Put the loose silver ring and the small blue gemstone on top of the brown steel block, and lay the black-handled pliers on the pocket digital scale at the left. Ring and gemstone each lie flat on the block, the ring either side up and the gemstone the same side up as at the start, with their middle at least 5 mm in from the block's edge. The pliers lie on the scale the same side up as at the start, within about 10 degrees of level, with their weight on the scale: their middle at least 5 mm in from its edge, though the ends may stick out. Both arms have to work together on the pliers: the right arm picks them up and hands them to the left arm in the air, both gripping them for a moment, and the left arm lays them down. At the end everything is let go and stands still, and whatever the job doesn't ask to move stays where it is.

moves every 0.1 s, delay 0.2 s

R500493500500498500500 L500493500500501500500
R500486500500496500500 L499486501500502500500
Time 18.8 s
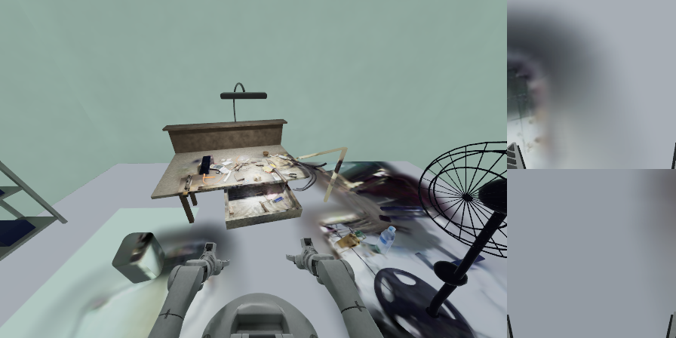C533 R558712346506584553600496495119e553608228 L452716342507588547600495494119e438607226 E500533

R501473498499492500500 L499473501499505500500
R502464496498489500500 L498463501499507500500
R503451497498486499500 L497450503500509501500
R503444497499484499500 L497442502499510501500
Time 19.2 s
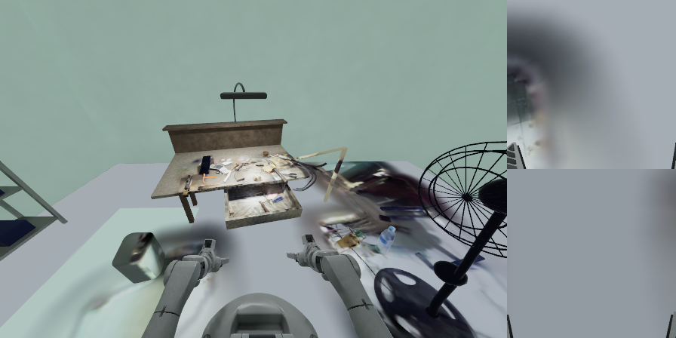C533 R558701346501585553600496504119e559608228 L452706343510588546599495488119e434606227 E500533

R504438499499483499500 L497438503499510501500
R505438500499483499500 L495437506503511500500
R505462502500490499500 L497460505500506500500
R509463502498490497500e583469534 L494461502497506502500e418451535
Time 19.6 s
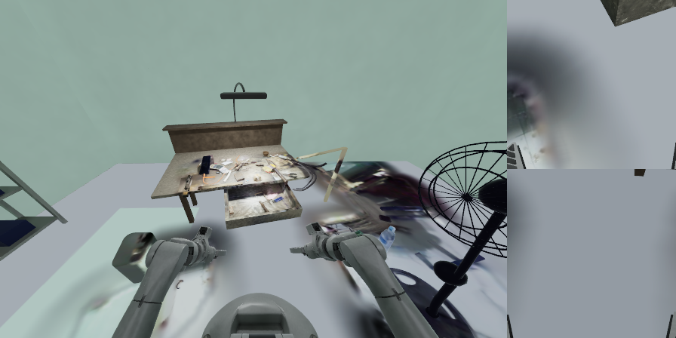C533 R558678344487585551596498527119e578607231 L451682344517588545597495474119e422603229 E500533

R508450502496486496500e596450548 L490449503495508504500e412436549
R514432507496480494500e602432563 L484425509496512505500e406416560
R517420509495477493500e597415571 L480408510496515505500e409400564
R523415516495476491500e583403577 L476395513496517506500e416386567
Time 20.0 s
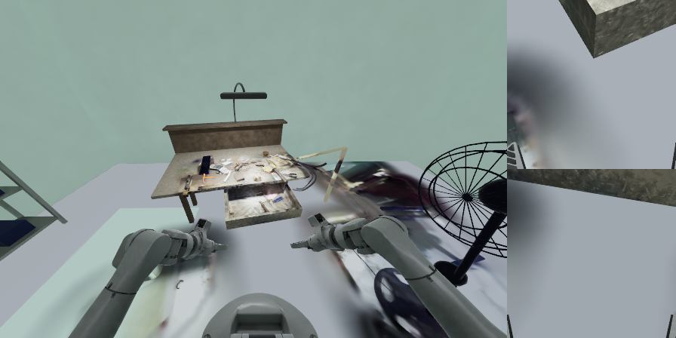C533 R556667344480586547592499540119e601595242 L454674344522587543594492468119e406593236 E500533

R529417525496477489500e559401574 L473387516496518506500e427374566
R529423537498480489500e532412570 L470385520496519507500e441364563
R522427543498481490500e512422566 L466387526497518508500e458361555
R518429546497480489500e499430564 L462399534500514508500e477377541
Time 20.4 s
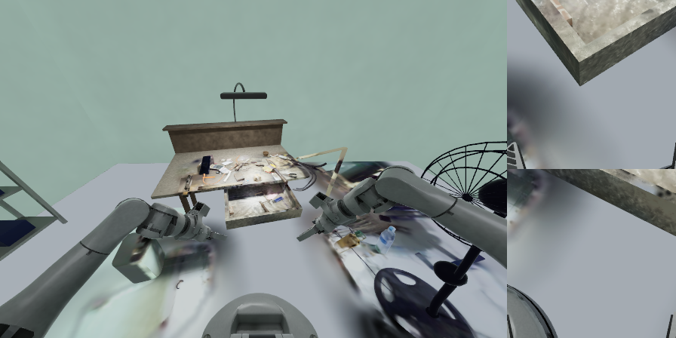C533 R559647343475592532576498565119e621573262 L455655346528589536588491454119e390573249 E500533

R516427547496479489500e491431564 L468414537502511505500e492404527
R514429545496481489500e487434557 L478430534502508503500e499432518
R512432543497482490500e485436549 L484440532503507502500e502448515
R509442537500486492500e488446535 L490451527504505501500
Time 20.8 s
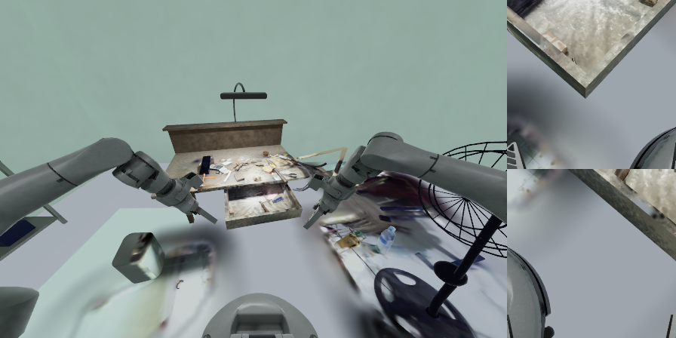C533 R564631352479596517559498581119e622552281 L446626352529593524577492436119e381535266 E500533

R505454531502491495500e491460522 L493459523505503501500
R500474519503496498500 L496481511
R499490509 L497490507
R500498502 L498497503
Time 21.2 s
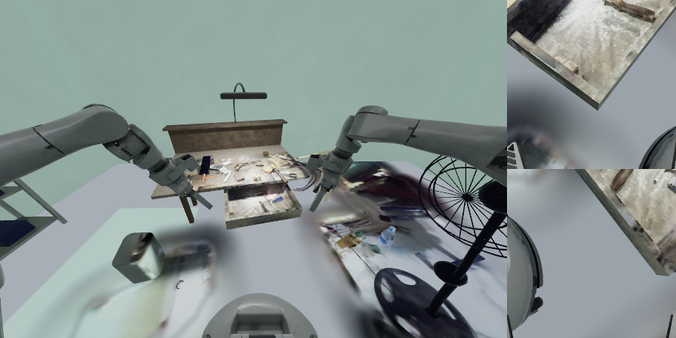C533 R567616361484598514547495588119e619538292 L444613358529592525573495432119e382524269 E500533

L498499501
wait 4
B505499501
B510498502
B515497502
B518496502
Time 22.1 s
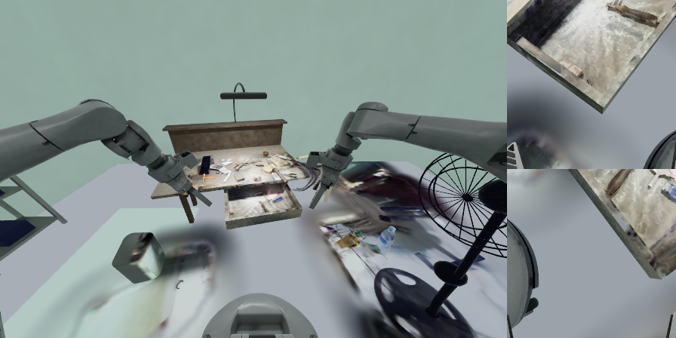C533 R567616362485598514547495588119e618537293 L443612359529592526573496432119e382523270 E500533

B520495502
B521494502
B521494502
B521494502
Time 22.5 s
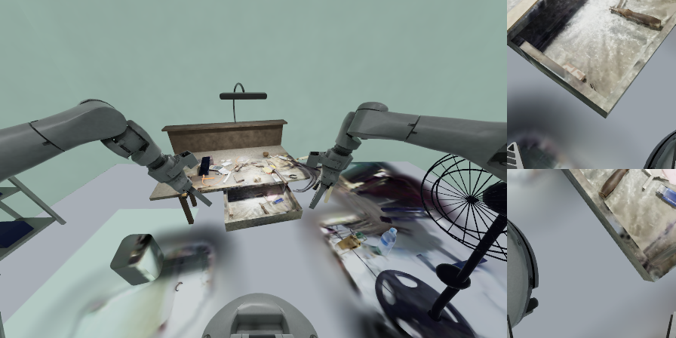C533 R570618363485598514547495588119e620540293 L446615361529592525573496431119e383526272 E500533

B521494502
B521494502
B521494502
B521494502
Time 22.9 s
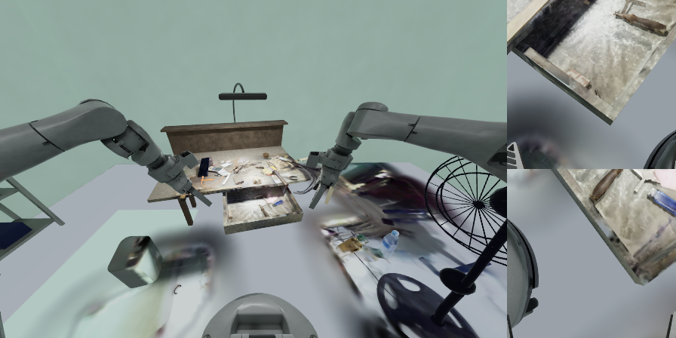C533 R566615366485598514546495588119e618536297 L442611364529592526573496432119e381522273 E500533

B521495503
B521495503
B521495502
B521494502
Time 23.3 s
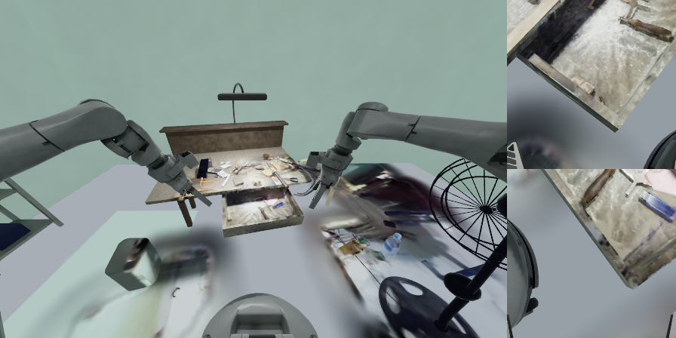C533 R563617363485598514546495589119e615538294 L439613360529592526574496432119e378524270 E500533

B521494502
B521494503
B521494503
B521494502
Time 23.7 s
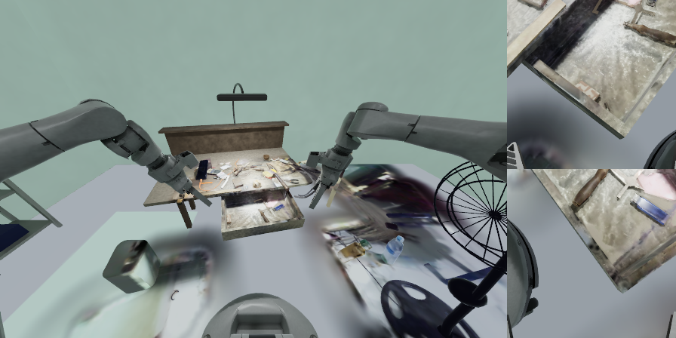C533 R566614363485598514547495588119e617536294 L442611361529592526573496432119e380522271 E500533

B521494502
B521494502
B520494502
B520495502
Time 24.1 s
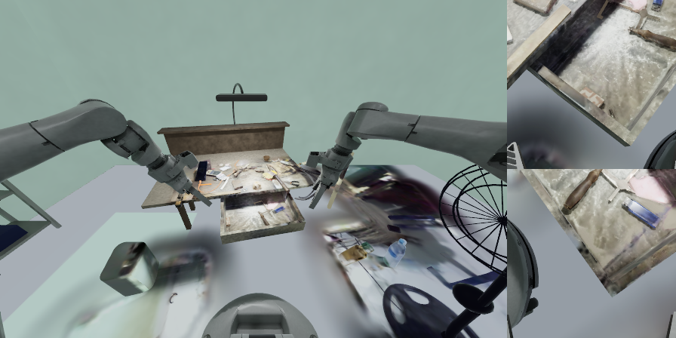C533 R565616368484598514546495589119e617537299 L441612364529592526574496433119e381523273 E500533

B520495502
B521495503
B521494503
B521494503
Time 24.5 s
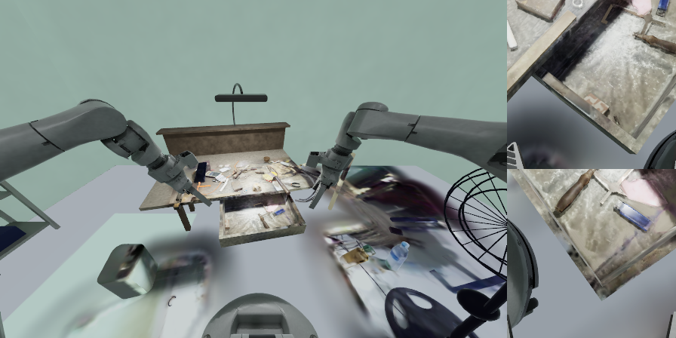C533 R568619362485598514547495588119e619541292 L444616360529592525573496431119e382527271 E500533

B521494502
B521494502
B521494502
B521494503
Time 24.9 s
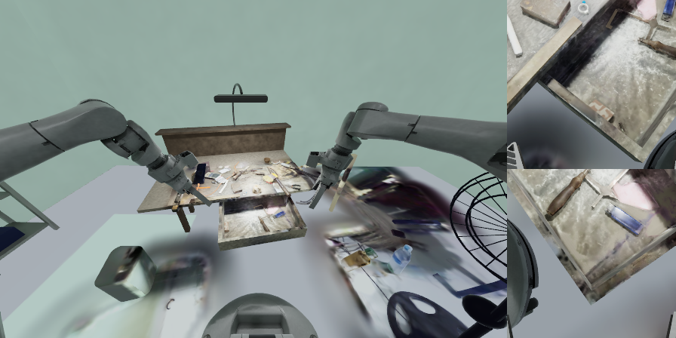C533 R566616364485598514546495588119e618538295 L442613361529592526573496432119e381524271 E500533

B521494502
B521494502
B521495502
B521495503
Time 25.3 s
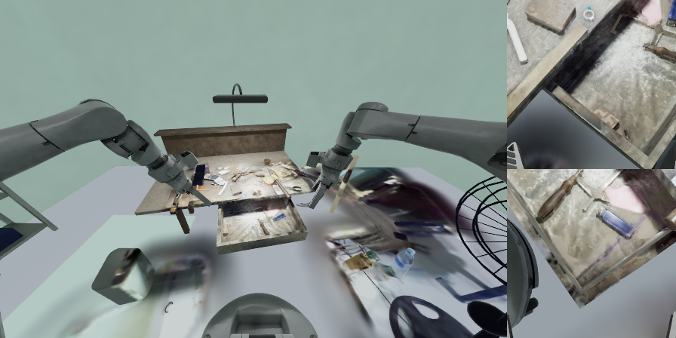C533 R567615366485598514547495588119e618536297 L443611364529592526573496432119e382522274 E500533

B521495502
B521494502
B521494503
B521494503
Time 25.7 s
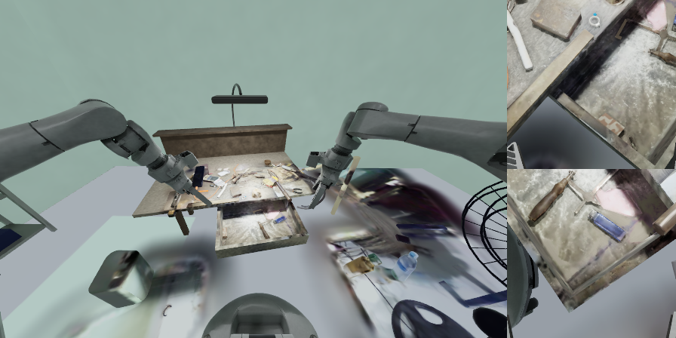C533 R564621365485598514547495588119e615543296 L440618363529592526573496432119e378529273 E500533

B521494502
B521494502
B521494502
B521494502
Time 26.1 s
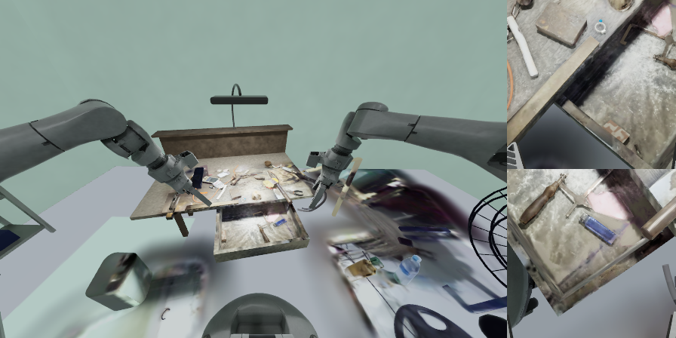C533 R564613364485598514546495588119e615534295 L440609361529592526573496432119e379520271 E500533

B521494502
B521494503
B520495503
B520495503
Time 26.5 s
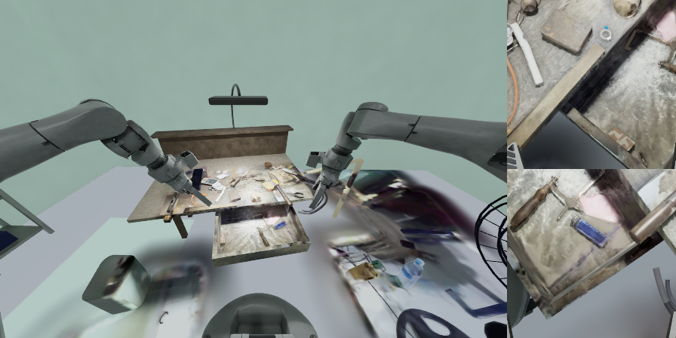C533 R570617364485598514546495589119e621538294 L446614360529592526574496432119e385525270 E500533

B520495502
B521494502
B521494502
B521494502
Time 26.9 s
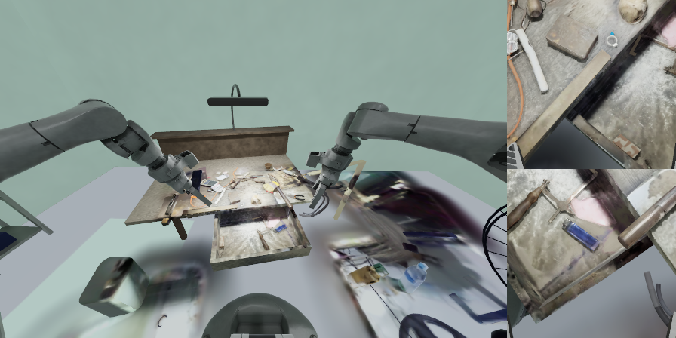C534 R565623366485598514546495589119e617544297 L441620362529592526574496432119e381530272 E500533

B521494502
B521494502
B521494502
B521494503
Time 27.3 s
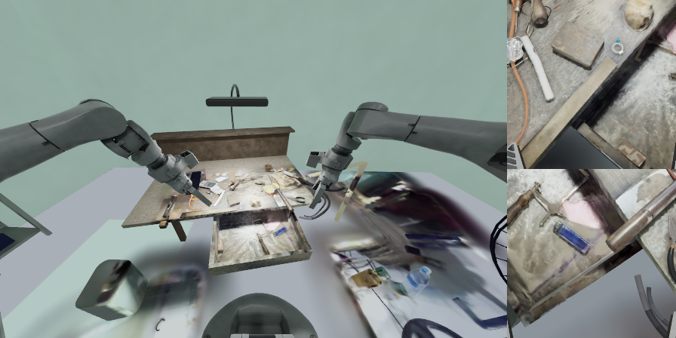C533 R565616364485598514547495588119e616537294 L441612362529592525573496432119e379523272 E500533

B521494503
B521494503
B521494502
B521494502
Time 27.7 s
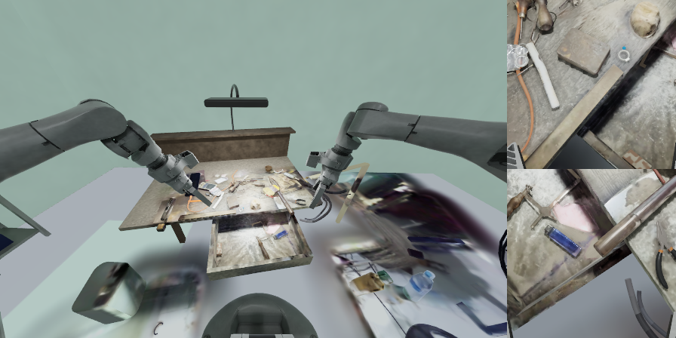C533 R567612368485598514546495588119e619533299 L443608365529592526573496432119e382519275 E500533

B521495502
B521495502
B521495502
B521494503
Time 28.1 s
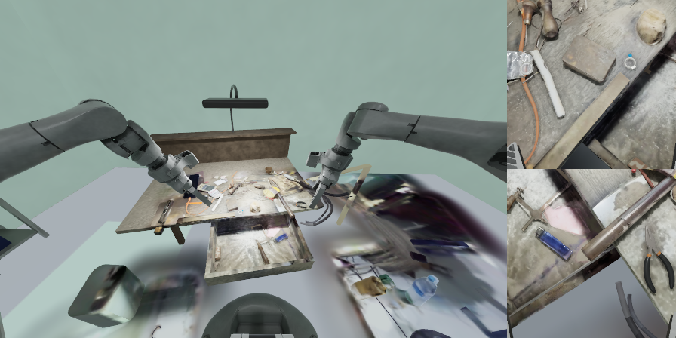C534 R569620363485598514547495588119e620541294 L445616362529592525573496431119e383527272 E500533

B521494503
B520494502
B520494502
B520494502
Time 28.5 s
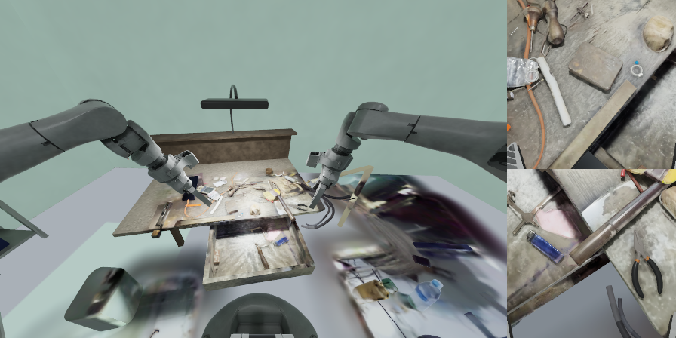C533 R569617364485598514547495588119e620538295 L445613362529592526573496432119e384524272 E500533

B521494502
B521494502
B521494503
B521494503
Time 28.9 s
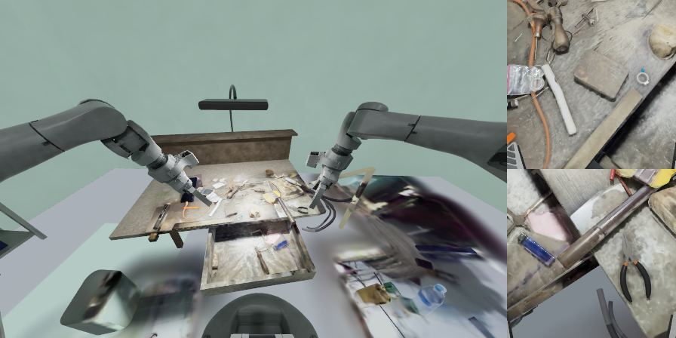C533 R569616364485598514546495589119e621538295 L445613361529592526574496432119e384524270 E500533

B521494502
B521495502
B521495502
B521495503
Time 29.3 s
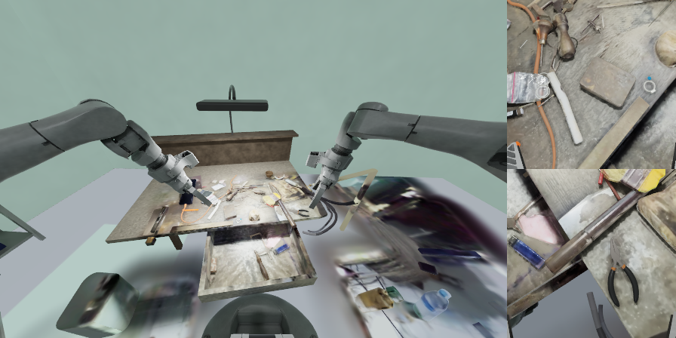C533 R566620361485598514547495588119e617541291 L442616358529592526573496432119e380527268 E500533

B521494503
B521494502
B521494502
B521494502
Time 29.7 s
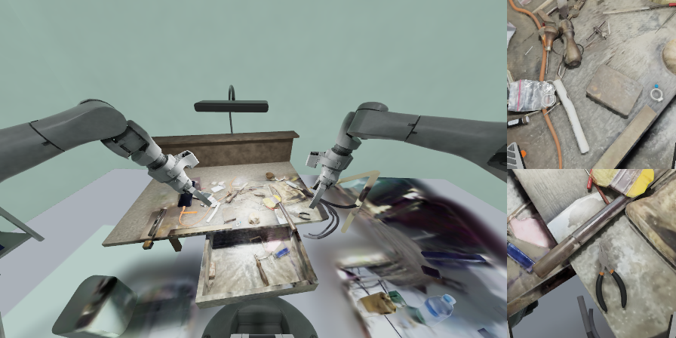C533 R569616366485598514546495588119e620537296 L445612363529592526573496432119e383523273 E500533

B520494502
B520494502
B520494503
B521494503
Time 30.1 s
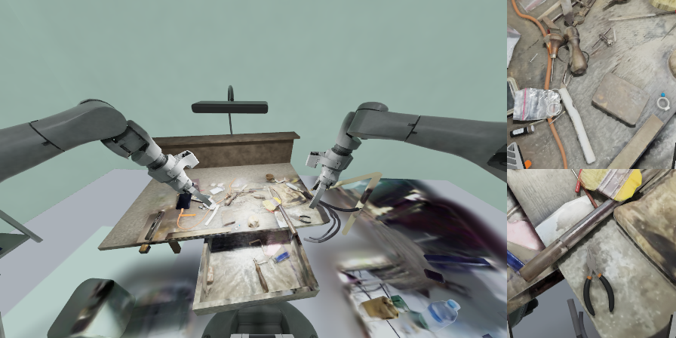C533 R569614364485598514546495589119e620535295 L445610361529592526574496432119e384521271 E500533

B521494503
B516495502
B511497501
B507498500
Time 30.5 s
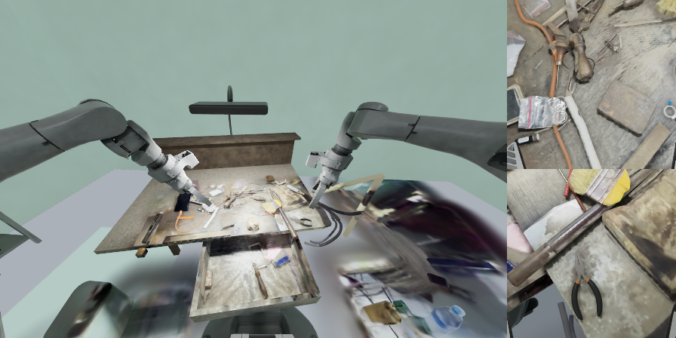C533 R567620365485598514547495588119e618541295 L443616363529592526573496432119e381527272 E500533

hold
hold
hold
hold
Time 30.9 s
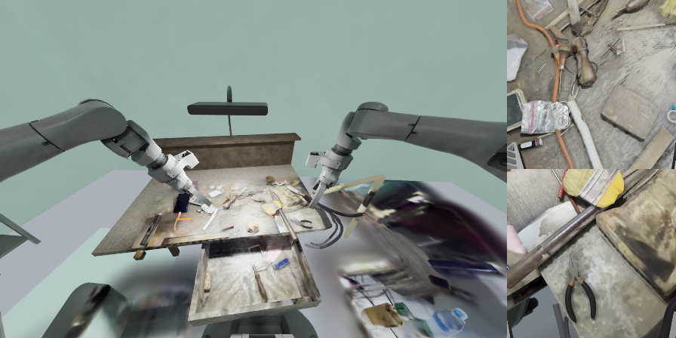C533 R567615362485598514547495588119e619536293 L443611360529592526573496432119e382522270 E500533

hold
L504505499498499500485
L508509497497498501485
L514508500498497501470
L517509501499496502479
L518513499497496502467
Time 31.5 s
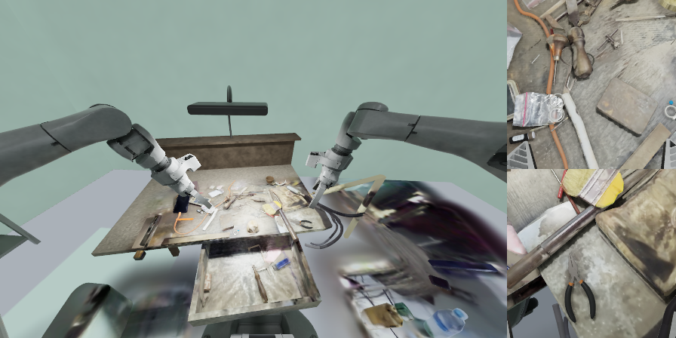C533 R567615362485598514547495588119e619536293 L445615358527594523575495434091e383522274 E500533

L518514498497497502480
L518513499497497502467e509496520
L518513498497496502480e510494519
L524512503497494502482
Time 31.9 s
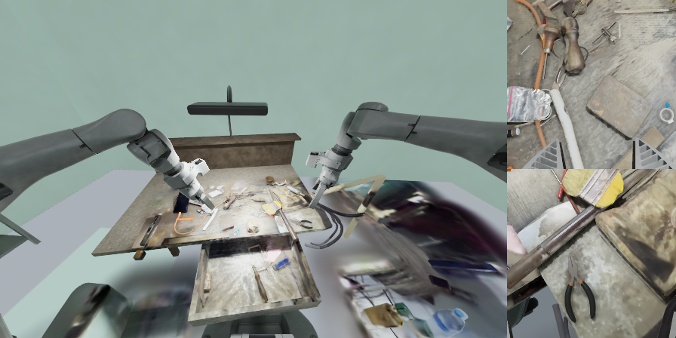C533 R567615362485598514547495588119e619536293 L451623355522596518579493439045e387524282 E500533

L531522499495492503494
L538531495492491505500
L542533494490490506500e542499548
L540529495490491506500e548494547
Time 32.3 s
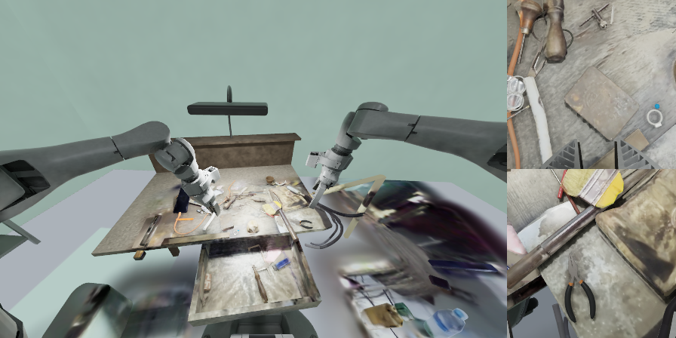C533 R567615362485598514547495588119e619536293 L461632353515598512586493449027e395524294 E500533

L536519501491492505500
L529516501492494504500
L524516499493495503500e541493524
L517513500497497502500e528492515
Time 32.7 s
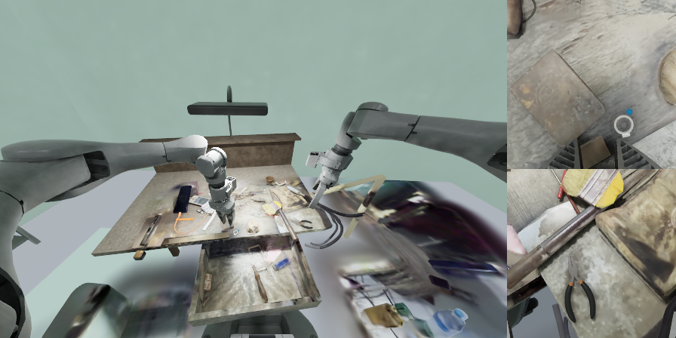C533 R567615362485598514547495588119e619536293 L474644350506600498592493461027e411523308 E500533

L514508503
L508504501
L503503500
L501502499
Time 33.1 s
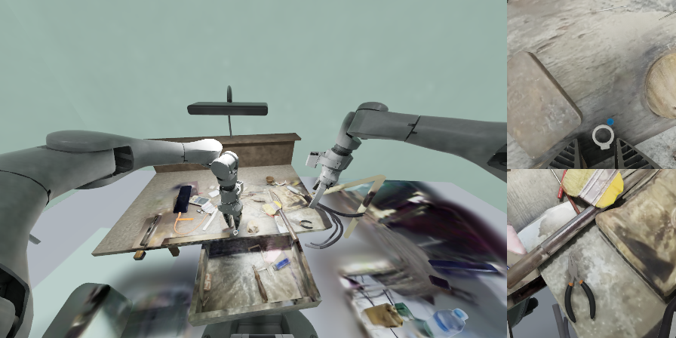C533 R567615362485598514547495588119e619536293 L478647350505600495593494463027e420522313 E500533

L501502499
L501502499
L501502499
L501502499
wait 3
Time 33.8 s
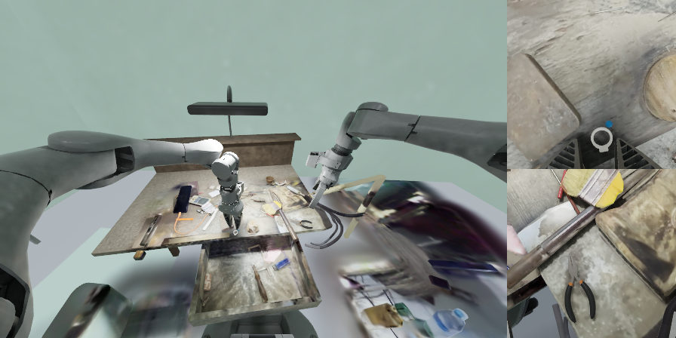C533 R567615362485598514547495588119e619536293 L478648350505600495593494463027e420522313 E500533

hold
L501503499500501500500
L502506498500502500500
L503508497
L503508497499502500500e511490504
L502509498e513486505
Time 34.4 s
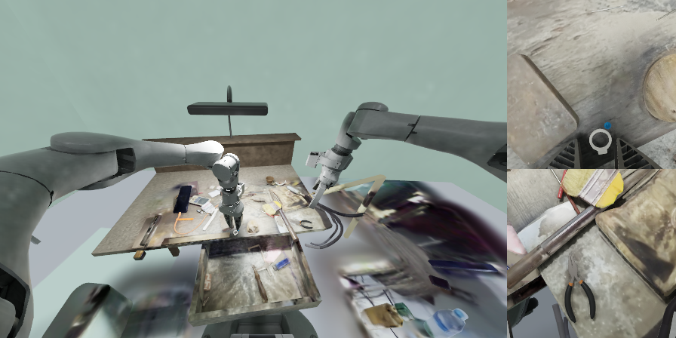C533 R567615362485598514547495588119e619536293 L479650349505600496592494462027e421522314 E500533

L503502507502502499500
L502503506
L500507502e508494503
L500508501e511493504
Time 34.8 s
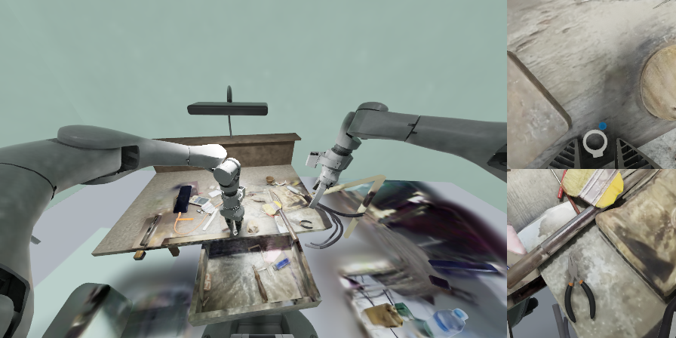C533 R567615362485598514547495588119e619536293 L480653348505600495591493459027e424520315 E500533

L502502507
L501502506
L499504502
L500503501e506496502
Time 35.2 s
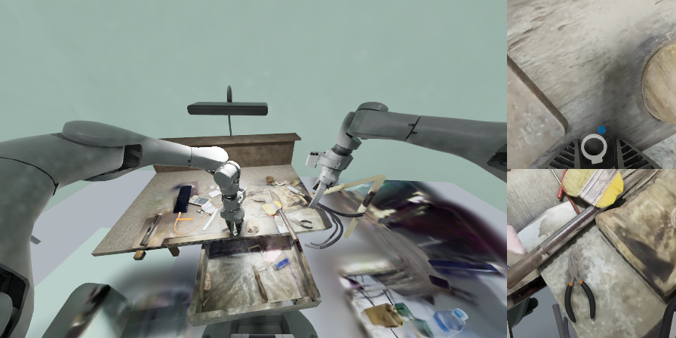C533 R567615362485598514547495588119e619536293 L480656348505600495591493459027e426519315 E500533

Le506495502
L500500500
hold
hold
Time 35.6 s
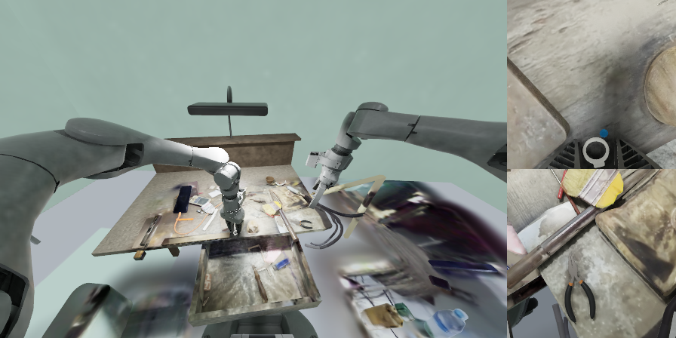C533 R567615362485598514547494588119e619536293 L480657349505600495591494459027e428518316 E500533

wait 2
L500500500500500500488
L500500500500500500488
L501499500500500500494
hold
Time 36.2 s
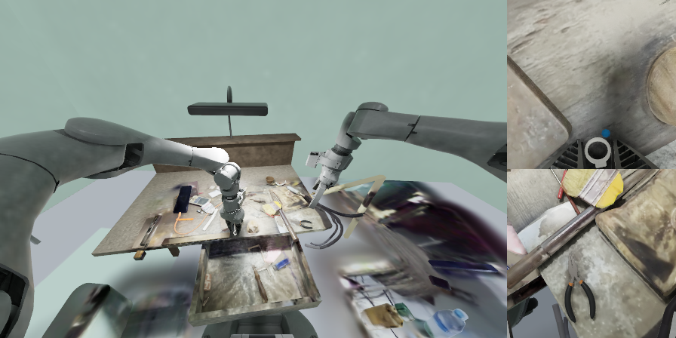C533 R567615362485598514547494588119e619536293 L479657349505600495591494459020e428518316 E500533

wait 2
L500491500499500499506
L500483500
L499475501500501500500
L498471503
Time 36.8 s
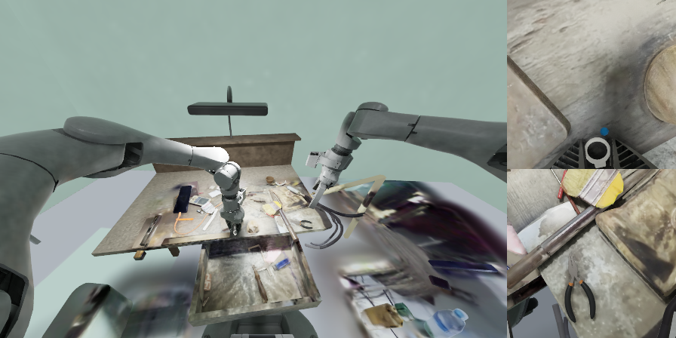C533 R567615362485598514547494588119e619536293 L479656348505600495591494459020e427517315 E500533

L494477508500508500500
L490485512500514499500e503488499
L483493515500521500500e503495501
L479495517500526501500
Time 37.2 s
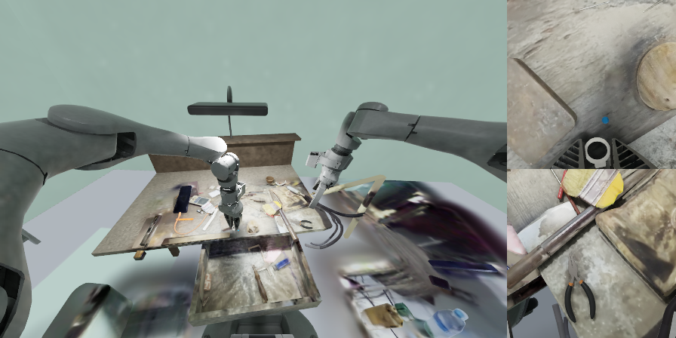C533 R567615362485598514547494588119e619536293 L477647350505600494586493449020e426512314 E500533

L481499513499524500500
L481502507498521500500
L486505504498516500500e505492500
L492507502498511500500e510488502
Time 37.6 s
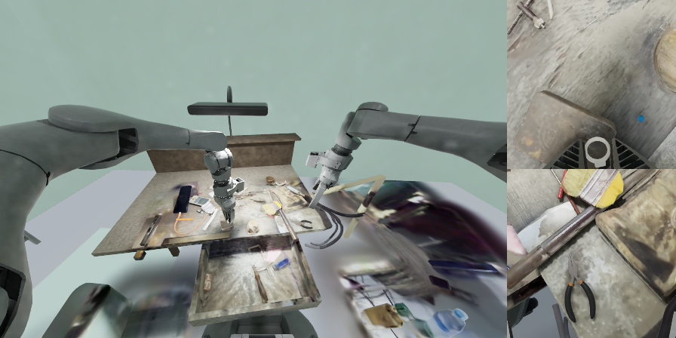C533 R567615362485598514547494588119e619536293 L469646357502600495566495425020e427512314 E500533

L500505509501506500500
L503508507
L500507503
L499503500
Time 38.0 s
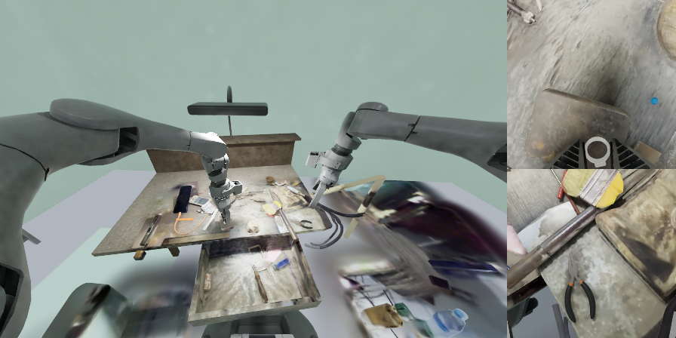C533 R567615362485598514547494588119e619536293 L466650358501600493555494417020e428511315 E500533

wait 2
L500502501
L500504501
L499503501500500500514
L499501501500500500514
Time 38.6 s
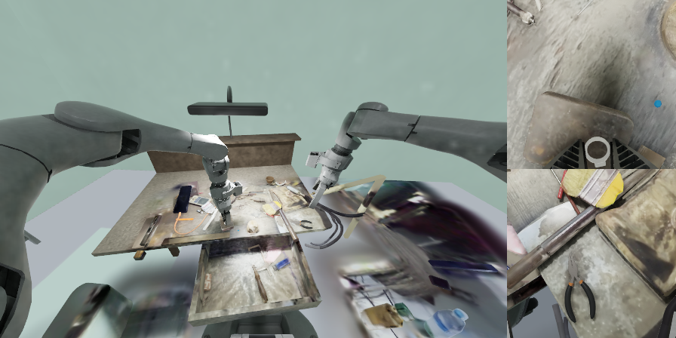C533 R567615362485598514547494588119e619536293 L466651358501600493555494417020e429511315 E500533

L500500501500500500510
hold
hold
hold
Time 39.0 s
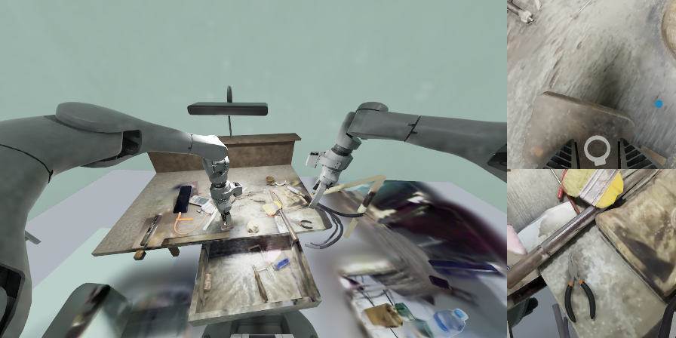C533 R567615362485598514547494588119e619536293 L465652358501600493555494417032e429512315 E500533

hold
L500494501
L500487501
L502484499500503500500e504481497
L504484498500505499500e506480497
L513488498501511499496
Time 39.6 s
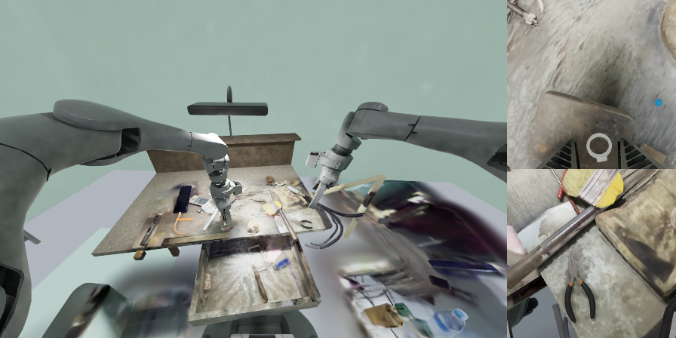C533 R567615362485598514547494588119e619536293 L465649358500600493554494416032e430509315 E500533

L516493497501517499500
L519497493500522500489
L522498492500525500492
L523500491500523500500
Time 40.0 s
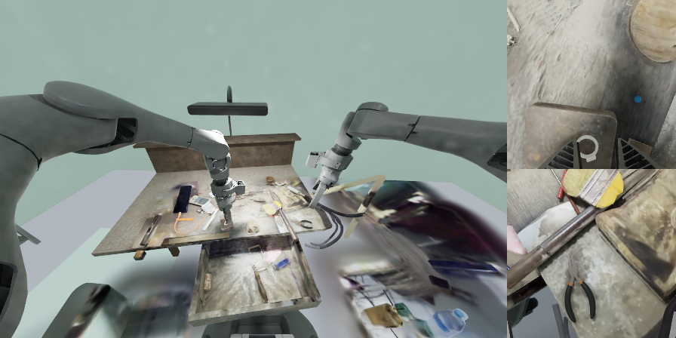C533 R567615362485598514547494588119e619536293 L469646356499600493535494406024e432504314 E500533

L520502491500519499500
L517506493500512499500
L515510494500507500500
L511513495500503500500
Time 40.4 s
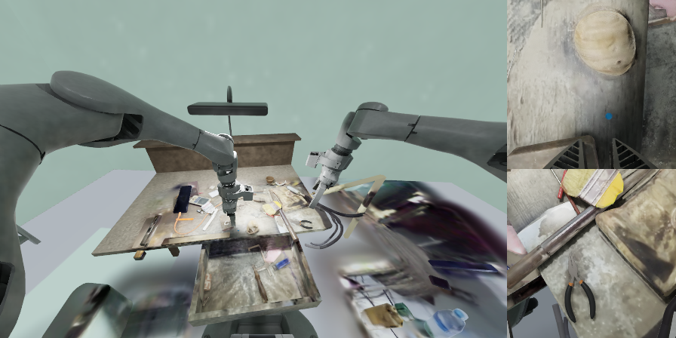C533 R567615362485598514547494588119e619536293 L475647354498600494511494401020e436502315 E500533

L510513496
L506508498
L504504497
L502501498
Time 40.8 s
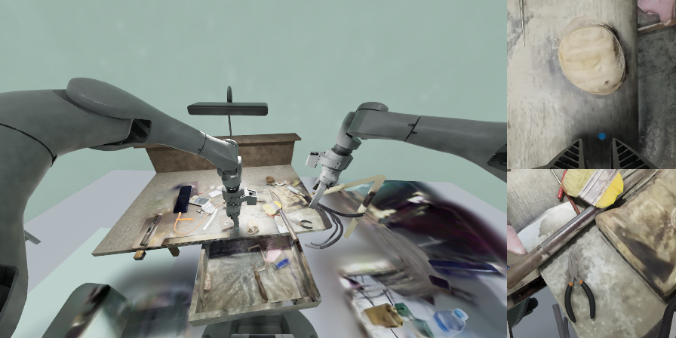C533 R567615362485598514547494588119e619536293 L479651352498600494506495400020e439504316 E500533

L502500498
L502500499
L502500499
hold
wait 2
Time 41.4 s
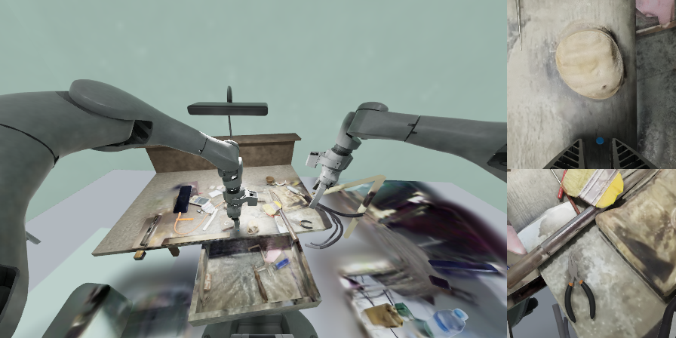C533 R567615362485598514547494588119e619536293 L479651352498600494506494400020e439505316 E500533

hold
L500504500
L500508499
L500510499
L501510499
L501509500
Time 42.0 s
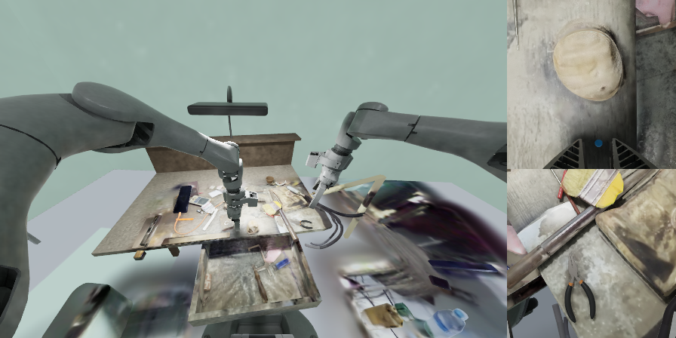C533 R567615362485598514547494588119e619536293 L479653352498600494506494400020e439506316 E500533

L501508500
L500507501
L499507501
L499504501
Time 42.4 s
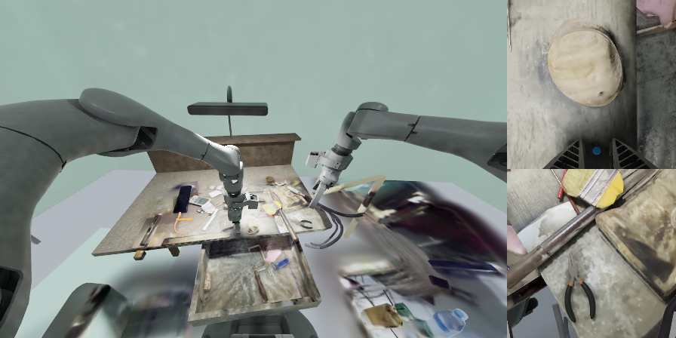C533 R567615362485598514547494588119e619536293 L480656351498600494507494400020e440508317 E500533

L499502502
L499501502
L499501502
L498501501
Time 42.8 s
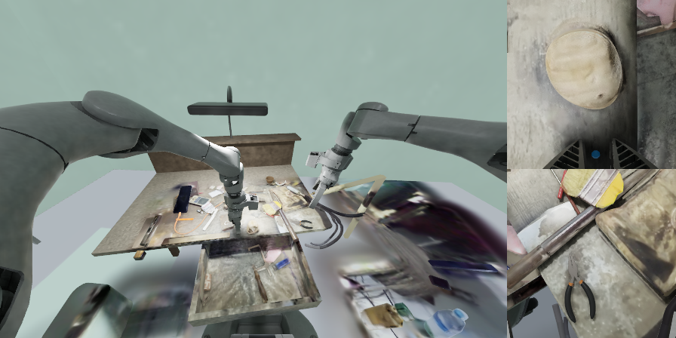C533 R567615362485598514547494588119e619536293 L480657351498600494507494400020e440509317 E500533

L498501501
L499501501
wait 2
L499502501
L499503501
L500502500499500500486
L500502500499500500486
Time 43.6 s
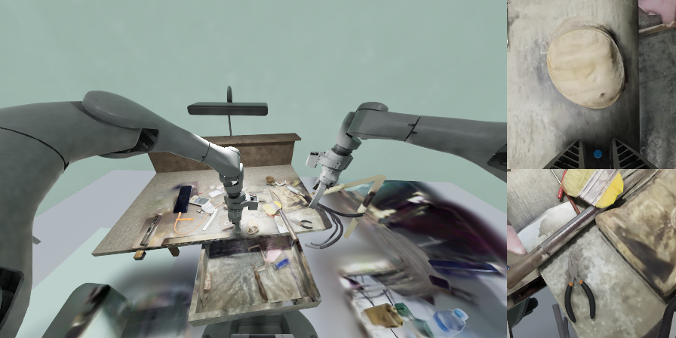C533 R567615362485598514547494588119e619536293 L480657352498600494506494400020e440509317 E500533

L500500500500500500500 B500500500
L500500500500500500506
L500499499500500500506
hold
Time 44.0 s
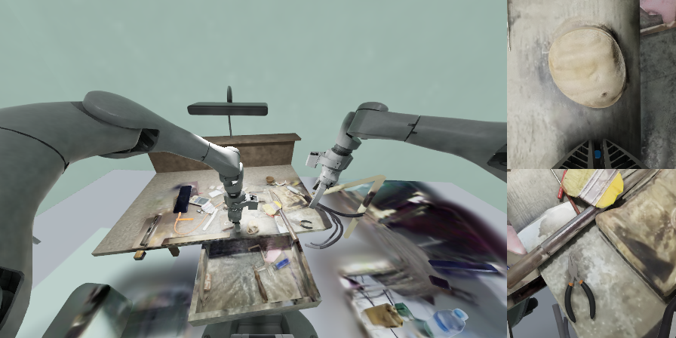C533 R567615362485598514547494588119e619536293 L480657352498600494506494400006e440509317 E500533

hold
R500507499499498500490 L500492501500500500496
R500513498499497500490 L500485501
R501523497500494500473 L499477501
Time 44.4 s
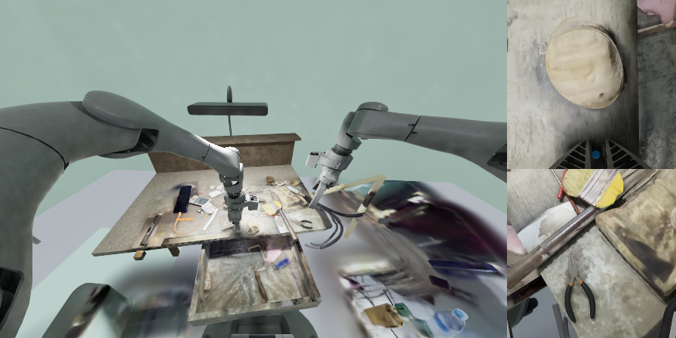C533 R567615362484598514546495589114e619537292 L480657352498600494506494400007e440508317 E500533

R501530496500492500479 L498472501500499500505
R501534494499491500469e504505494 L493477507500499500505
R501534494499492500481e503504495 L487485513500499500505
R499531498501491501482 L477493523500500500505
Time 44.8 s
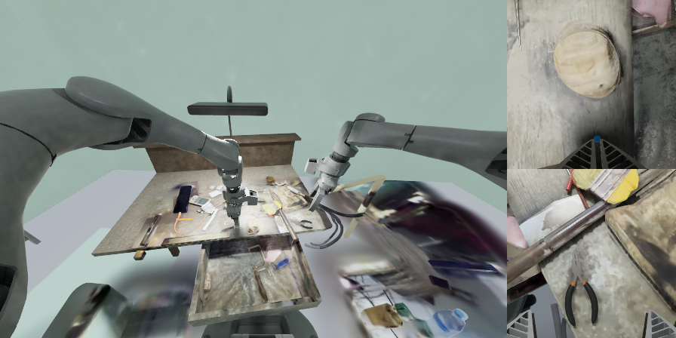C533 R568626360484598511537495593074e620539291 L478648352498600494506494400000e438503315 E500533

R499535497500490501494 L470496530500500500505
R501539494499493500500 L470498530500499500505e489507500
R501537496499496500500 L473498528500499500505e490508501
R501529497 L480505517499499499505
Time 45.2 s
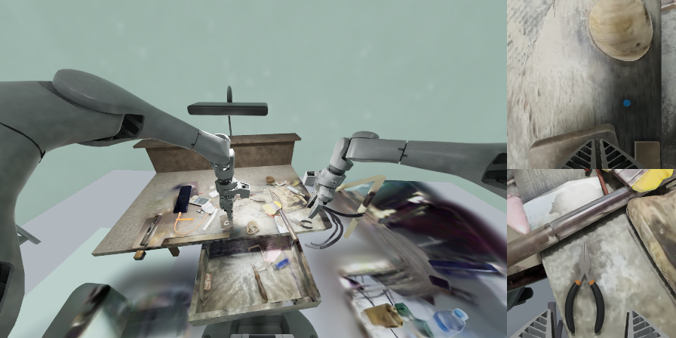C533 R568638359481598510526495596055e620542289 L467646363497600494505494400000e436503315 E500533

R501522498 L485510512500499499505
R500512499 L493513505500500500505
R500506498 L497514501499500500505
R501503499 L500510499499500500505
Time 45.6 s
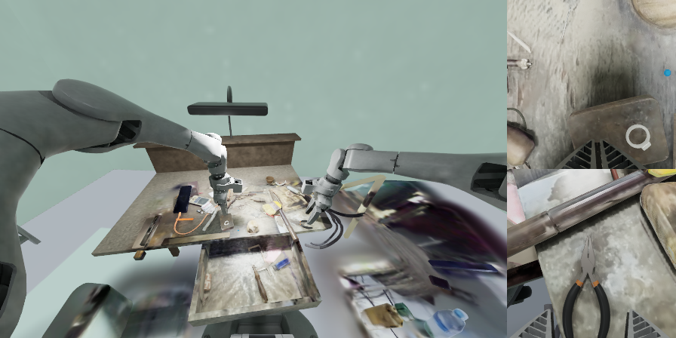C533 R568646359481598509524496597055e619546289 L462648368498600494506494400000e434505315 E500533

R501503499 L500505499500500500505
R501503499 L501502499500500500505
R501503500 L500501499500500500505
R500502500 L500500499499500500505
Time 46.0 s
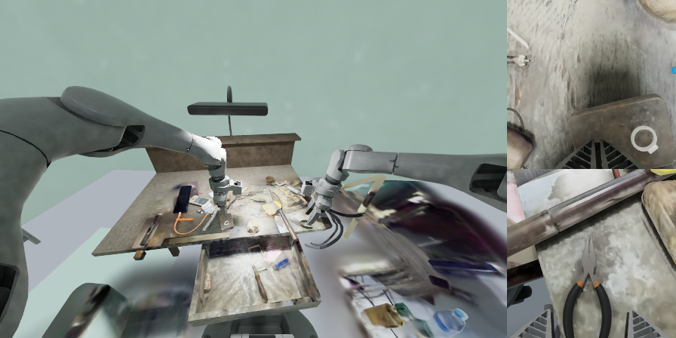C533 R568647359481598509524496597055e619546289 L461651368498600494506494400000e434508316 E500533

L500500499499500500505
L500501500500500500505
L500501500500500500505
L500501500500500500505
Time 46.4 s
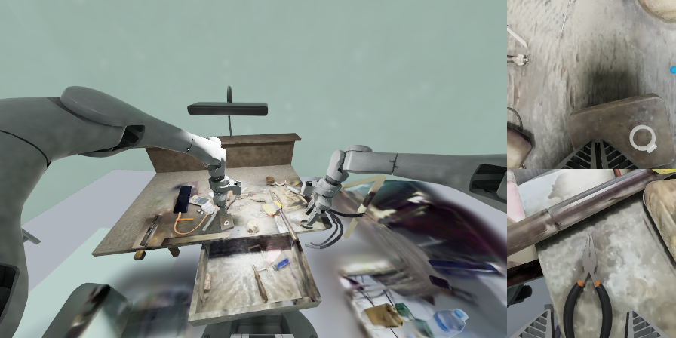C533 R568647359481598509524496597055e619546289 L461651368498600494506494400000e434508316 E500533

L500501500500500500505
L500500500500500500505
L500494500500500500505
L500487500500500500505
L506486496500500500505
L512489491500499500505
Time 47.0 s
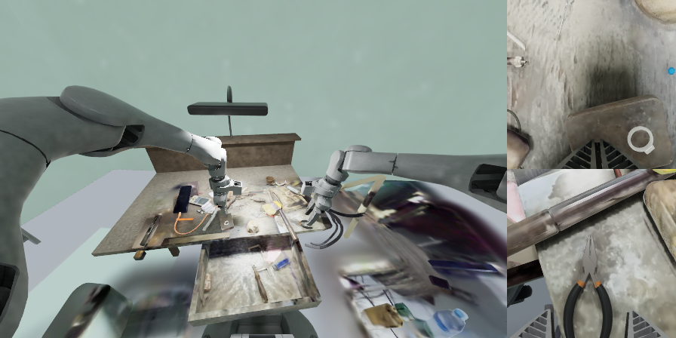C533 R568647359481598509524496597055e619546289 L462649368498600493506494400000e434507315 E500533

L525494480500499500513
L533497473500500500513
L533501470500501500511
L530504473500501500506
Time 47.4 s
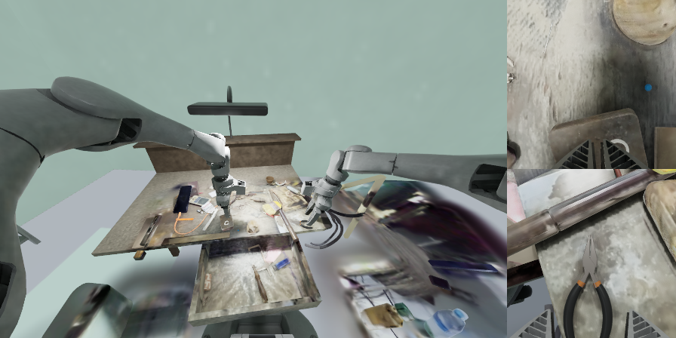C533 R568647359481598509524496597055e619546289 L468647362498600493507494400008e435504315 E500533

L521513479
L513520485e502519506
L507521490e500520505
L503520494
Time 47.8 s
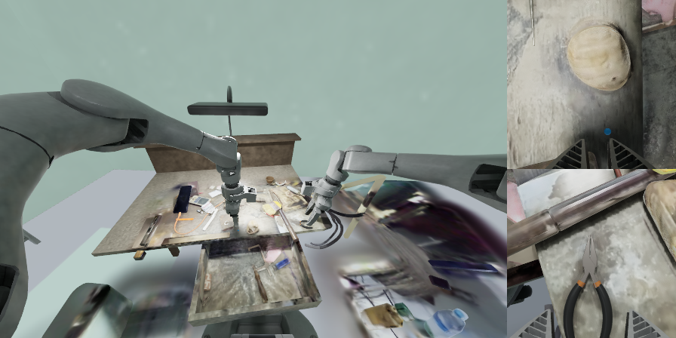C533 R568647359481598509524496597055e619546289 L479650353498600494506494400016e437506316 E500533

L500511498
L501503500
L502500502
L502500502
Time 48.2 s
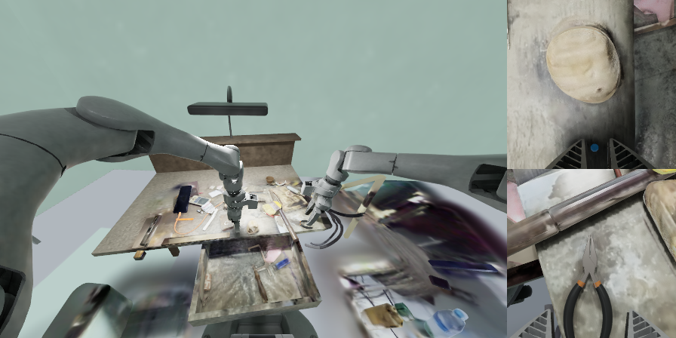C533 R568647359481598509524496597055e619546289 L479655351498600493506493400016e437510317 E500533

L502500501
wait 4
L500503501
L500505501
L500506501
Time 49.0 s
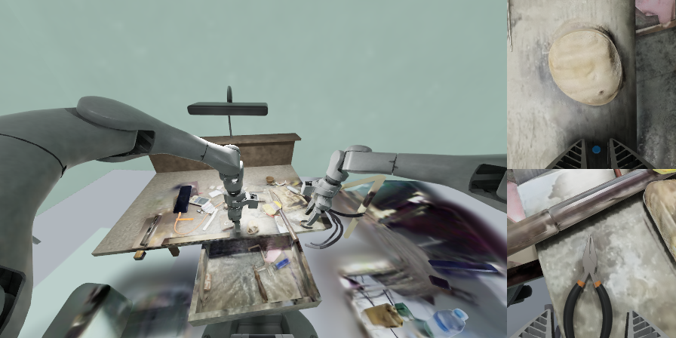C533 R568647359481598509524496597055e619546289 L480655351498600493506494400016e437511317 E500533

L499507500
L499505501
L499503501
hold
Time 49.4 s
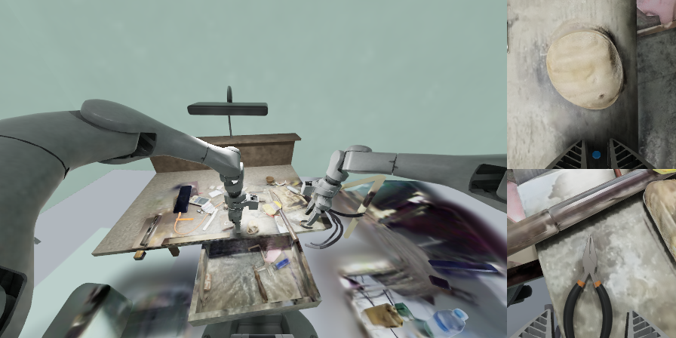C533 R568647359481598509524496597055e619546289 L480657352498600493506494400016e437512317 E500533

hold
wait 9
L499501500500499500489
L499501500500499500489
hold
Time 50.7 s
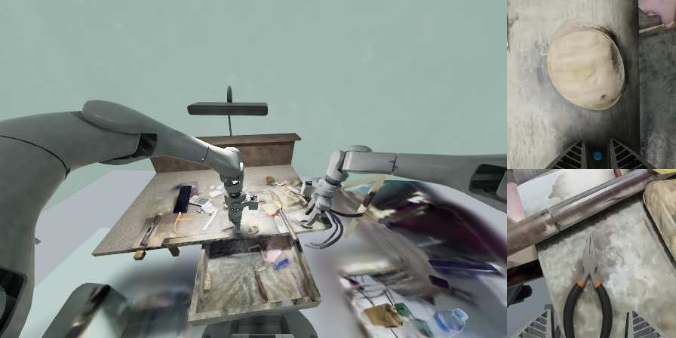C533 R568647359481598509524496597055e619546289 L480657352498600494506494400009e437512317 E500533

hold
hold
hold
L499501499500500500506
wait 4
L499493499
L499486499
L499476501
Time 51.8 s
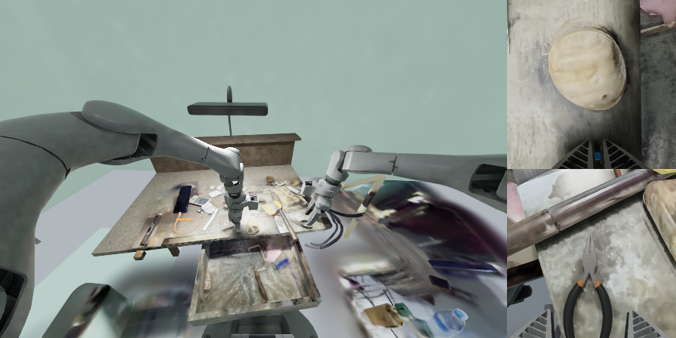C533 R568647359481598509524496597055e619546289 L480657352498600494505494400005e437511317 E500533

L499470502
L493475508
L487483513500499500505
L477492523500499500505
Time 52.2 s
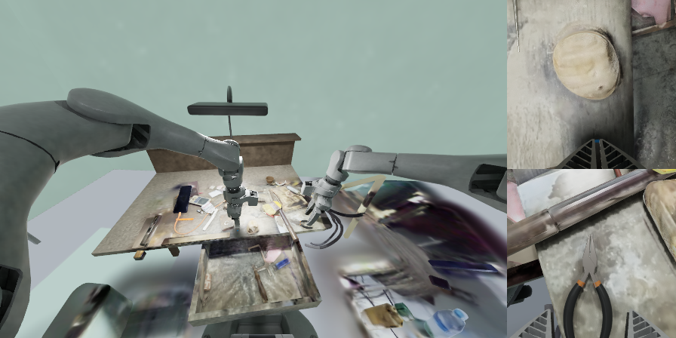C533 R568647359481598509524496597055e619546289 L479649352498600494505494400000e436507316 E500533

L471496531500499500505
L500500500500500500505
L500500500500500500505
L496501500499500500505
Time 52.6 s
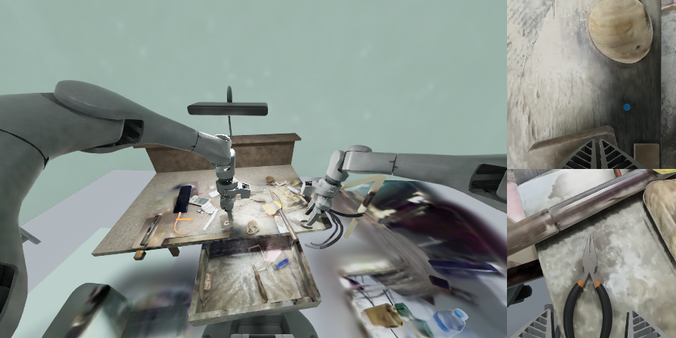C533 R568647359481598509524496597055e619546289 L471647359497600493506494400000e434505315 E500533

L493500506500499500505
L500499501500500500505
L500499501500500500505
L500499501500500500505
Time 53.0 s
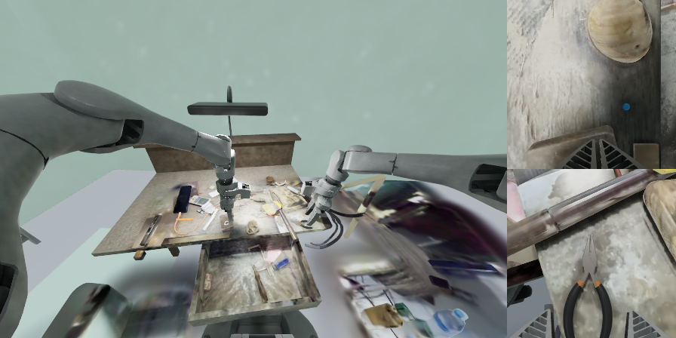C533 R568647359481598509524496597055e619546289 L471647358497600493506493400000e434505315 E500533

L505500497500500500511
L510501493500500500511
L517503486500500499513
L520507481500500499508
L516513483500500499505
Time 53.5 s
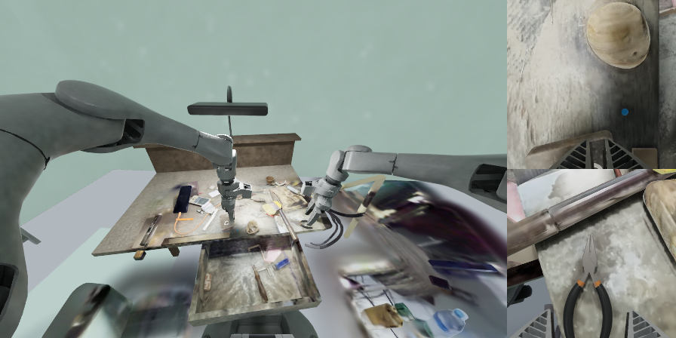C533 R568647359481598509524496597055e619546289 L473647358497600494506494400010e435505315 E500533

L510518487
L506518491
L505516494
L503509497
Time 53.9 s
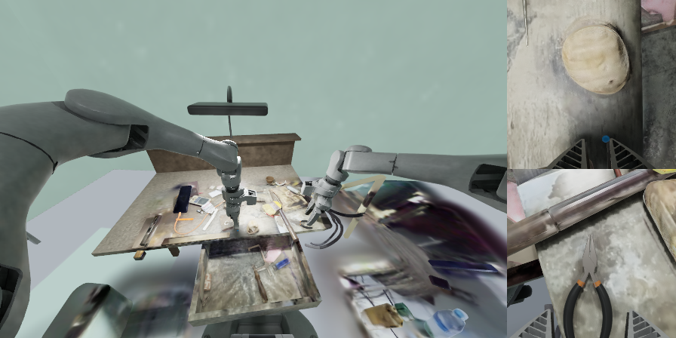C533 R568647359481598509524496597055e619546289 L478653353498600495505495400016e435508316 E500533

L503504497
L502501499
L502500499
L502500498
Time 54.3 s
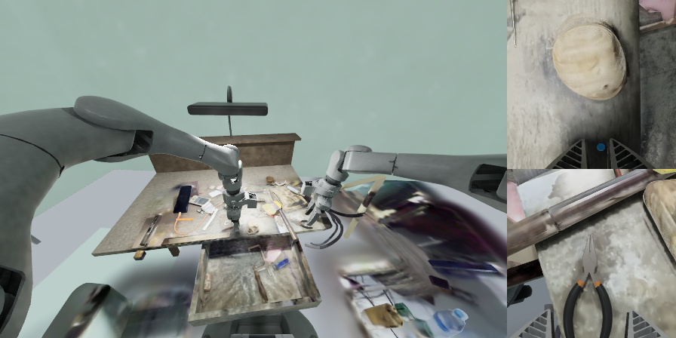C533 R568647359481598509524496597055e619546289 L479655352498600494506494400016e436510317 E500533

L502500498
L502500499
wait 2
L501503499
L500505499
L500505499
L500505500
L499505501
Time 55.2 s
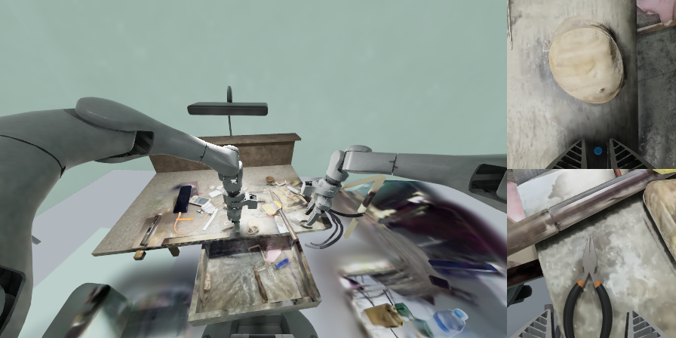C533 R568647359481598509524496597055e619546289 L479656352498600494506494400016e436511317 E500533

L499505501
L499504501
L499502501
L498501501
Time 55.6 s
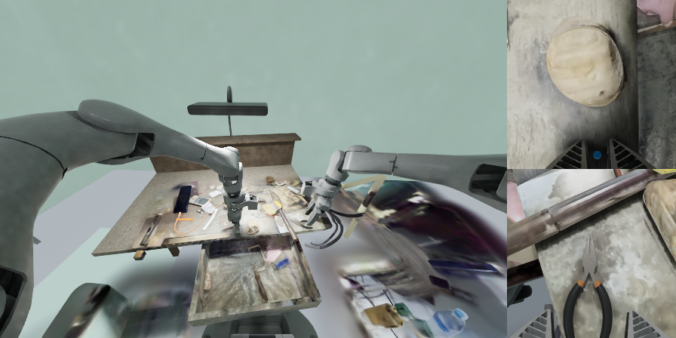C533 R568647359481598509524496597055e619546289 L479657351499600494506494400016e436512317 E500533

L498501501
L498501501
L498501501
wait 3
L500501501500500500490
L500501501500500500490
hold
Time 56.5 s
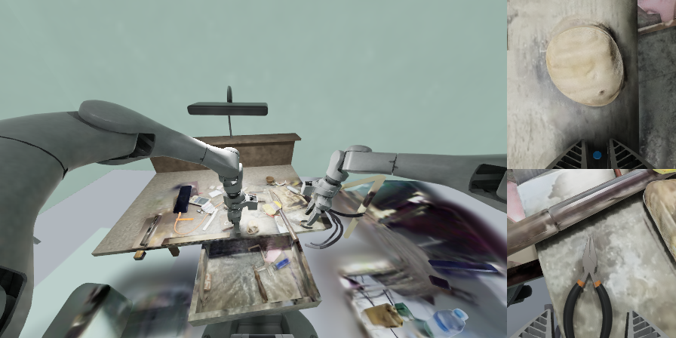C533 R568647359481598509524496597055e619546289 L479657352498600494506494400013e436512317 E500533

hold
hold
hold
L500500500500500500506
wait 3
L500499500
L500497500
L500496500
L499495500
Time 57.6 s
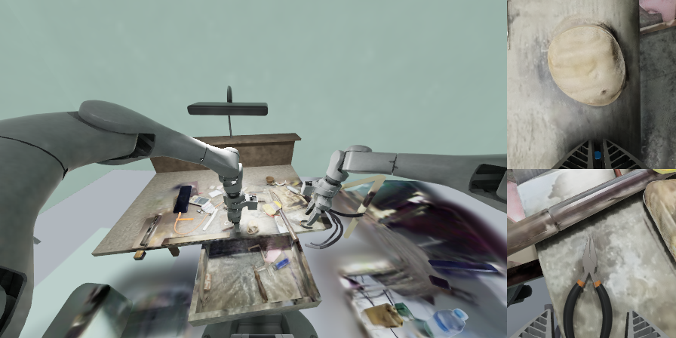C533 R568647359481598509524496597055e619546289 L479657352498600494506494400005e436512317 E500533

L499496501
L500497501
L500498501
L500498501
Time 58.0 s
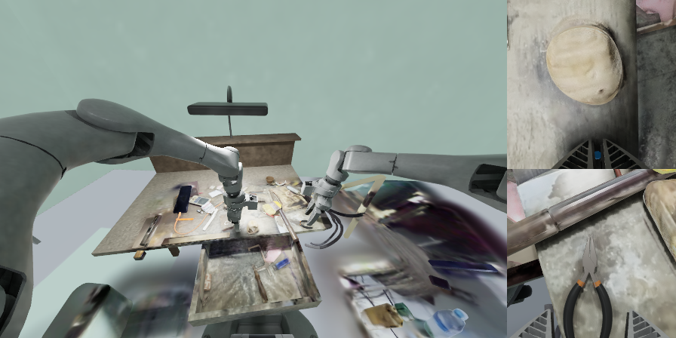C533 R568647359481598509524496597055e619546289 L479656352498600494505494400005e436511317 E500533

L500498501
L500498501
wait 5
L500493501
L500485502
L497481506
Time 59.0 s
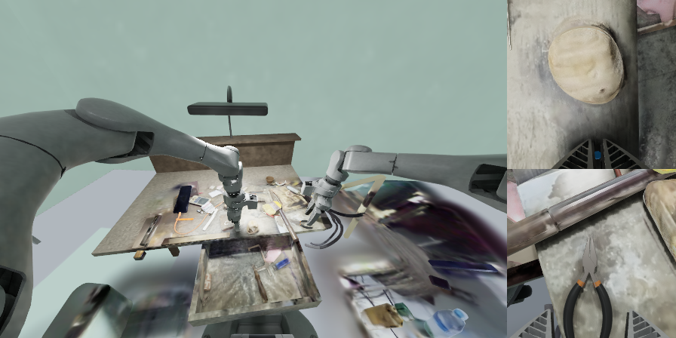C533 R568647359481598509524496597055e619546289 L479655352498600494506494400006e436510317 E500533

L494482509
L484489518
L476496525
L471499529
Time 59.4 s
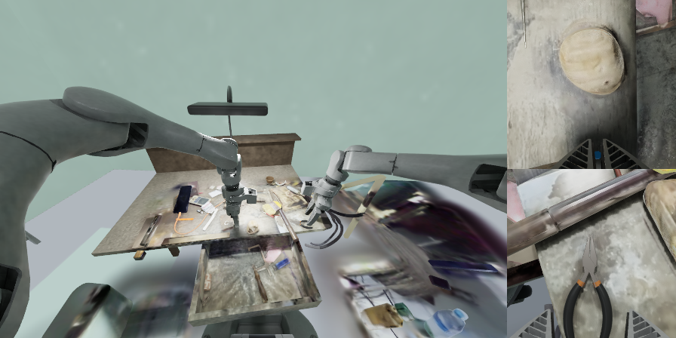C533 R568647359481598509524496597055e619546289 L477649355499600493506493400006e435507316 E500533

L471500530
L475501526
L480502521
L488507512
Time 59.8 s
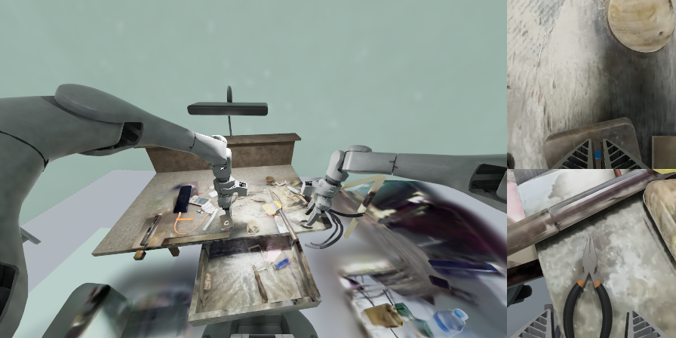C533 R568647359481598509524496597055e619546289 L466648365499600494506494400006e433507315 E500533

L494512505
L497511500
L498507499
L499504500
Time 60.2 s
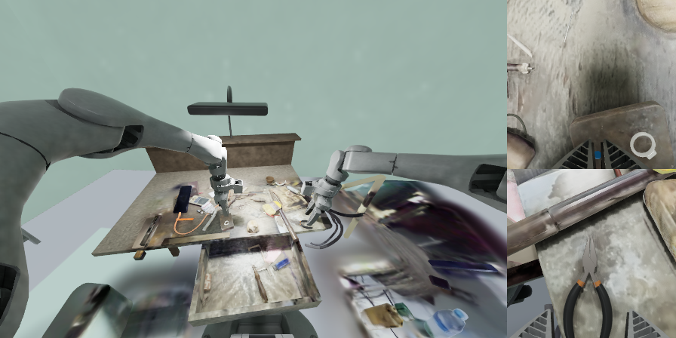C533 R568647359481598509524496597055e619546289 L463650368499600494507494400006e433508316 E500533

L499503500
L499503500
L499503500
L499503500e498505501
L500502500e497505501
L500501498
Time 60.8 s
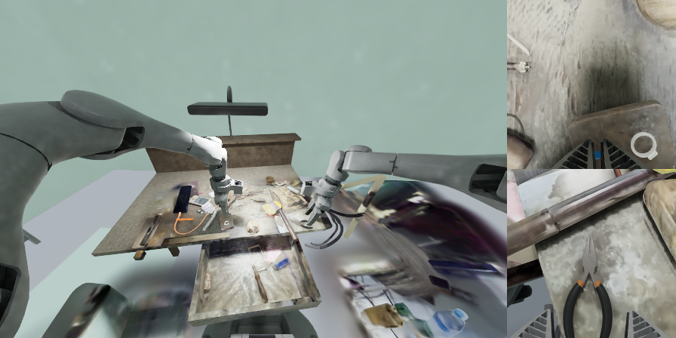C533 R568647359481598509524496597056e619546289 L463651369499600494506494400006e433509316 E500533

hold
hold
hold
hold
hold
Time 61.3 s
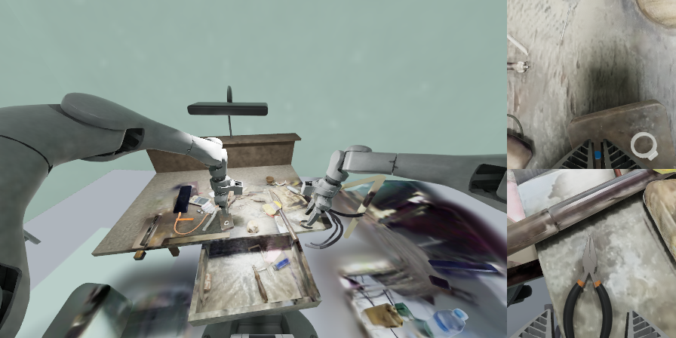C533 R568647359481598509524496597056e619546289 L463651368498600494506494400006e433510316 E500533

hold
L500503500
L500505500
L500504501500500500514
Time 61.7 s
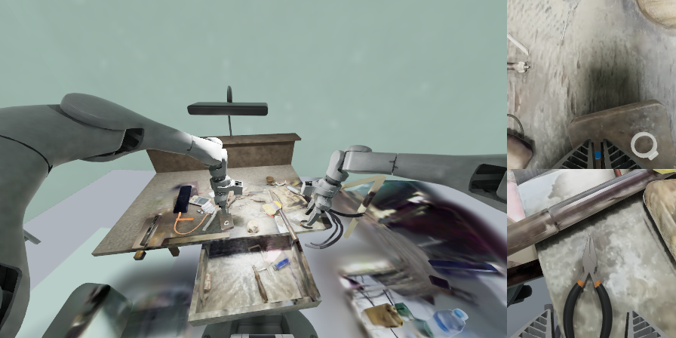C533 R568647359481598509524496597056e619546289 L463651368498600494506494400006e433510316 E500533

L500501502500500500510
L501500502500500500506
L502500502
L502500501
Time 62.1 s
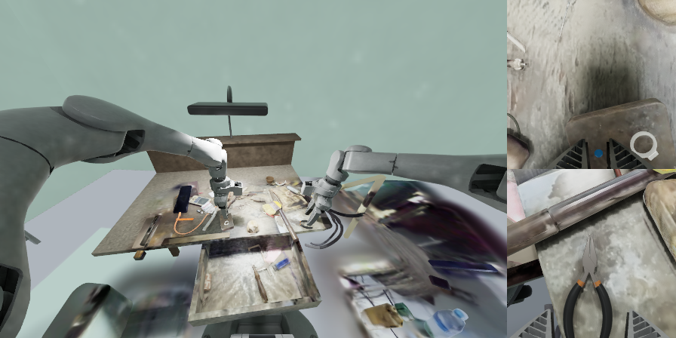C533 R568647359481598509524496597056e619546289 L462652368498600493506494400015e433510316 E500533

hold
R500508500 L501494501
R500516499 L501487501
R500518498 L503482501501500497500
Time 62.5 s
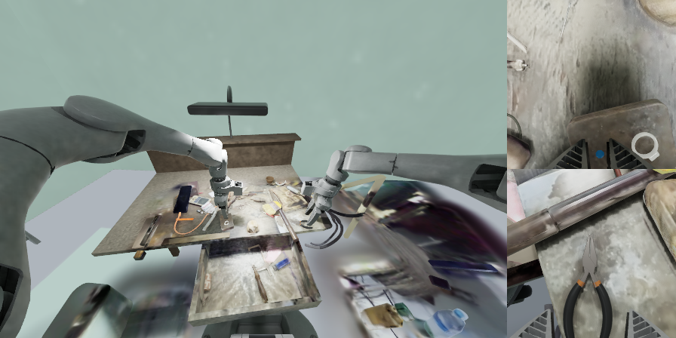C533 R568648359481598509524496597056e619547289 L462652368498600493506493400015e432510316 E500533

R499517498 L504480501501500494500
R499511499 L510482501501499486500
R498505499 L516484500502499480500
R499501499 L520481499502499475500
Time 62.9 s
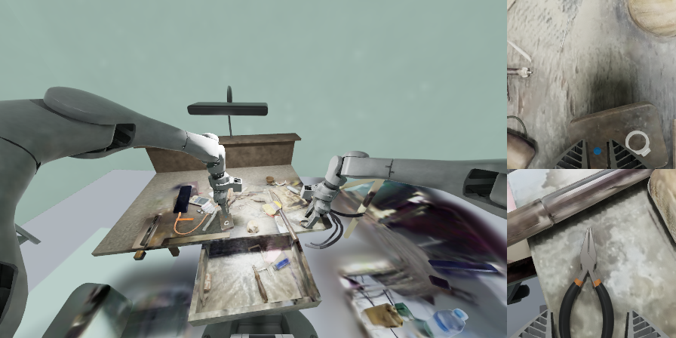C533 R569653359481598509524496597056e618549289 L465645368507600494504494400015e425507312 E500533

R499501500 L524477498502500473500
L524472498501502475500
L522472496500503479500e471516483
L518473498500503484512e480513488
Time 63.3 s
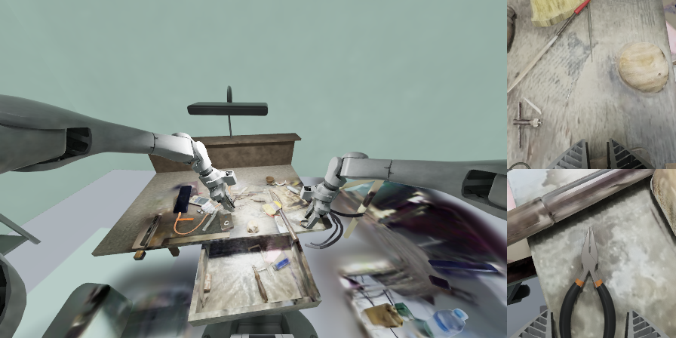C533 R569654359481598509524496597056e618549289 L475637367540592496500496400015e410509306 E500533

L511482496499503488512
L508487498500502492513
L507489499500501494507
L504494499499500497500
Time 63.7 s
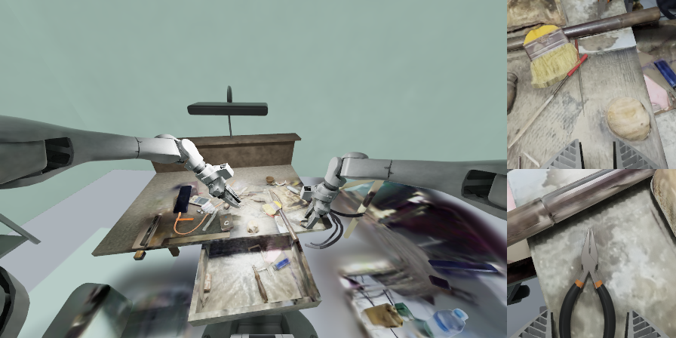C533 R569654359481598509524496597056e618549289 L482628367556583494494497400028e404513302 E500533

L501498500
hold
hold
hold
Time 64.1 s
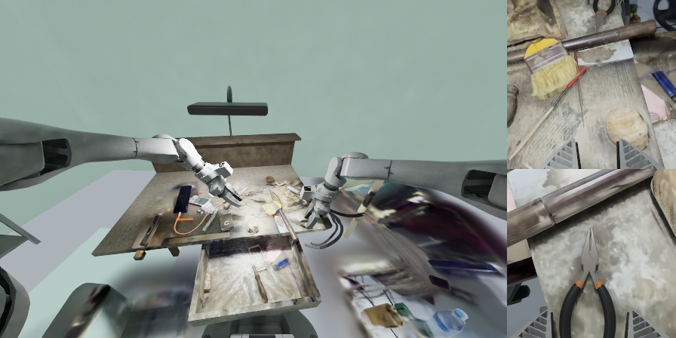C533 R568654359481598509524496597056e618549289 L482627367557582494494497400030e403513302 E500533

hold
hold
hold
R500502500
R500504500
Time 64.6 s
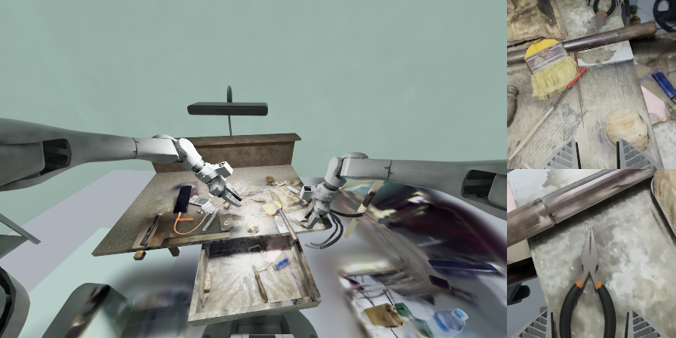C533 R568654359481598509524496597056e618549289 L483626367558581494494497400030e403513302 E500533

R500504499
R500504499
R500505500
R500505500
R500503500
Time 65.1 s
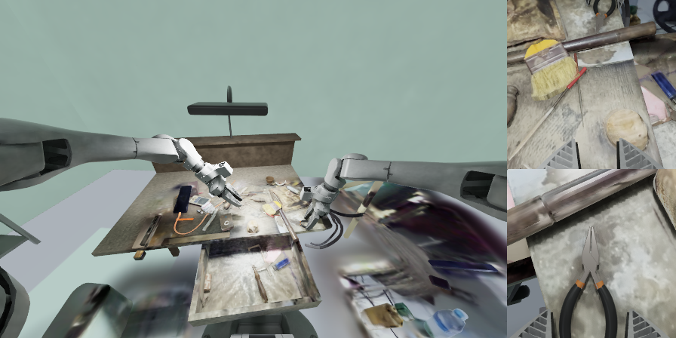C533 R568655358481598509524496597056e618550289 L483626367558581494494497400030e403513302 E500533

hold
R500500500
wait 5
R500500500500500500478
R500500500500500500478
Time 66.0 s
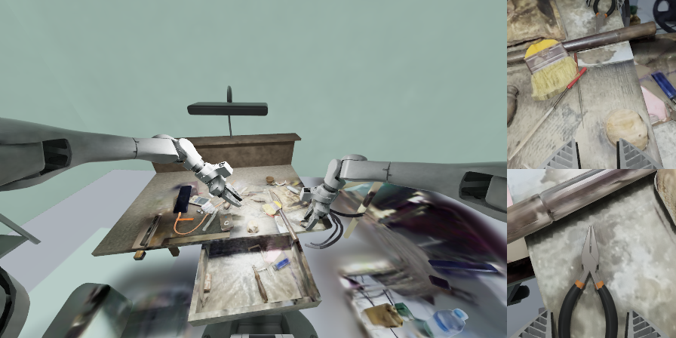C533 R568656358481598509524496597056e618550289 L483626367558581494494496400030e403513302 E500533

R500500499500500500489
R500500499500500500489
R500500500500500500490
R501493500
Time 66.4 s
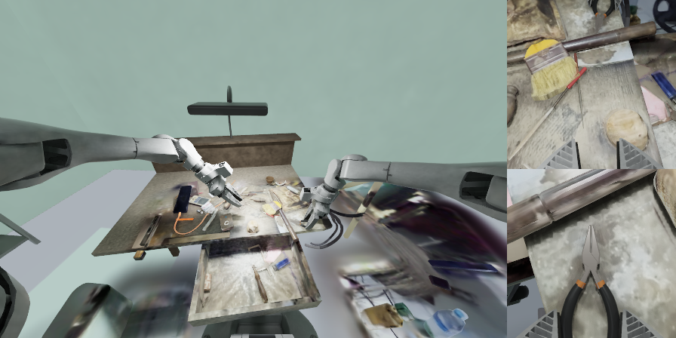C533 R568656359481598509524495597046e618550289 L483626367558581494494496400030e403513302 E500533

R502486500
R504473502
R506463503
R501462505
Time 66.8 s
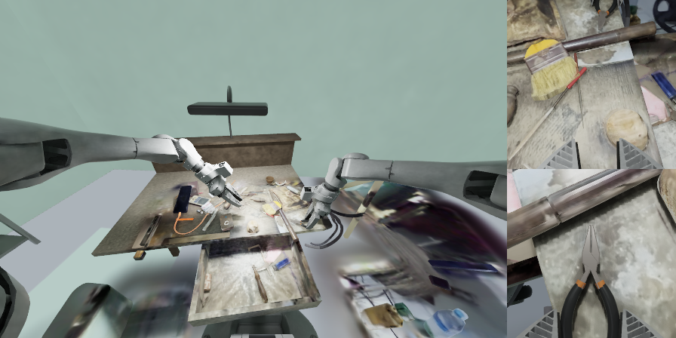C533 R569652357481598508524497597046e619548289 L483626367558581494494496400030e403513302 E500533

R495466507502499500490
R482475508502498501490
R473482509502498502490
R457491508501496503490
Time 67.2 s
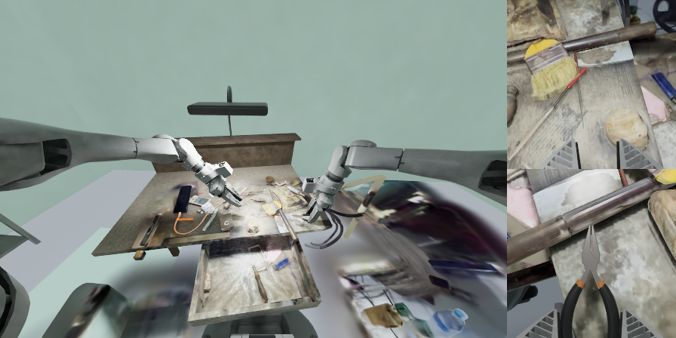C533 R567641357480598508523497597046e620544289 L483626367558581494494496400030e403513302 E500533

R447496510501495504490
R439499509501495504490
R437501508501495504490
R436502507501495504490
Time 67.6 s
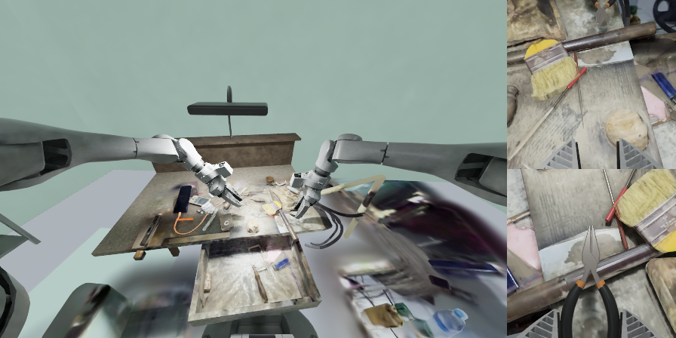C533 R550637360475596508518496598046e614544296 L483626367558581494494496400030e403513302 E500533

R436502507501495505490
R440501506500495504490
R445501506500495504490
R452500506501495504490e470513512
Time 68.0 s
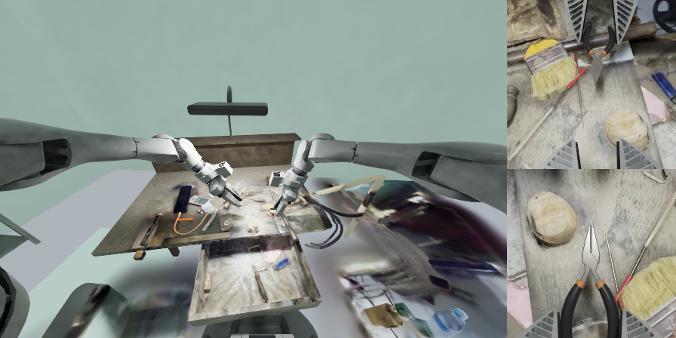C533 R524638364468595507511496599046e600548305 L483626367558581494494496400030e403513302 E500533

R460500504501496503490e475513508
R473502502500497502490
R482501502
R491500504
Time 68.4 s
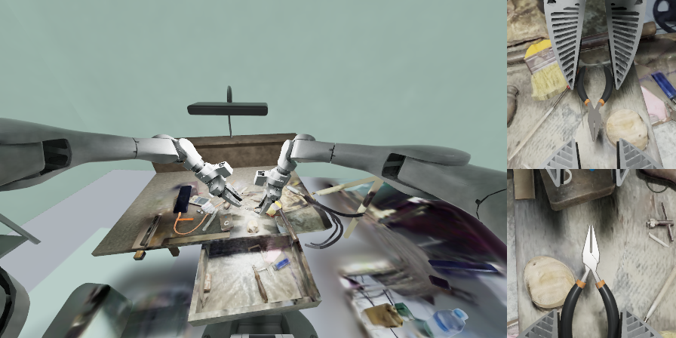C533 R509638365464593506506496600046e591551309 L483626367558581494494496400030e403513302 E500533

R496499504
R500499504
R500499504
R500499504
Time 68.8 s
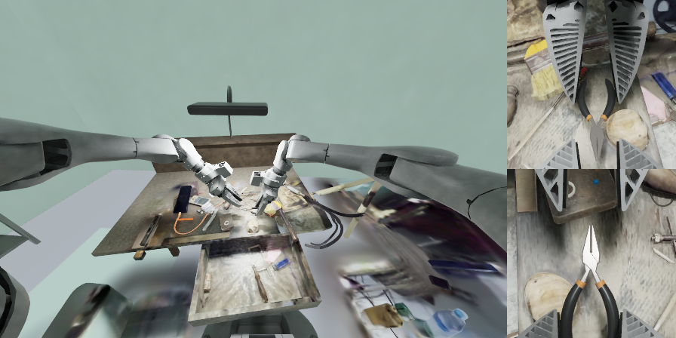C533 R506638365463593505505497600046e588552310 L483626367558581494494496400030e403513302 E500533

R501499504
R500499502
R500500502
hold
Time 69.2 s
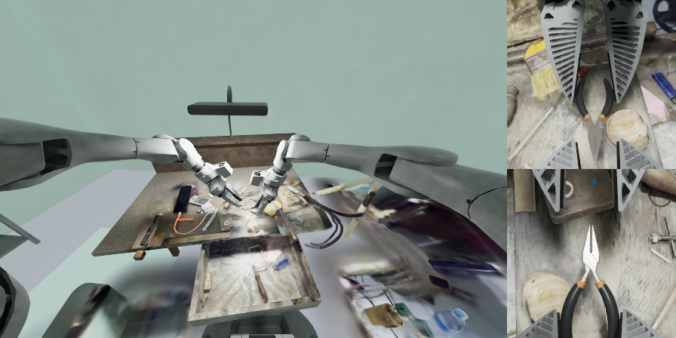C533 R506638365464593505505496600045e588552310 L483626367558581494494496400030e404513302 E500533

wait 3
L506506501
L511513501
L517520501
L520523502
L517519501
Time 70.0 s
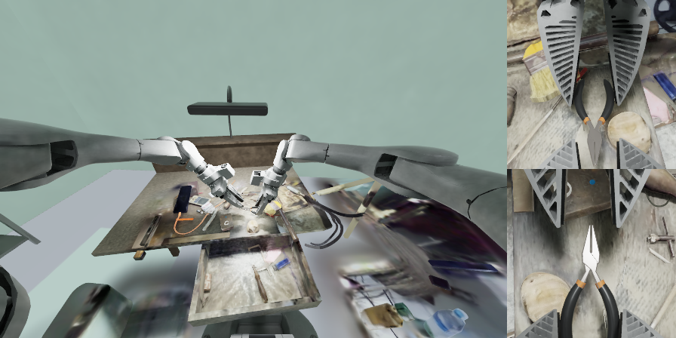C533 R506638366464593506505496600045e588552310 L486631367558581494494496400030e406515304 E500533

L513514499
L507507500500500499476
L504502500500500499476
L501500501500500499490
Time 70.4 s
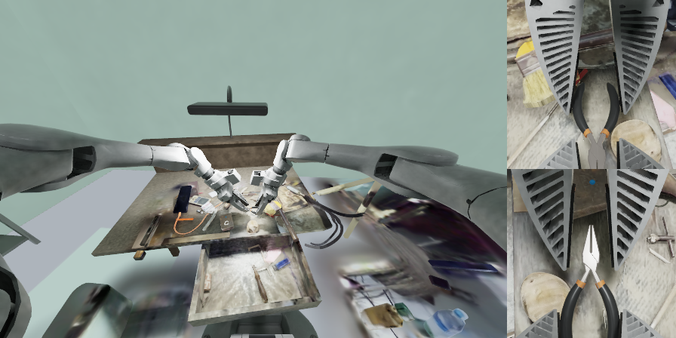C533 R506638366464593506505496600045e588552310 L491636367558581494494496400023e409518306 E500533

L501500500500501500494
L501500500500501500494
L501500500500500500494
hold
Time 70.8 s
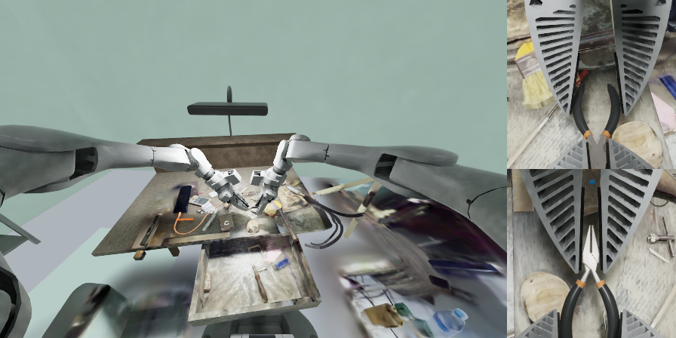C533 R506638366464593506505496600045e588552310 L491636367558581493494496400014e409518307 E500533

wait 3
R500500499500500500522
R500500499500500500522
R500500499500500500516
hold
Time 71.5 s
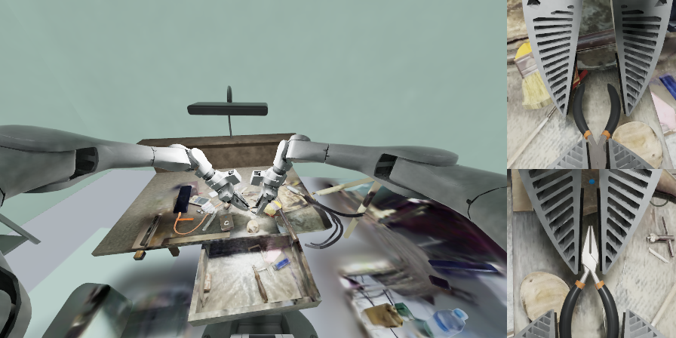C533 R506638366464593506505496600064e588552310 L491637367558581493494496400014e409518307 E500533

hold
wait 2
R502494500
R504487500
R510479500 L495500502500498499490
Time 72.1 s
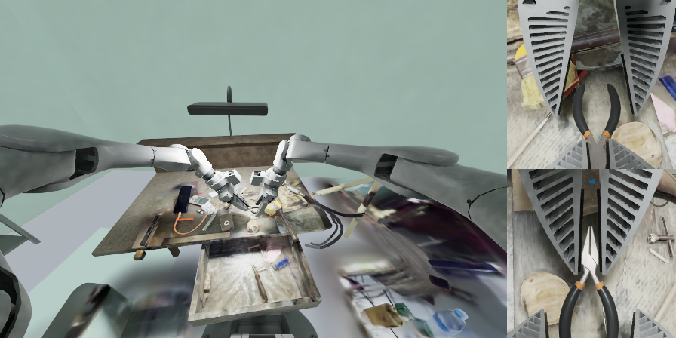C533 R506638366464593506505496600065e589551310 L491637367558581493494496400014e409518307 E500533

R514475500 L490500504501495499490
R524481499 L480502508501491499490
R532488497 L471503510501487499490
R535494495 L460503514501483498490
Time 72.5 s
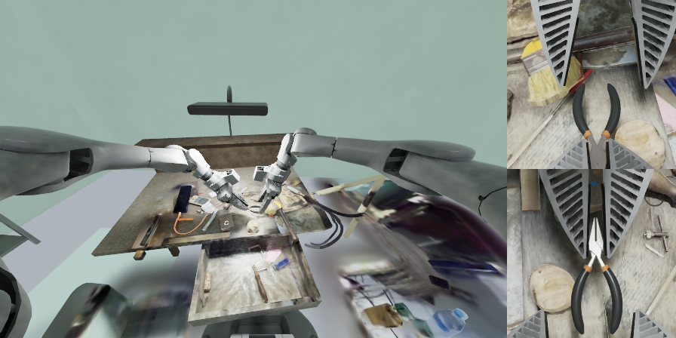C533 R512630365464593506505496600065e594548309 L488636369560580498500497400014e405519304 E500533

R535498495 L454503515501480497490
R527499496 L450504516501478497490
R520500498 L450505516501478497490
R510500500 L449505516502479498490e476510469
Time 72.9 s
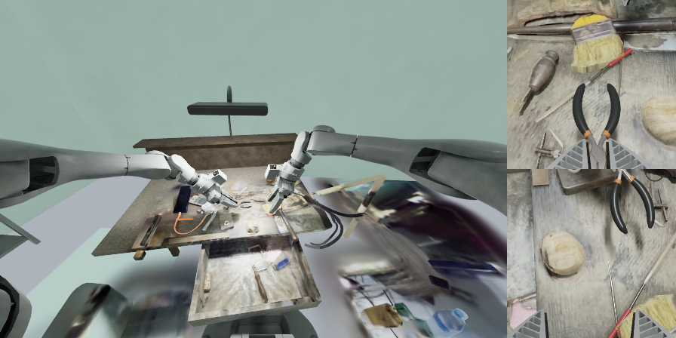C533 R524629363463593506506496600065e603546305 L473637375561578515526498403014e396520295 E500533

R504500501 L449506514501479498490e478511470
L449510510500478497490
Re502492501 L449510511500478497490
Re502492501 L450507514501478497490
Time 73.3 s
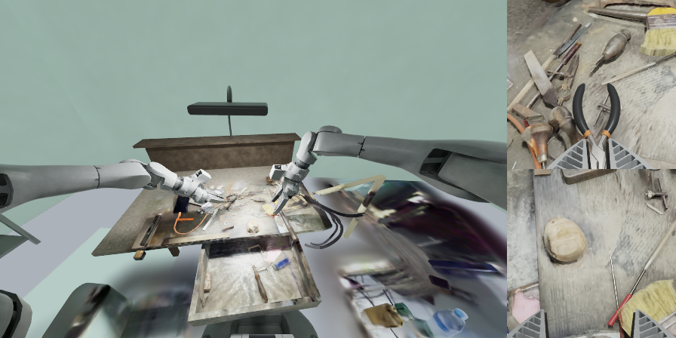C533 R526629362463593506506496600065e605546303 L455638382557575535553499415014e388522284 E500533

R499496503 L451506514502479497490
L454507513502481498490
R500502499 L456508512501482498490
L463513510501487498490
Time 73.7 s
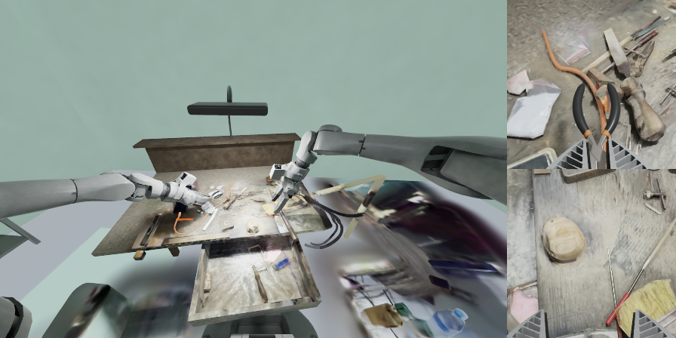C533 R526628363464593506505495600065e605544303 L437639389547571552576499435014e384525277 E500533

L467518509501491499490
L476522506500495500490
L484523503
L490520502
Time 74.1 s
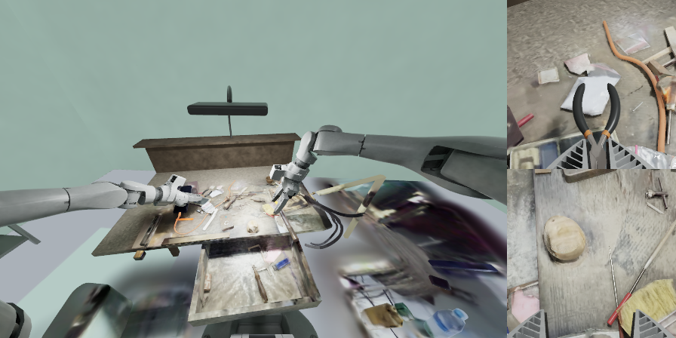C533 R526629363464593506505496600065e606544303 L424644394540569560584498446014e384527277 E500533

Re501494501 L492517501
Re501494501 L497511499
R500497503 L500507498
L501504498
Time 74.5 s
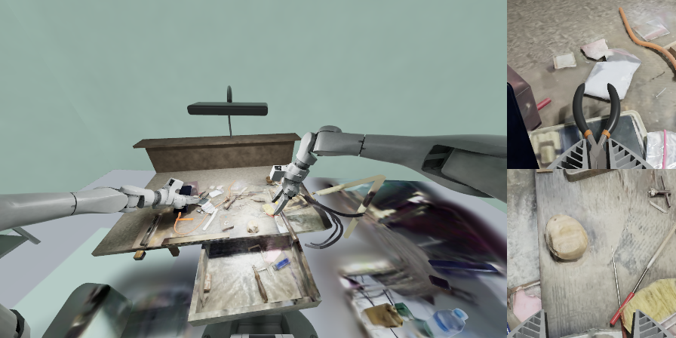C533 R526629362464593506505496600065e606543303 L420649395540570560584498446014e385529280 E500533

L501503498
L501503498
L501503498
L501502499
hold
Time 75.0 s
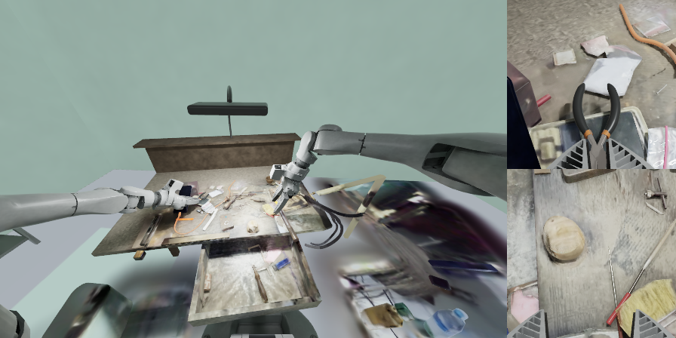C533 R526629363464593506505496600065e606543304 L420650394540570560584498446014e385530280 E500533

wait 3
L500502500
L500504500
L500505500
L500505500
L500503500500500500514
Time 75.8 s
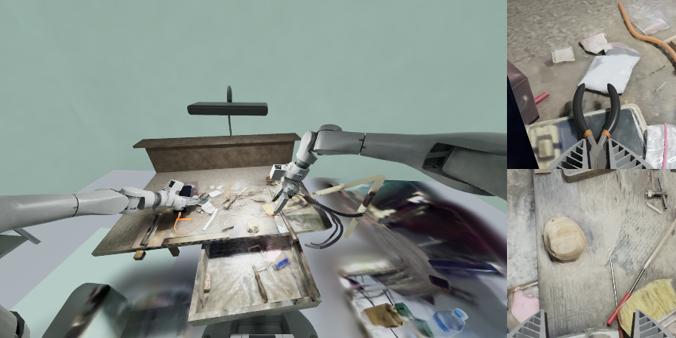C533 R526629363464593506505496600065e606542304 L420651394540570559584498446014e386530281 E500533

L501502500500500500513
L500501500500500500512
L500501500
hold
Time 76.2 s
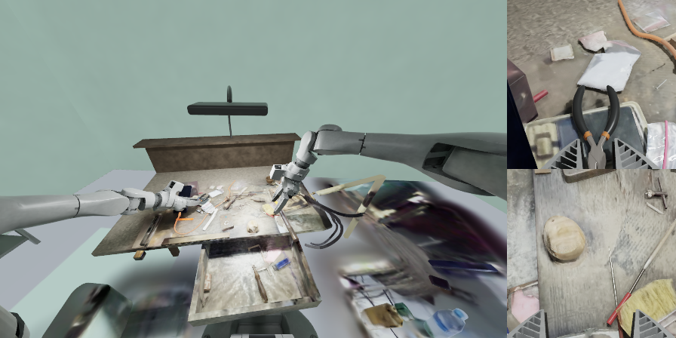C533 R526629363464593506505496600065e606542304 L420652394540570559584498446024e386531281 E500533

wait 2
L499493499
L498485497
L495475495500502500500
L493469494500505500500
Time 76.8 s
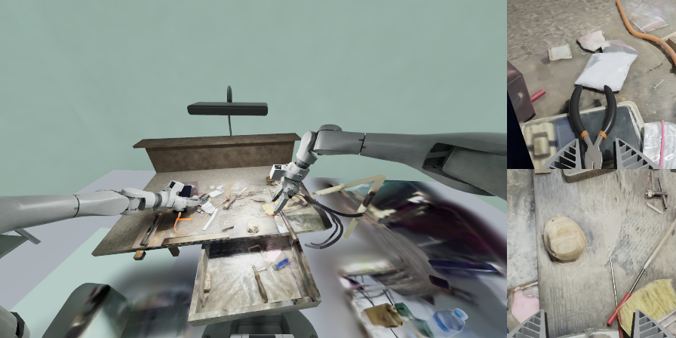C533 R526629363464593506505496600065e606542304 L421651393540570559584497446025e385530280 E500533

L491468493501508500500
L490472491501511500500
L490480493501509501500
L491484497501506501500
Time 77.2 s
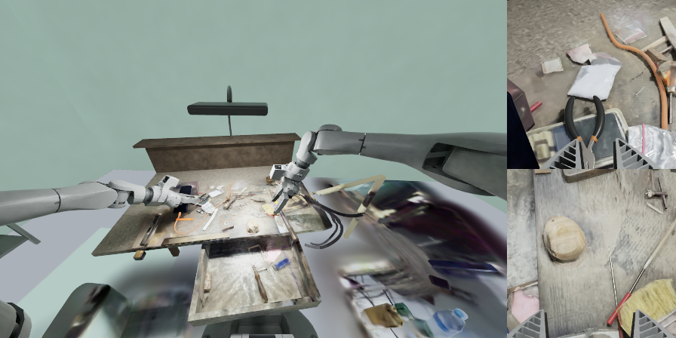C533 R526629363464593506505496600065e606542304 L419640388547570553577496437025e383526275 E500533

L495490500501503500500
L496494503
L498496503
L499497502
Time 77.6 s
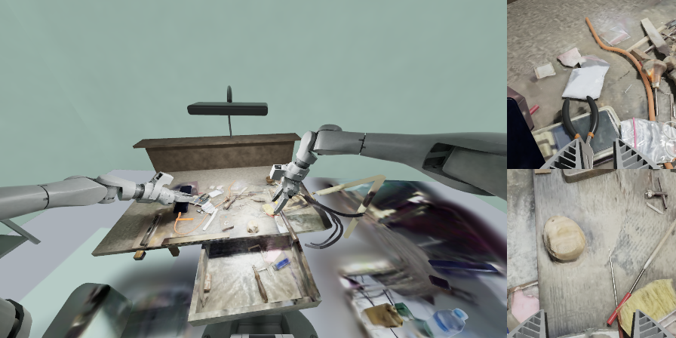C533 R526629363464593506505496600065e606542304 L417637387550570551574496433025e382525273 E500533

L499497502
L499497502
L499498501
hold
hold
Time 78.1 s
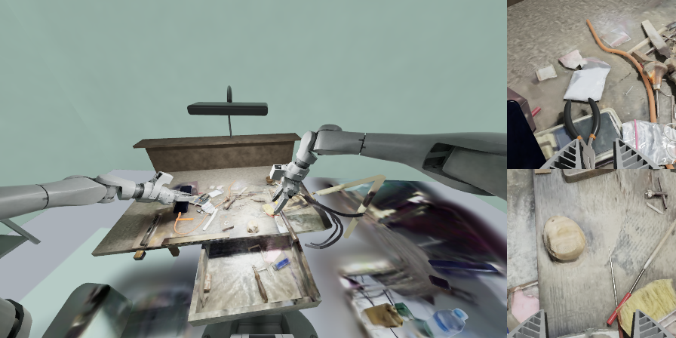C533 R526629363464593506505496600065e606542304 L417636387550570551574497433025e382524273 E500533

hold
hold
hold
hold
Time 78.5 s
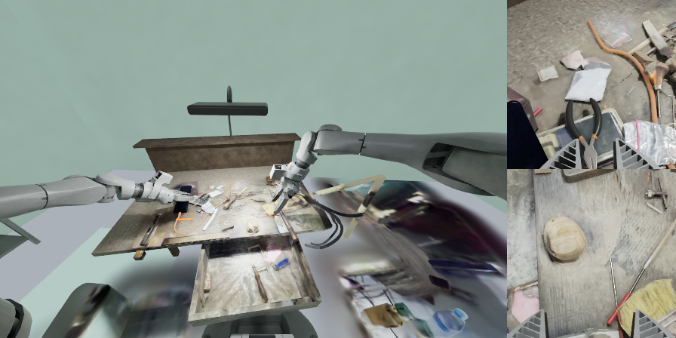C533 R526629363464593506505496600065e606542304 L417636387550570551574497433025e382524273 E500533

hold
hold
hold
hold
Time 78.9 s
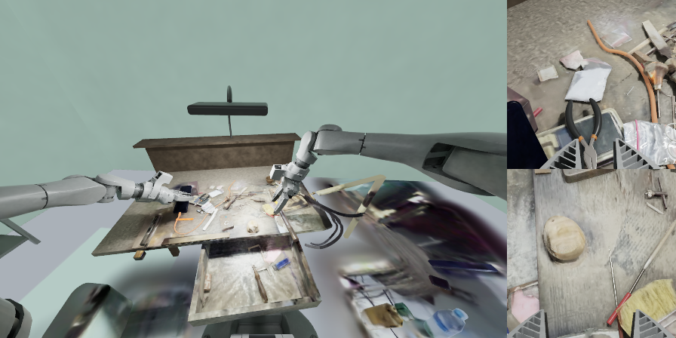C533 R526629363464593506505496600065e606542304 L417636387550570551574497433025e382524273 E500533

hold
hold
hold
hold
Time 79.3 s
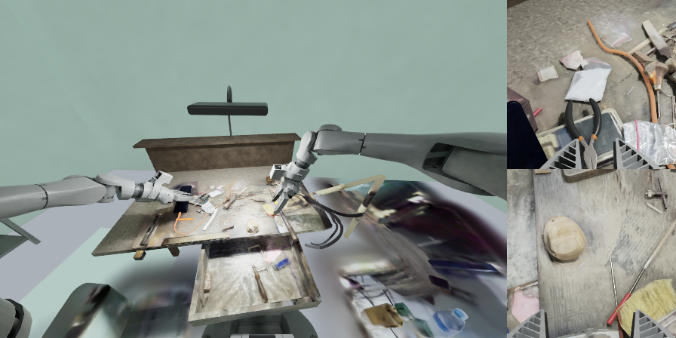C533 R526629363464593506505496600065e606542304 L417636387550570551574497433025e382524273 E500533

hold
hold
hold
hold
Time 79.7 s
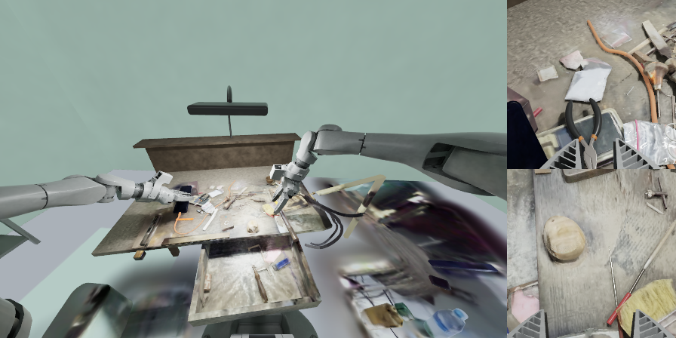C533 R526629363464593506505496600065e606542304 L417636387550570551574497433025e382524273 E500533

done
